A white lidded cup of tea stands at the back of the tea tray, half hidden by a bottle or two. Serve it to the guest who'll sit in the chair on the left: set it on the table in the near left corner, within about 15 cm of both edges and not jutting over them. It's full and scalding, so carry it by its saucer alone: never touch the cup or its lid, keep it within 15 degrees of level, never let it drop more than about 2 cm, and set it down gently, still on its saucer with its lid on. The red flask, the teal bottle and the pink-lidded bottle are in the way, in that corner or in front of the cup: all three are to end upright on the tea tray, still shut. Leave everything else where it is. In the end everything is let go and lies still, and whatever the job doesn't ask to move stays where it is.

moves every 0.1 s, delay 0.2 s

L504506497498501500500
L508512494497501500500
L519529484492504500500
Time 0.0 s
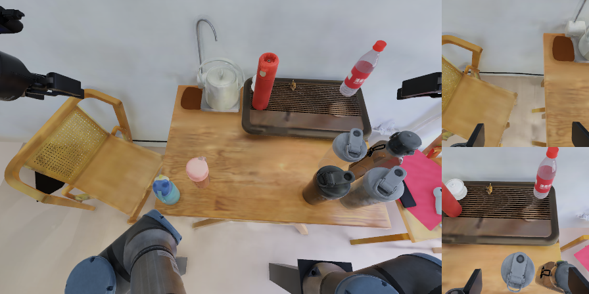C564 R594587318503586550600500494088 L411592327502589546600499498087

L530545475489505501500
L542563465484508501500
L550576458481509502500
L555585453479510502500
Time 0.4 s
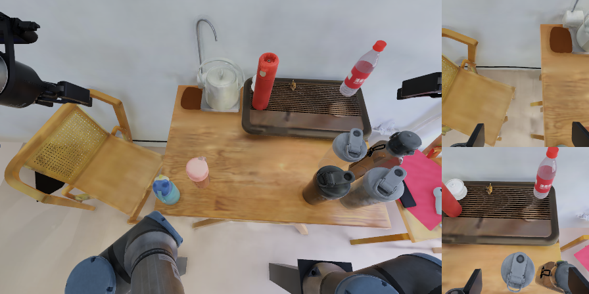C564 R594587318503586550600500494088 L416600323503592539600499494087

L558589450478510503500
L559591448478510504500
L559592448479511504500
L556588450480510505500
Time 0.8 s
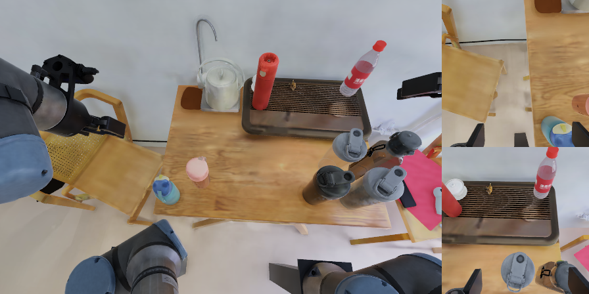C564 R594587318503586550600500494088 L430620312504597522599499486087

L552583452482509505500
L541568461486507504500
L532553470489506503500
L520535480493504502500
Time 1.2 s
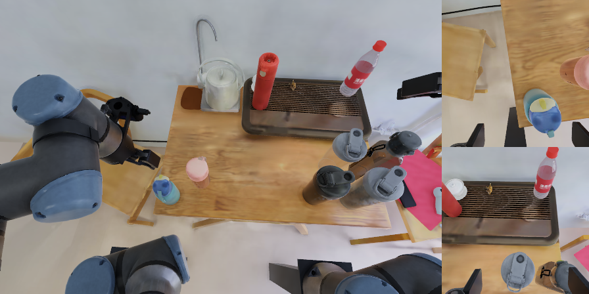C564 R594587318503586550600500494088 L443641301502600506598500478087

L512521488496502501500
L506511494
L503505497
L501503499
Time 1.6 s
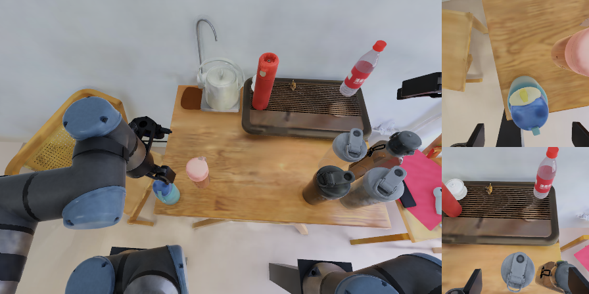C564 R594587318503586550600500494088 L448649296500600500597500476087

L501501499
hold
hold
hold
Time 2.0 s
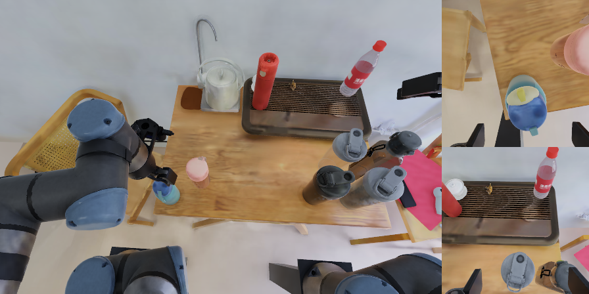C564 R594587318503586550600500494088 L448650296500600500597500476087

hold
L500506500
L501511499
L502528498
L502543497
L502556497
L501564498
L501557499
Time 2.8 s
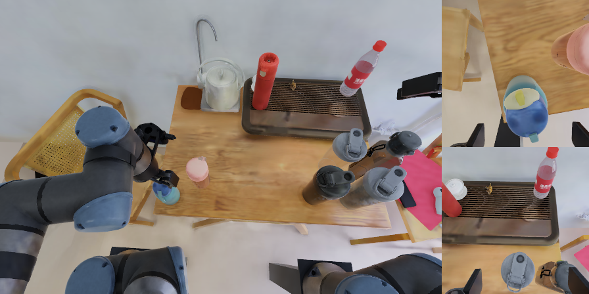C564 R594587318503586550600500494088 L449657295500600500597500476087

L501547499
L501532499
L500519499
L500510500
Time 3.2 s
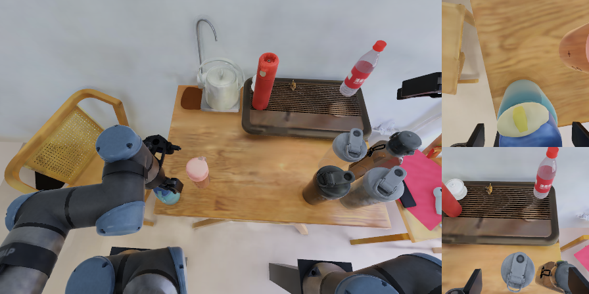C564 R594587318503586550600500494088 L449670295500600500597500476087

L500505500
L500502500
hold
hold
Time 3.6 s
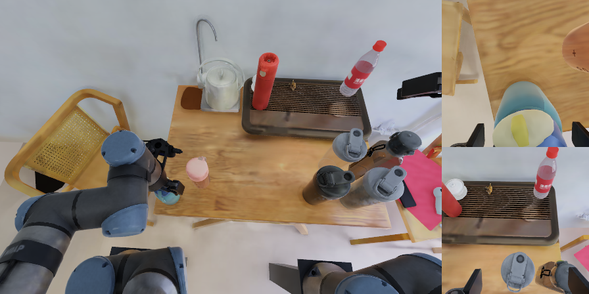C564 R594587318503586550600500494088 L449673295500600500597500476087

hold
hold
L500499500500500500460
L500499500500500500460
L500499500500500500460
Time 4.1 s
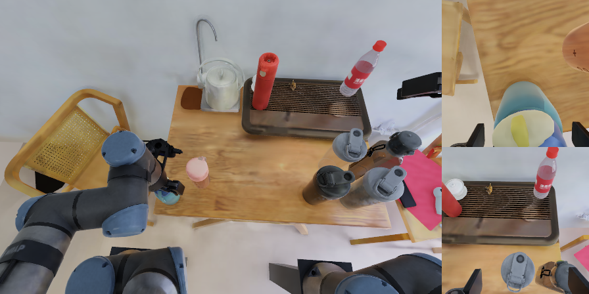C564 R594587318503586550600500494088 L449673295500600500597500476087

hold
L500498500500500500460
L500498501500500500460
L500495501500500500460
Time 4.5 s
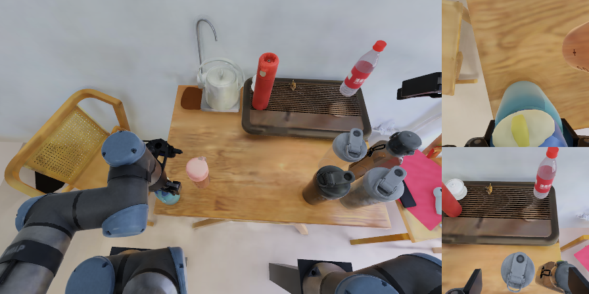C564 R594587318503586550600500494088 L449673295500600500597500476065

L500493501500500500460
L500484500
L500476500
L500475500
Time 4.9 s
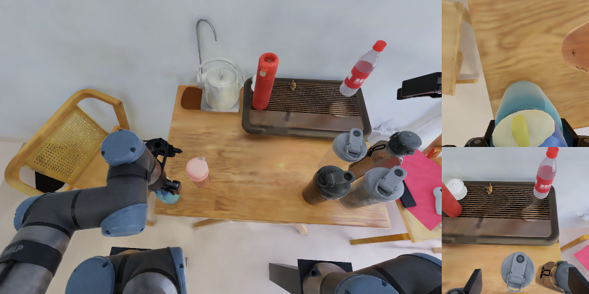C564 R594587318503586550600500494088 L449671295500600500597500476065

L500476500
L500483500
L500489500
L500494500
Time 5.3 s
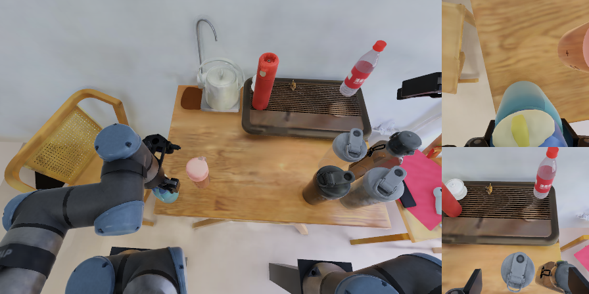C564 R594587318503586550600500494088 L449665295500600500597500476065

L500497500
hold
hold
hold
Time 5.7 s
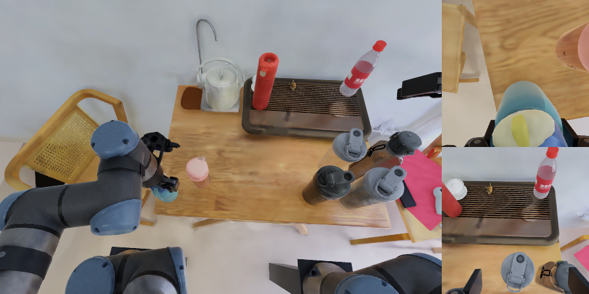C564 R594587318503586550600500494088 L449664295500600500597500476065

hold
hold
hold
hold
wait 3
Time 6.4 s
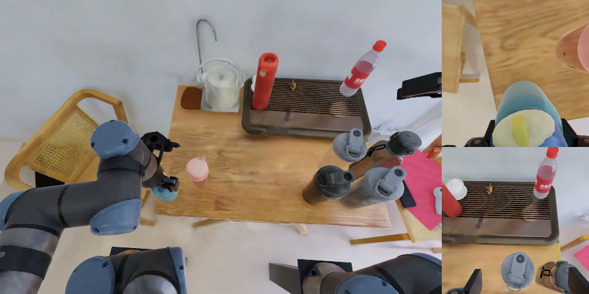C564 R594587318503586550600500494088 L449664295500600500597500476065

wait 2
L500493500
L500486500
L501466499
L503447499
L511426498
L519411497
L537410501
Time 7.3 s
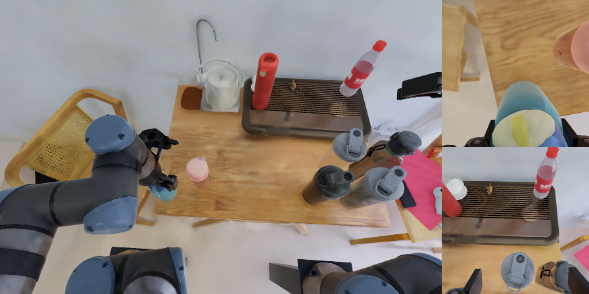C564 R594587318503586550600500494088 L449656295500600500597500476065

L553414505
L571431514
L585446522
L595464530
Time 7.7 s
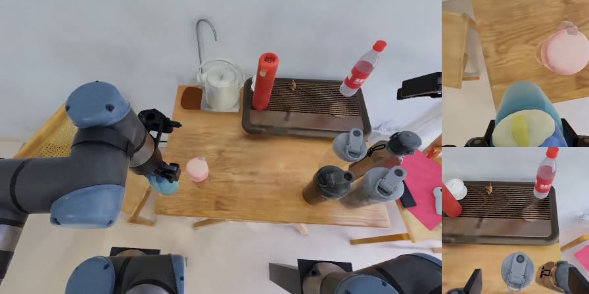C564 R594587318503586550600500494088 L459635295500600500597500476065

L601477537
L604490542
L605498546
L605505549
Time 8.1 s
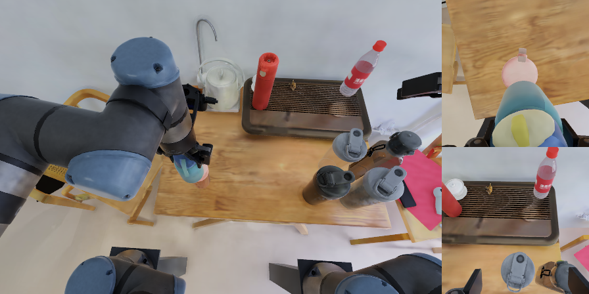C564 R594587318503586550600500494088 L481626303500600499597500476065

L604510551
L603514553
L602517554
L601520555
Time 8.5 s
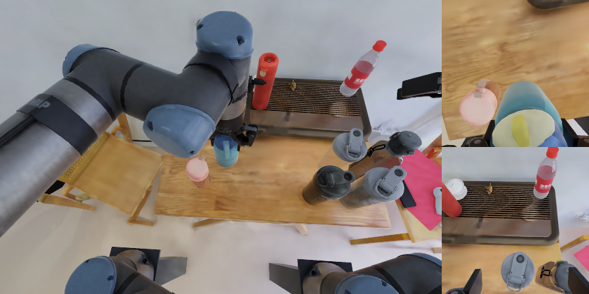C564 R594587318503586550600500494088 L506628315500600500597500476065

L600522556
L598525557
L597527558
L596529559
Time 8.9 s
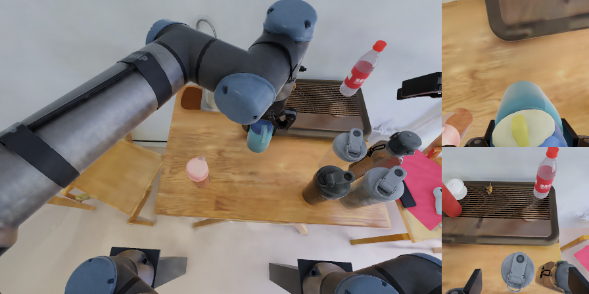C564 R594587318503586550600500494088 L530632328500600500597500476065

L595530559
L593533559
L592535559
L588539558
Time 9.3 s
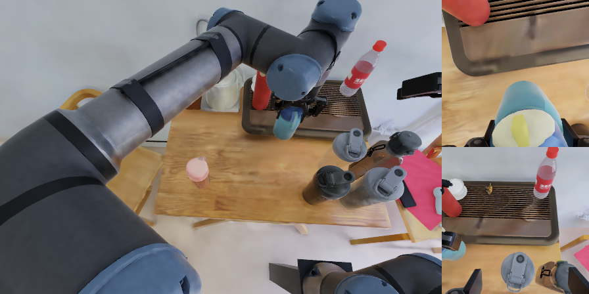C564 R594587318503586550600500494088 L553639343500600500597500476065

L585542557
L570544547
L555544537
L536537524
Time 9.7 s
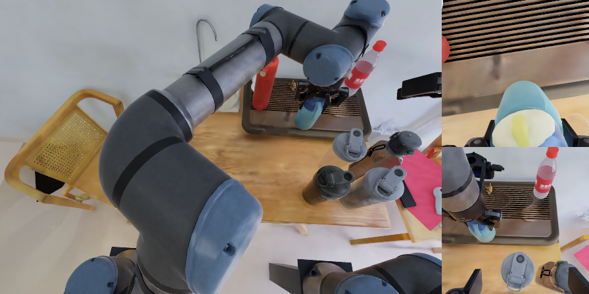C564 R594587318503586550600500494088 L574648357500600500597500476065

L522529514
L512519507
L506511503
L503505502
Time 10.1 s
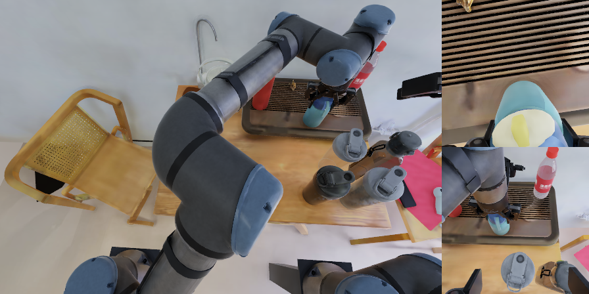C564 R594587318503586550600500494088 L582657362500600500597500476065

L502504500
L501504500
L501504500
L501504500
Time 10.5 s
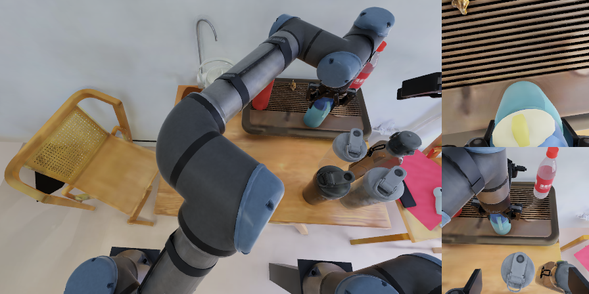C564 R594587318503586550600500494088 L583658363500600500597500476065

L501504499
L501504499
L501504499
L501504499
L500504499
L500504499
L500503499499501501522
L500503499499500501522
L500496499499500501522
L500490499500500501522
L500468499500500500521
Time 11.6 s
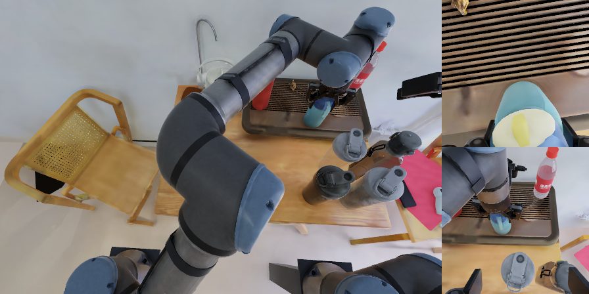C564 R594587318503586550600500494088 L583658363500600500597500476066

L501446500
L496425498
L492408497
R494503500 L476413493
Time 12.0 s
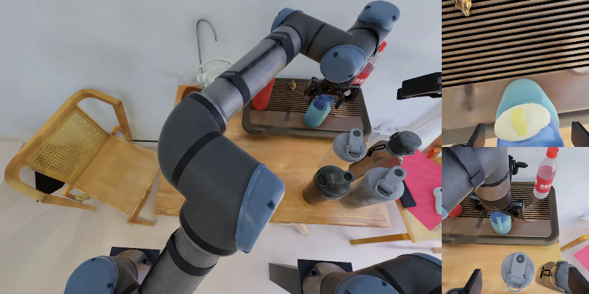C564 R594587318503586550600500494088 L583650363499600500597501476087

R488506499 L461421490
R472515498499501500500 L436442486
R457523496498502500500 L417459483
R438533495497503500500 L401476482
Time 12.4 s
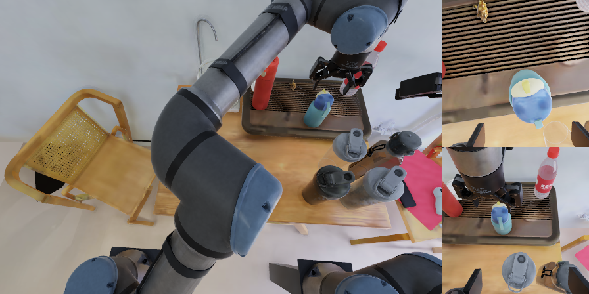C564 R592588318503586550600500494088 L577630361500600500597500475087

R424541493496503500500 L392487482
R414547492495504500500 L387493483
R408550491494505500500 L385496484
R405551491493506501500 L384497485
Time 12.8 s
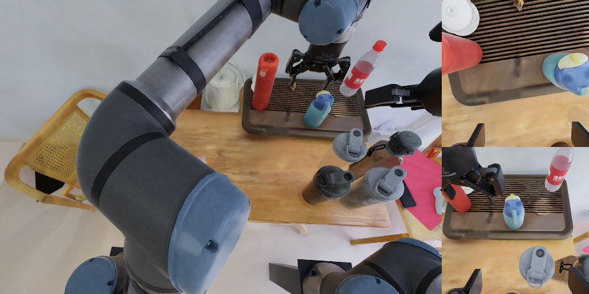C564 R577596317504588547600500492088 L553625357500600500597500475087

R403552491492506501500 L384496485
R403553491491507501500 L384495486
R402554490491507501500 L384493487
R402554490490508501500 L384491488
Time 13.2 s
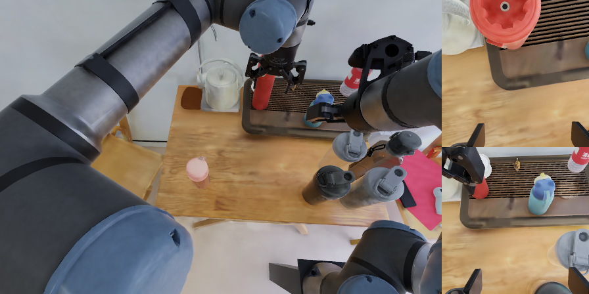C564 R554608315505591542599500487088 L525624354500600500597500475087

R402554490489509502500 L384489488
R402554490488510502500 L384487489
R402554490487510503500 L384486489
R401553490486511503500 L385484490
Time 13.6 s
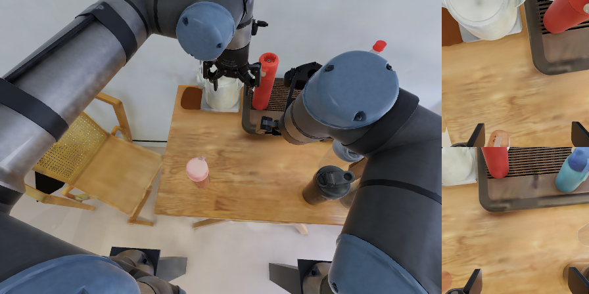C564 R530621313507594533598500480088 L497622351500600500597500475087

R401553490485512504500 L385483490
R401553490484513505500 L385482490
R401553490483514506500 L385480490
R407549491483514506500 L392481491
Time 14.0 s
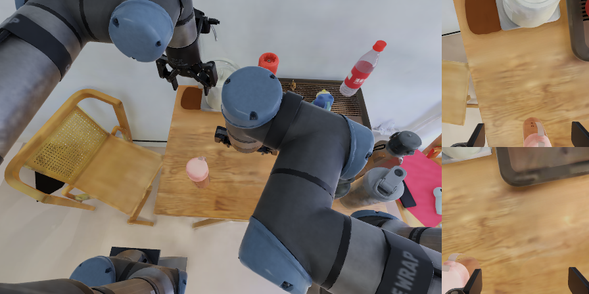C564 R507634311507598521596500471088 L469618350500600500597500475087

R414546492483514507500 L399482492
R431537493486512506500 L419488493
R447529495489510505500 L438493495
R466519497493507503500 L460496496
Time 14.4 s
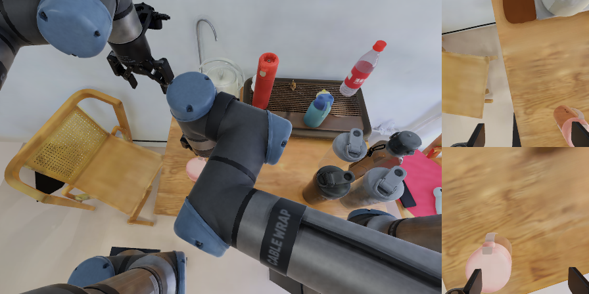C564 R485645309503600507592500460088 L444613348500600500597500475087

R480511499495505502500 L476498497
R489505500498503501500 L487499498
R494502500 L493499499
R497501500 L497500499
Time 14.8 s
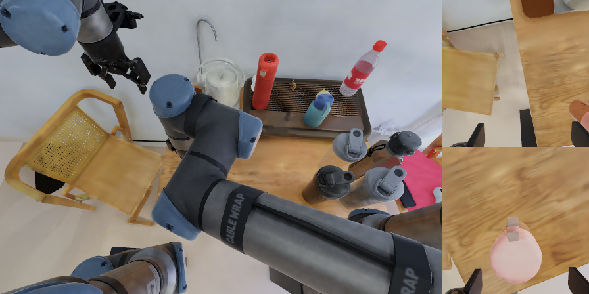C564 R477650308501600500589500455088 L434613347500600500597500475087

hold
hold
hold
hold
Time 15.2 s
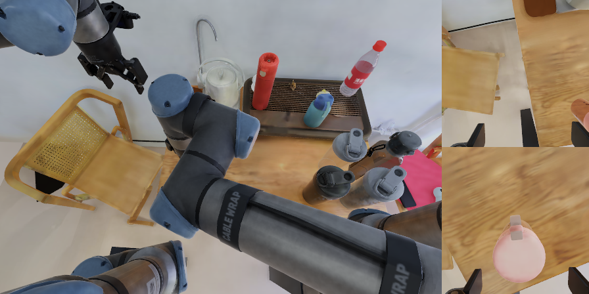C564 R476650309500600500589500454088 L433613347500600500597500476087

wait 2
R500504501
R499509501
R498523501
R498537501
R499548501
R499554501
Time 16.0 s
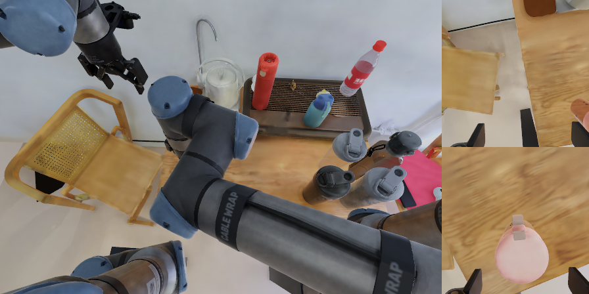C564 R475653309500600500589500454088 L434613347500600500597500476087

R500548500
R501540500
R502527500
R502517499
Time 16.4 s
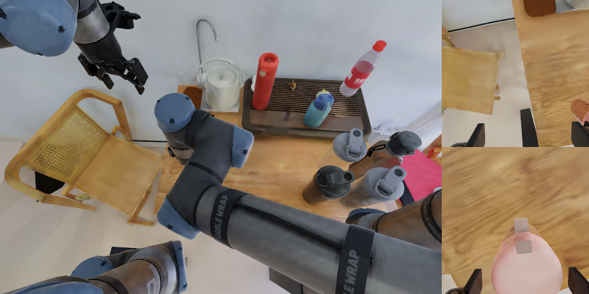C564 R475665309500600500589500454088 L434613347500600500597500476087

R502510499
R502506500
R501503500
R501502500
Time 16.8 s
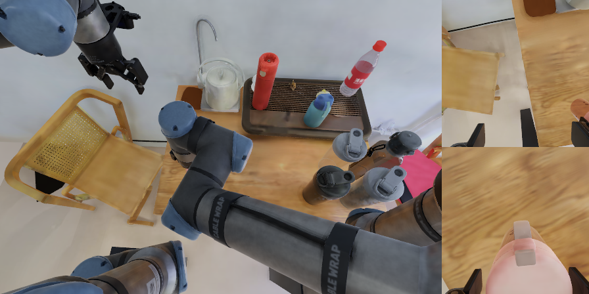C564 R475668309500600500589500454088 L434613347500600500597500476087

hold
hold
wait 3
R500500500499500500460
R500499500499500500460
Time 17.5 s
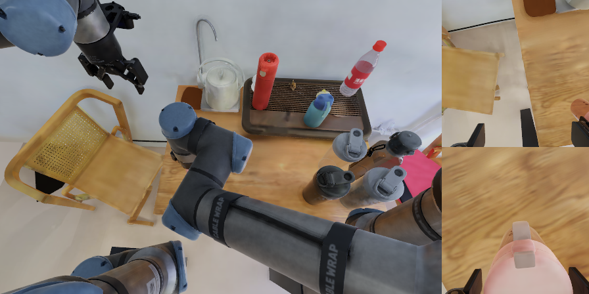C564 R475669309500600500589500454088 L434613347500600500597500475087

R500499500499500500460
hold
R499498500500500500460
R499498500500500500460
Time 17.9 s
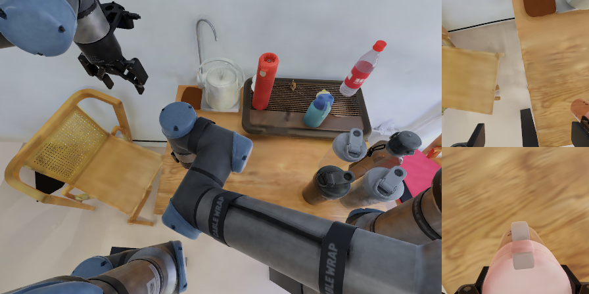C564 R476669309500600500589499454070 L434613347500600500597500476087

R500495500500500500460
R500493500501500500460
R500484500
R500475500
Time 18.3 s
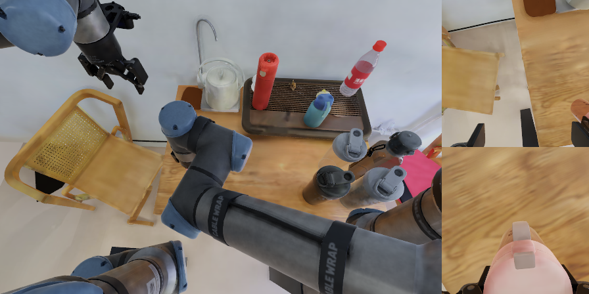C564 R475669309501600499589499454070 L434613347500600500597500476087

R500473500
R500475500
R500482500
R500488500
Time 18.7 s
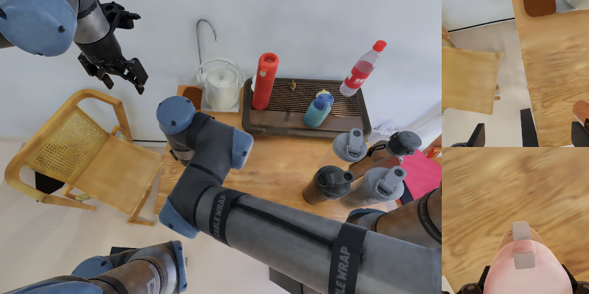C564 R475663309501600500589499454070 L434613347500600500597500476087

R499493499
R499496499
R499498499
hold
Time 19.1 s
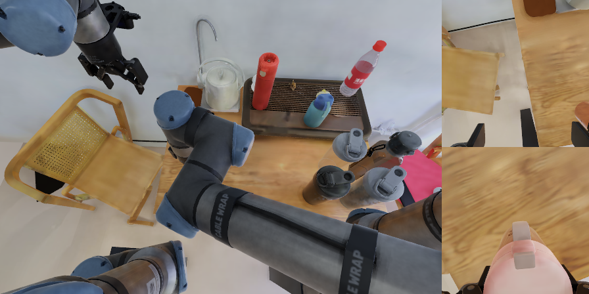C564 R475661309501600500589499454070 L434613347500600500597500476087

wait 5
R507497502
R513493503
R530481506
R547471509
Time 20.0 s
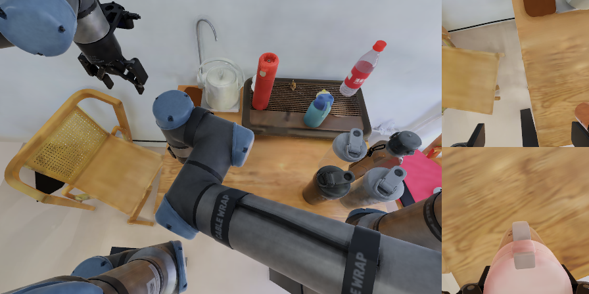C564 R476660309500600501589500454070 L434613347500600500597500476087

R565460514
R579452517
R589447521
R594444522
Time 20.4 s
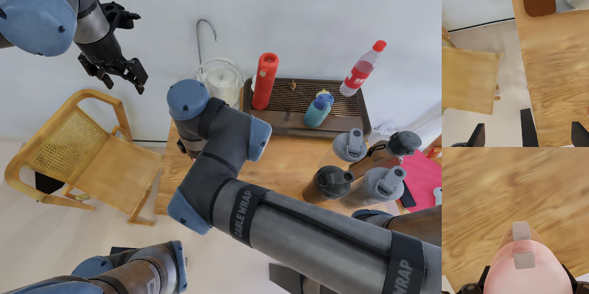C564 R487652311500600501589500454070 L434613347500600500597500476087

R598444524
R599443526
R599444528
R600445529
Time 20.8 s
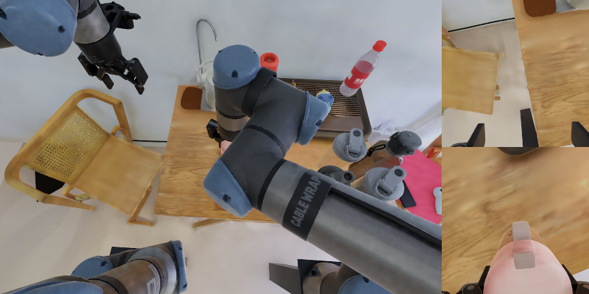C564 R510639317500600500589500454070 L434613347500600500597500476087

R601447531
R602449532
R602452534
R603455535
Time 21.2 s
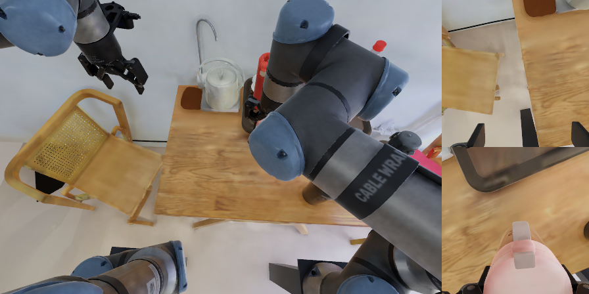C564 R534626325500600500589500454070 L434613347500600500597500476087

R604459537
R605464539
R606471541
R607477543
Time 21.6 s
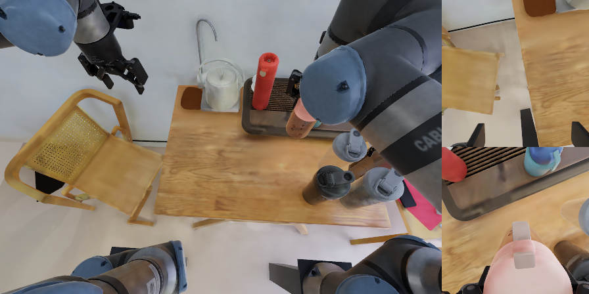C564 R558615333500600501589500454070 L434613347500600500597500476087

R607490545
R607500546
R601521546
R596538545
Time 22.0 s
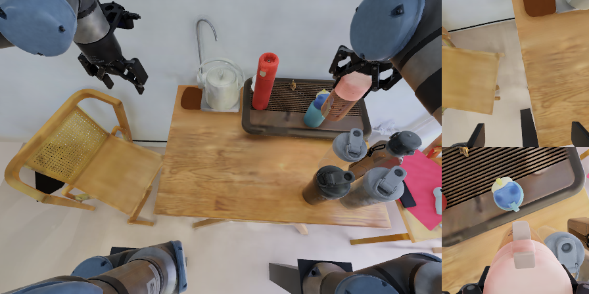C564 R584610344501600500589500454070 L434613347500600500597500476087

R582561540
R570579535
R552593526
R538602519
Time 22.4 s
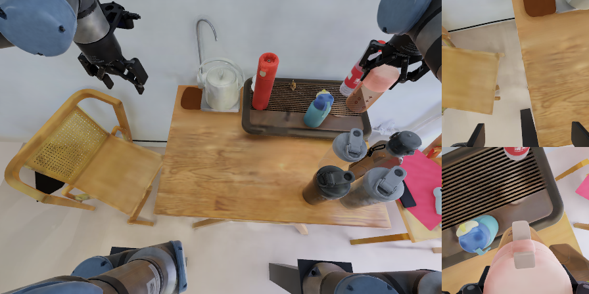C564 R605620355501600501589500454070 L434613347500600500597500476087

R525595511
R515585506
R509564502
R505546500
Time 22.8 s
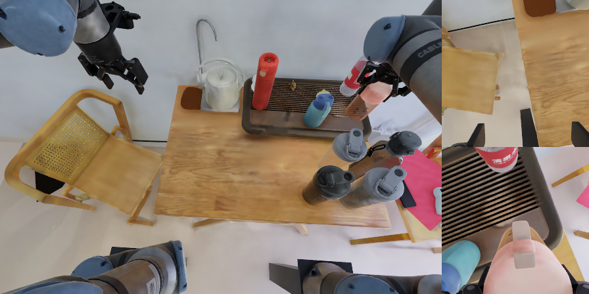C564 R614643359501600501589500454070 L434613347500600500597500476087

R503529500
R501517499
R501509499
R501505499
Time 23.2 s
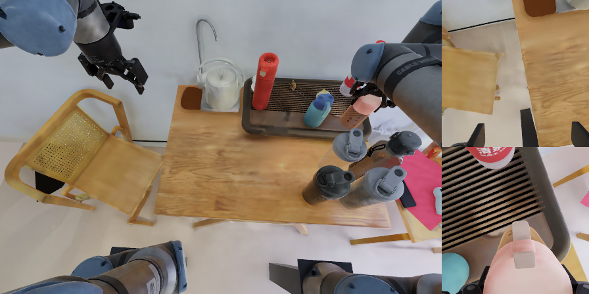C564 R615653359501600501589500454070 L434613347500600500597500476087

R501503499
R501503500
R501502500
R500502500
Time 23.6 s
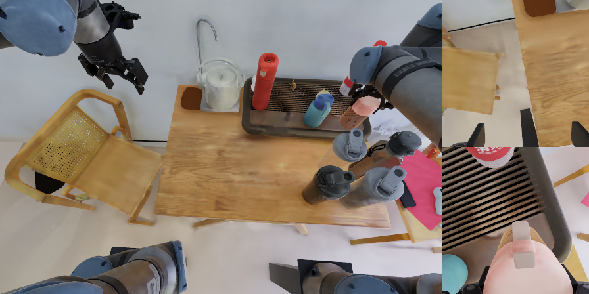C564 R615654360500600501589500454069 L434613347500600500597500476087

R500502499
R500502499
R500502499
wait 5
R500501499499500501519
R500501499499500501519
R500495499499500500519
R500489499499500500519
R499470500499500500515
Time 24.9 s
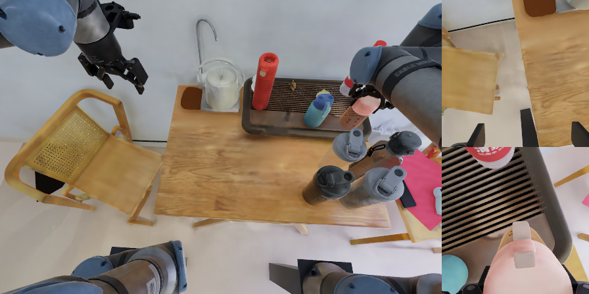C564 R615654359500600500589500454073 L434613347500600500597500476087

R498453501
R483439505
R469431509500502500500
R447433516501503500500
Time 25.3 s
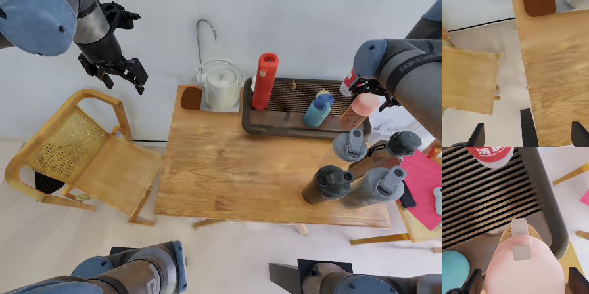C564 R615648359500600499589500454088 L434613347500600500597500476087

R431436521501505500500
R417444525501505500500
R408451527501506500500
R403458528500506500500
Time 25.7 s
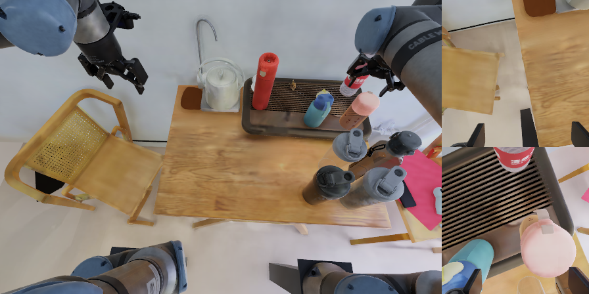C564 R602632364500600499588500452088 L434613347500600500597500476087

R399464529500506500500
R397469529500505500500
R396472530500505500500
R395474530500505500500
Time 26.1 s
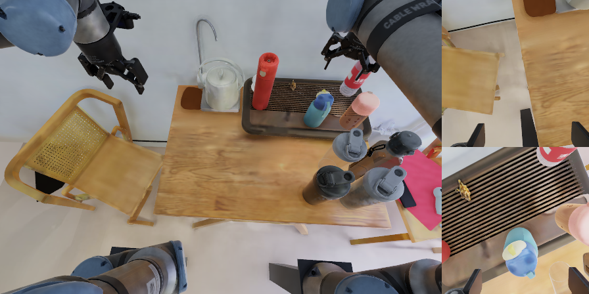C564 R579623371500600500585500447088 L434613347500600500597500476087

R395476530500505500500
R402479528500504500500
R409482526500504500500
R427487520
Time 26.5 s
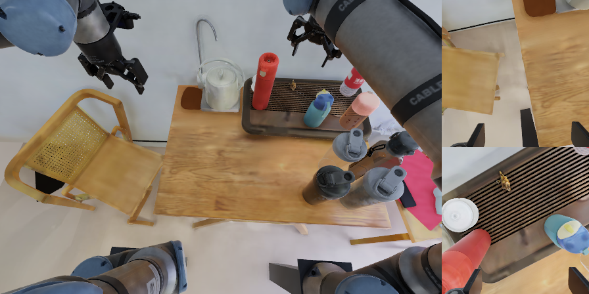C564 R554617379500600500583500444088 L434613347500600500597500476087

R443490515
R463494510
R477496506
R488497503
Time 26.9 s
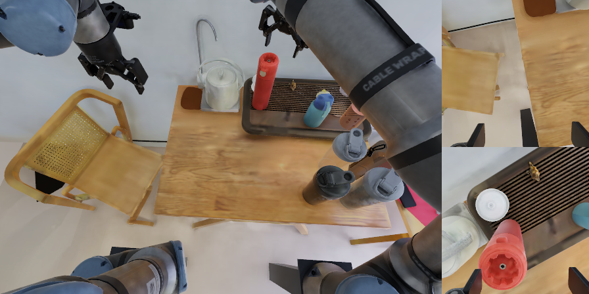C564 R538614383500600499582500442088 L434613347500600500597500476087

R493498501
R496498500
R498498500
hold
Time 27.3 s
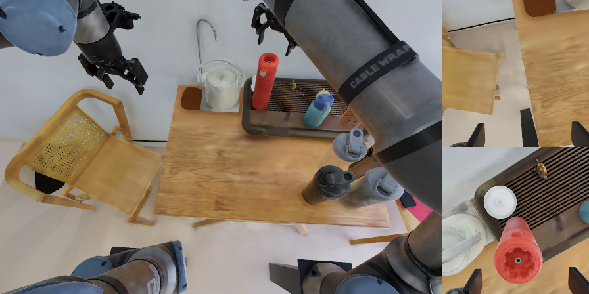C564 R535614384500600500581500442088 L434613347500600500597500476087

hold
hold
hold
hold
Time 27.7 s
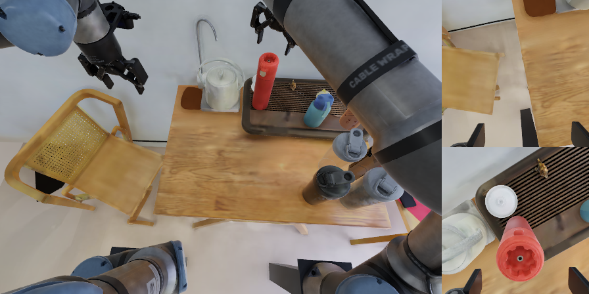C564 R534613384500600500581500442088 L434613347500600500597500476087

R500505500
R499510500
R498525500
R497538500
R497549500
R497555499
R498548499
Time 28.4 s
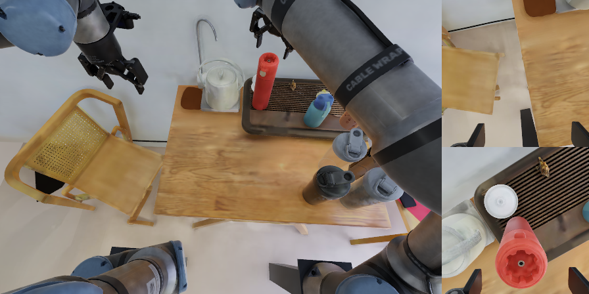C564 R534620384500600499581500442088 L434613347500600500597500476087

R499540499
R499528499
R500518500
R500510500
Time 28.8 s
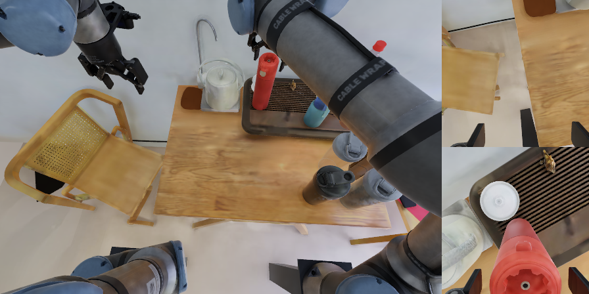C564 R534631384500600500581500442088 L434613347500600500597500476087

R500506500
R500503500
R500502500
hold
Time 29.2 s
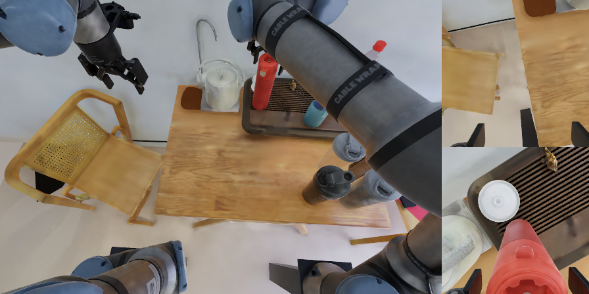C564 R534633384500600500581500442088 L434613347500600500597500476087

hold
hold
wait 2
R500500500500500500460
R500499500500500500460
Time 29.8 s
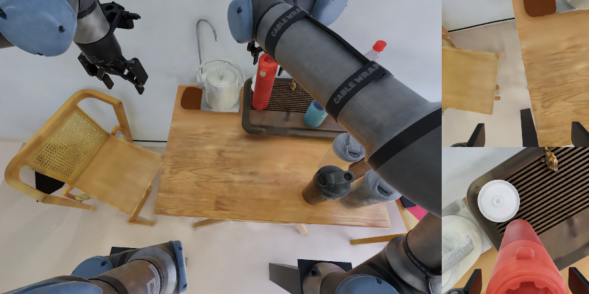C564 R534633384500600500581500442088 L434613347500600500597500476087

R500499500500500500460
hold
R500499500500500500460
R500499500500500500460
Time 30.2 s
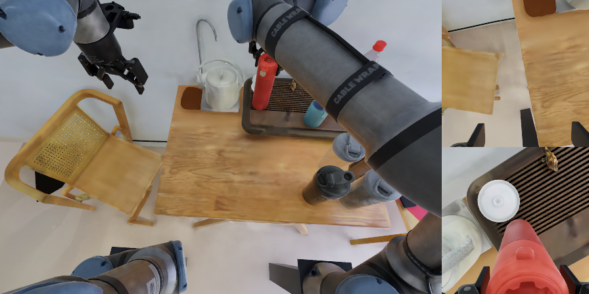C564 R534633384500600500581500442064 L434613347500600500597500476087

R500494500500500500460
R500490500500500500460
R499485500
R499482500
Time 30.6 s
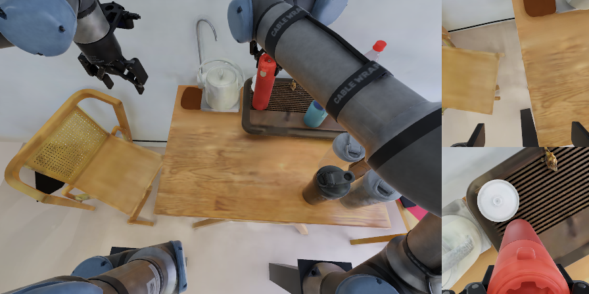C564 R534633384500600499581500442064 L434613347500600500597500476087

R499485500
R500489500
R500492500
R500495500
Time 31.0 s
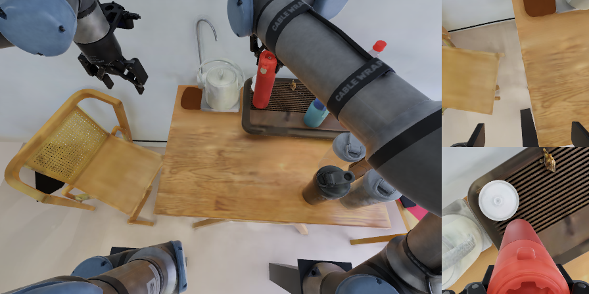C564 R534630384500600499581499442064 L434613347500600500597500476087

R500496500
R500497500
R500497500
R500498500
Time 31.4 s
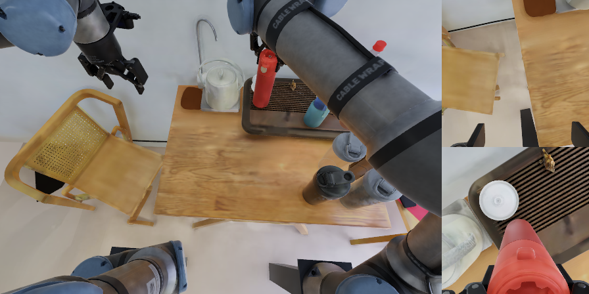C564 R534629384500600499581499442064 L434613347500600500597500476087

hold
hold
hold
hold
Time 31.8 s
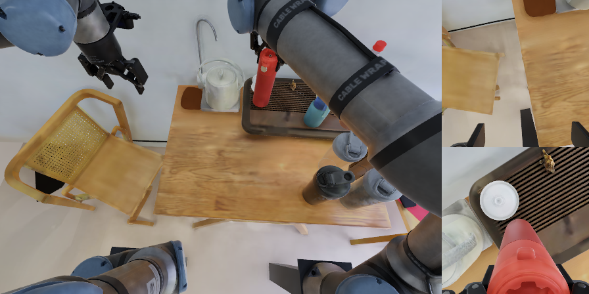C564 R534628384500600500581500442064 L434613347500600500597500476087

hold
R506498498
R512495495
R534490492
R555487490
R579488494
R596489498
R605498505
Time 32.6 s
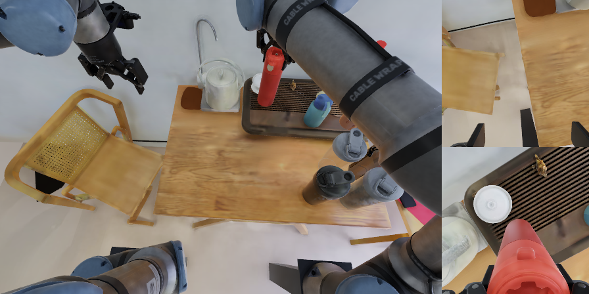C564 R542625383500600500582500442064 L434613347500600500597500476087

R608507510
R590520511
R572531510
R547533507
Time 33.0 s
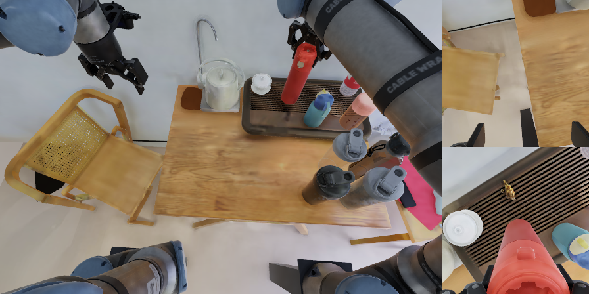C564 R567624384500600500581500442064 L434613347500600500597500476087

R528530504
R515522502
R508514501
R504509500
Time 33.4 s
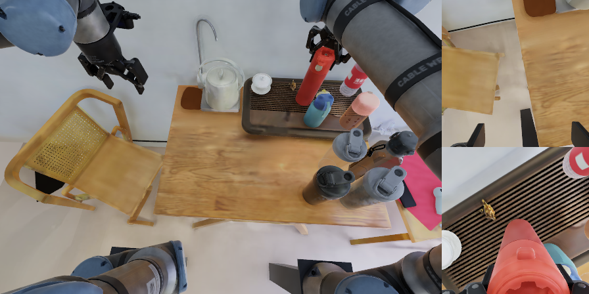C564 R578631386500600500582500442064 L434613347500600500597500476087

R503506500
R502505499
R501504499
R501503499
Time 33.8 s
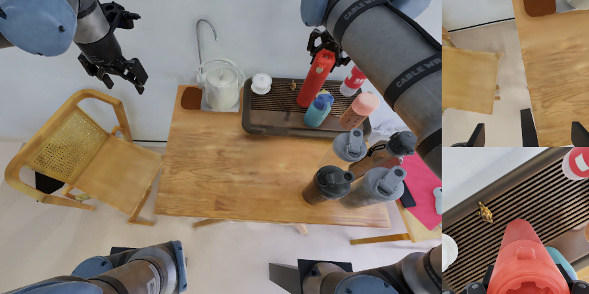C564 R578633386500600500582500442064 L434613347500600500597500476087

R501502499
hold
hold
R500501499500500500524
R500501499500500500524
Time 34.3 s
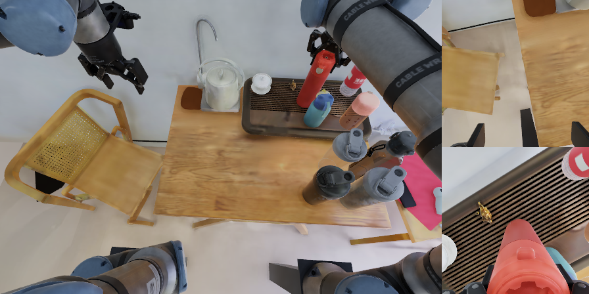C564 R579633386500600500581500442064 L434613347500600500597500476087

R500494499500500500524
R500486499500500500524
R499464499501500499519
R497442500
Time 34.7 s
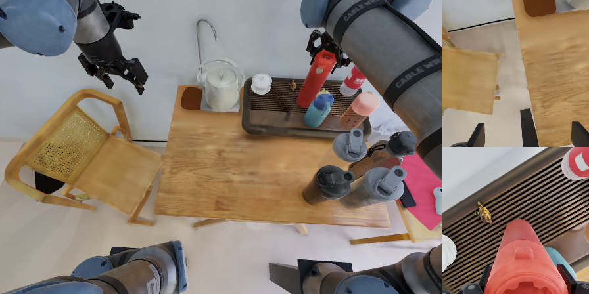C564 R579633386500600499581500442084 L434613347500600500597500476087

R487433497507496496500
R476430495512493492500
R458451495521486488500
R444471495528480485500
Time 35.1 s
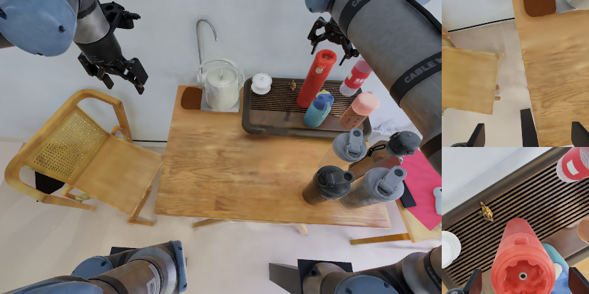C564 R577621385502600502582499443088 L434613347500600500597500476087

R431506501533474485500
R423533507536469485500
R424557514535466488500
R428573518533464491500
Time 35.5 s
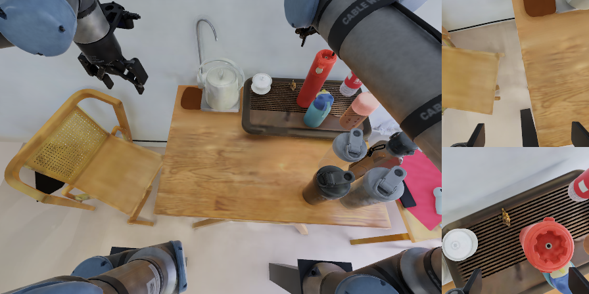C564 R564617386512596526591500459088 L434613347500600500597500476087

R437586520531463494500
R445593520529462497500
R458595514528462499500
R468592507527462501500
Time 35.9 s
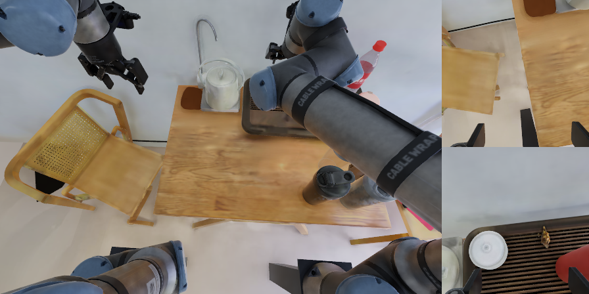C564 R547636391506584554599500488088 L434613347500600500597500476087

R480575499523469502500
R490558494520476502500
R496536493514484502500
R498520494509491501500
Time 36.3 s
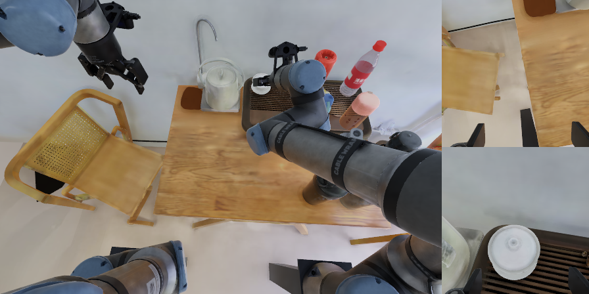C564 R540658393487571569599501517088 L434613347500600500597500476087

R499509496505495501500
R499504498502498500500
hold
hold
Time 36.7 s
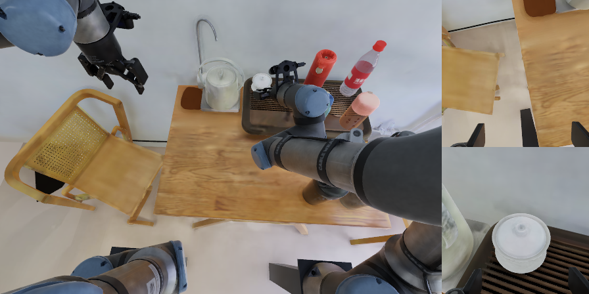C564 R540663392481566573597500525088 L434613347500600500597500476087

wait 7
R500498501
hold
R499501504
R498504506
R496512515
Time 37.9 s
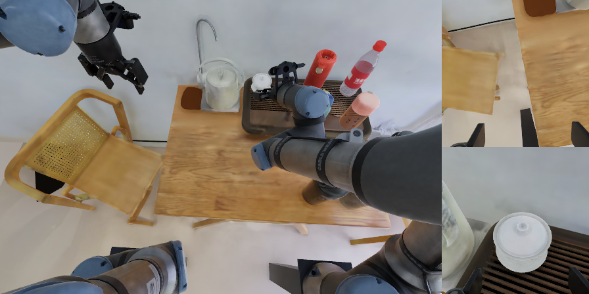C564 R539663392481566573597500525088 L434613347500600500597500476087

R495520523
R493528532
R492533538
R492534538
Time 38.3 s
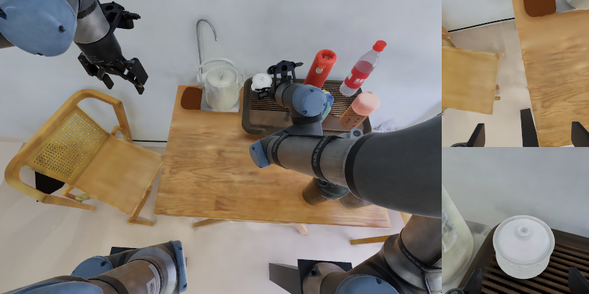C564 R538665396481566573597500525088 L434613347500600500597500476087

R492533536
R494527527
R496520520
R498514512
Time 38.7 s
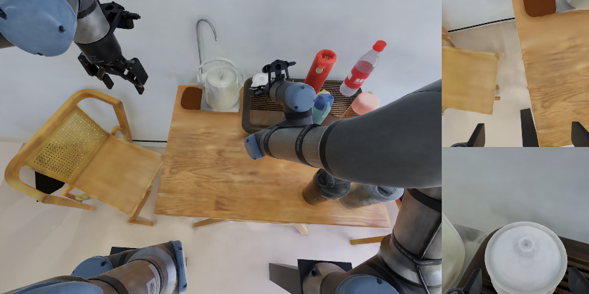C564 R536673405481566573597500525088 L434613347500600500597500476087

R499509507
R500506503
R501504502
R501503501
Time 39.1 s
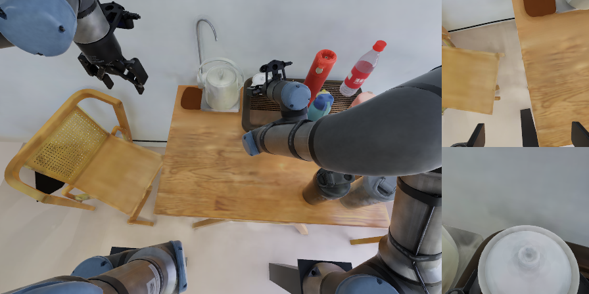C564 R535675408481566573597500525088 L434613347500600500597500476087

R501502500
hold
hold
hold
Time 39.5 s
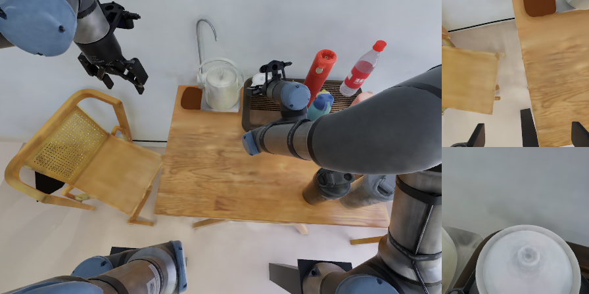C564 R535676408481566573597500525088 L434613347500600500597500476087

hold
R500500499500500500460
R500500499500500500460
R500499500500500500460
hold
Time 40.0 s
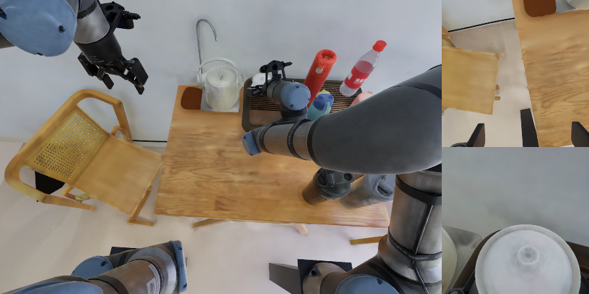C564 R535676408481566573597500525088 L434613347500600500597500476087

R500499500500500500460
R500498500500500500460
R500495500500500500460
R500492500
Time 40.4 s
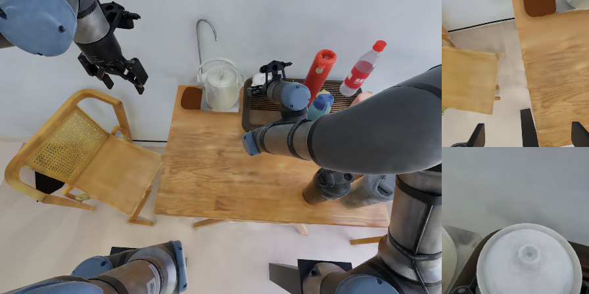C564 R535676408481566573597500525080 L434613347500600500597500476087

R500488500
R500486500
R500489500
R500492500
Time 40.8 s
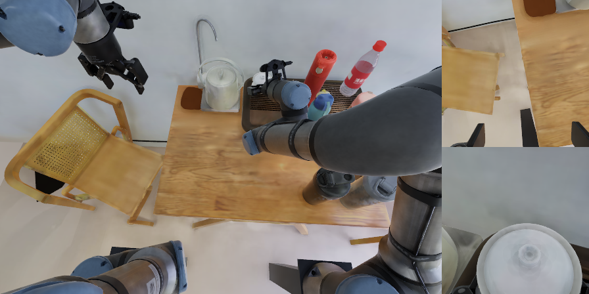C564 R535674408481566573597500525080 L434613347500600500597500476087

R500495501
R500497501
R500498501
hold
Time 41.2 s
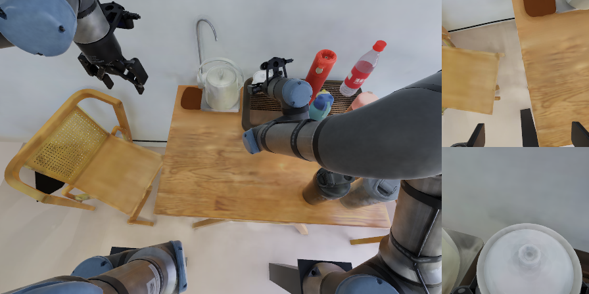C564 R535673408481566573597500525080 L434613347500600500597500476087

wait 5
R500496498
R500491497
R501479489500499500490
R503469481
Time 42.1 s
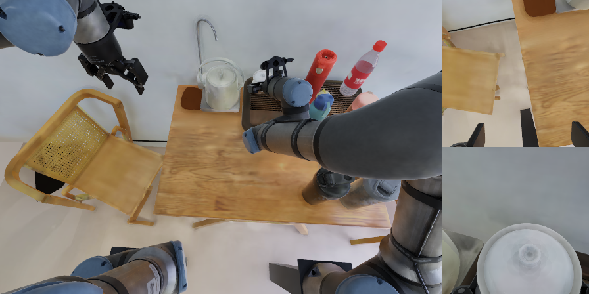C564 R535671408481566573597500525080 L434613347500600500597500476087

R501456465500496500490
R498445452500494500490
R489440437500490500490
R480437427500486500490
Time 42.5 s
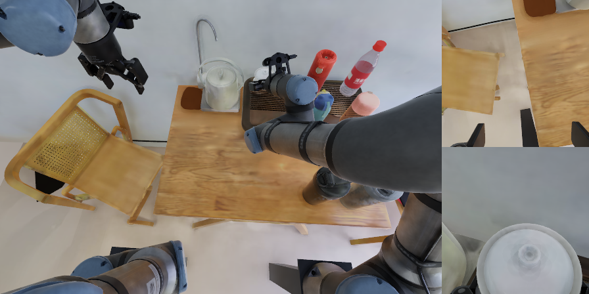C564 R536663403480565573596500526080 L434613347500600500597500476087

R467442420499481500490
R457448416499477500490
R445457415499474500490
R437465414500471500490
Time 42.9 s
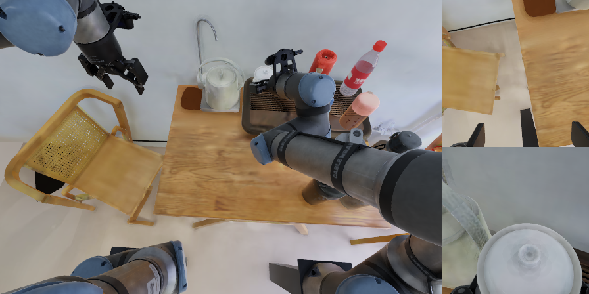C564 R530647386471565570592500538080 L434613347500600500597500476087

R429475416500468500490
R424483417500466500490
R419492419500465500490
R417498421500464499490
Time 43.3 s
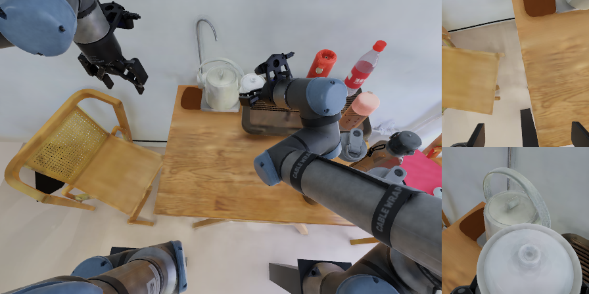C564 R514639366455565561580500560080 L434613347500600500597500476087

R416506422500463499490
R415512422500463499490
R417520422500463500490
R418526422499463500490
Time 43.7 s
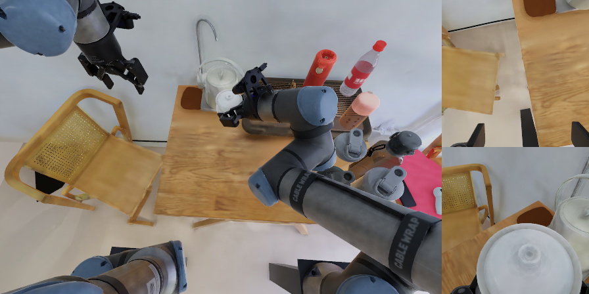C564 R494638347439565545559500581080 L434613347500600500597500476087

R422535422499464500490
R426542422499464500490
R433552423500466500490
R440561424500468500490
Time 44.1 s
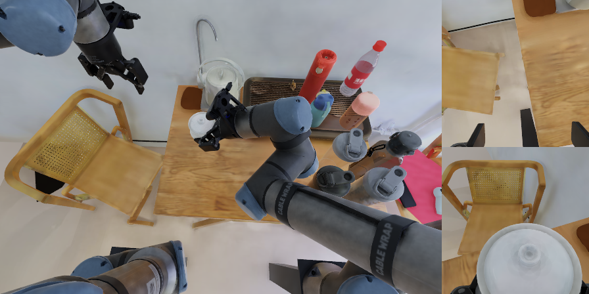C564 R474644329428565524531500595080 L434613347500600500597500476087

R450573429500472500490
R459583435500476499490
R471589447500481499490
R480592457500486499490
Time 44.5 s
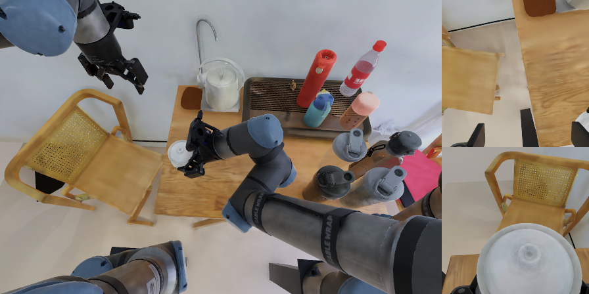C564 R460659312424565505506500600080 L434613347500600500597500476087

R489584470500491500490
R495575480499494500490
R498557488499497500490
R500543492
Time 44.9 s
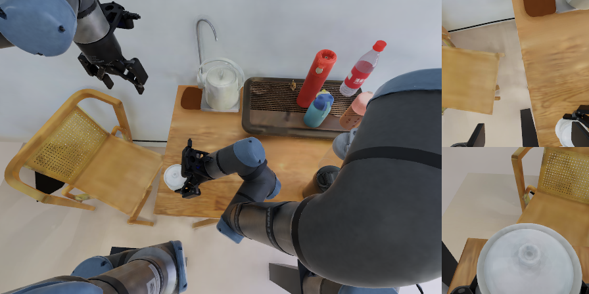C564 R455680303424565497495500600080 L434613347500600500597500476087

R500529495
R500520497
R500513498
R500508499
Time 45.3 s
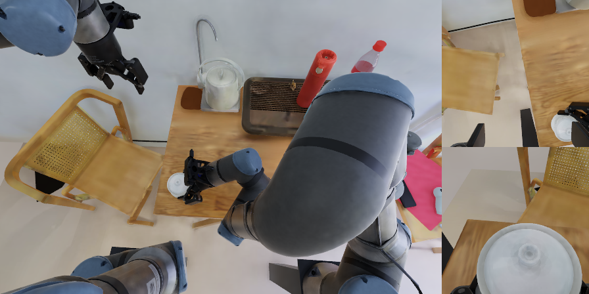C564 R455690302424565495494500600080 L434613347500600500597500476087

R500505499
R500503499
R500502499
R500502499
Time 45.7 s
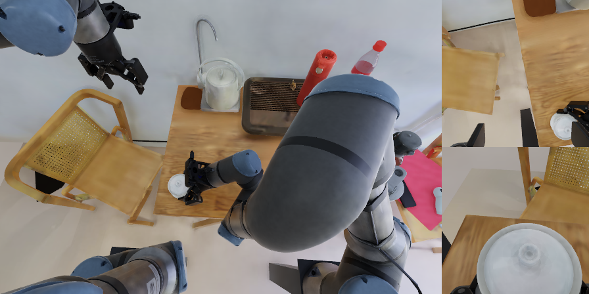C564 R455691302424565495494500600080 L434613347500600500597500476087

R500502499
hold
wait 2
R501501499500500499514
R501501499500500499508
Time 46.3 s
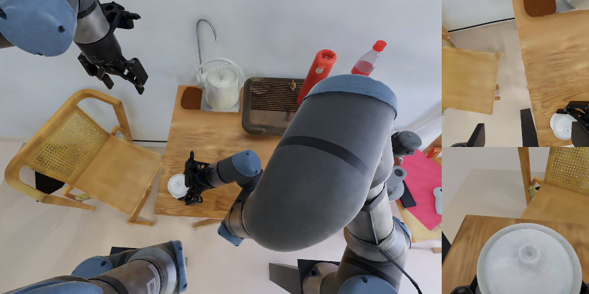C564 R455691301424565495494500600080 L434613347500600500597500476087

R502500499500500499508
R502500500500500499508
R505497500500500500507
R507493501
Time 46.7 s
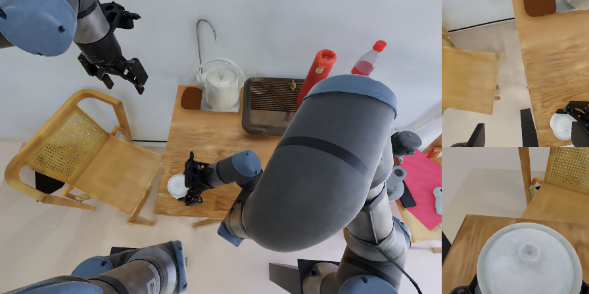C564 R455692301425566495494501600088 L434613347500600500597500476087

R518484502
R527476503
R534461503
R537449503
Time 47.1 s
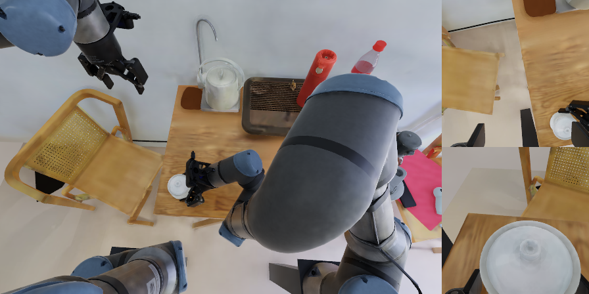C564 R457690301425566495494501600088 L434613347500600500597500476087

R534444502
R529441502
R521451501
R515460501
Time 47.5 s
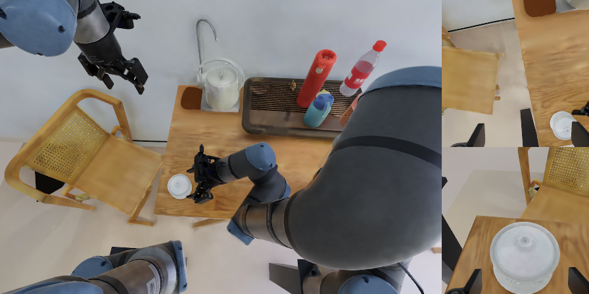C564 R465678302425565495494501600088 L434613347500600500597500476087

R510474500
R506484500
R504491500
R503495500
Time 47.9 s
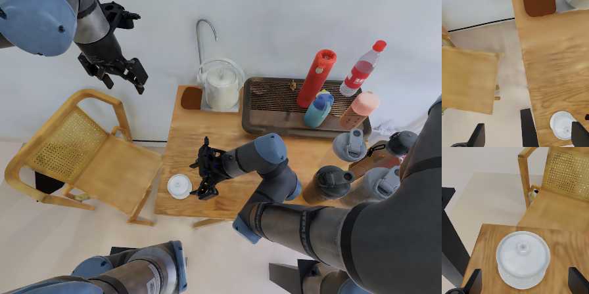C564 R468669302425565495494500600088 L434613347500600500597500476087

R502497501
R502498501
R501499501
hold
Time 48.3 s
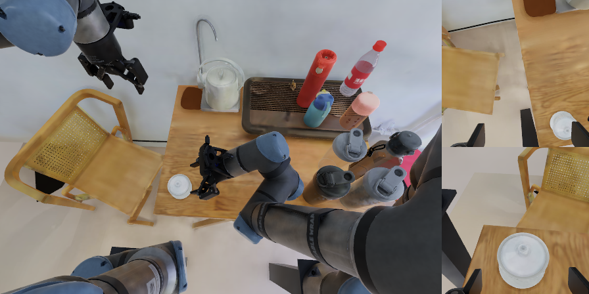C564 R469668302425565495494500600088 L434613347500600500597500476087

hold
hold
hold
hold
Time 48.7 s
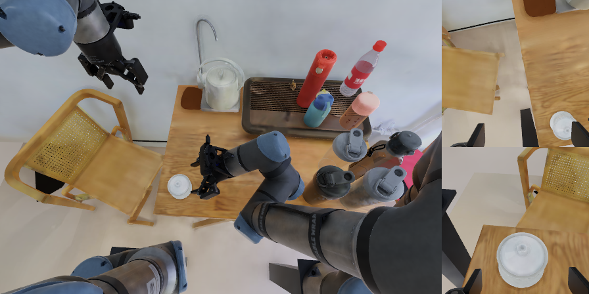C564 R469668302425565495494500600088 L434613347500600500597500476087

hold
hold
hold
hold
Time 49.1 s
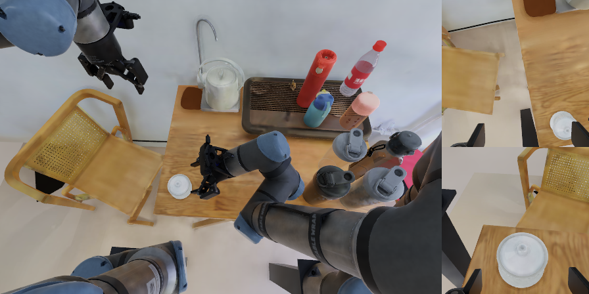C564 R469668302424565495494500600088 L434613347500600500597500476087

hold
hold
hold
hold
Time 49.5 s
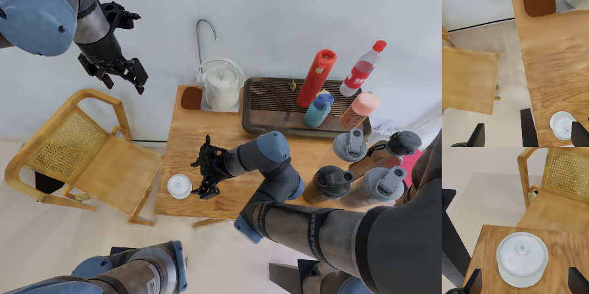C564 R469668302425565495494500600088 L434613347500600500597500476087

hold
hold
hold
hold
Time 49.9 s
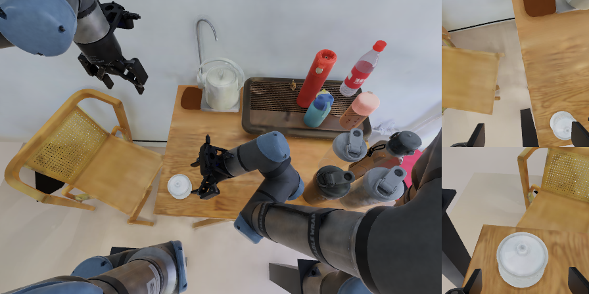C564 R469668302425565495494500600088 L434613347500600500597500476087

done
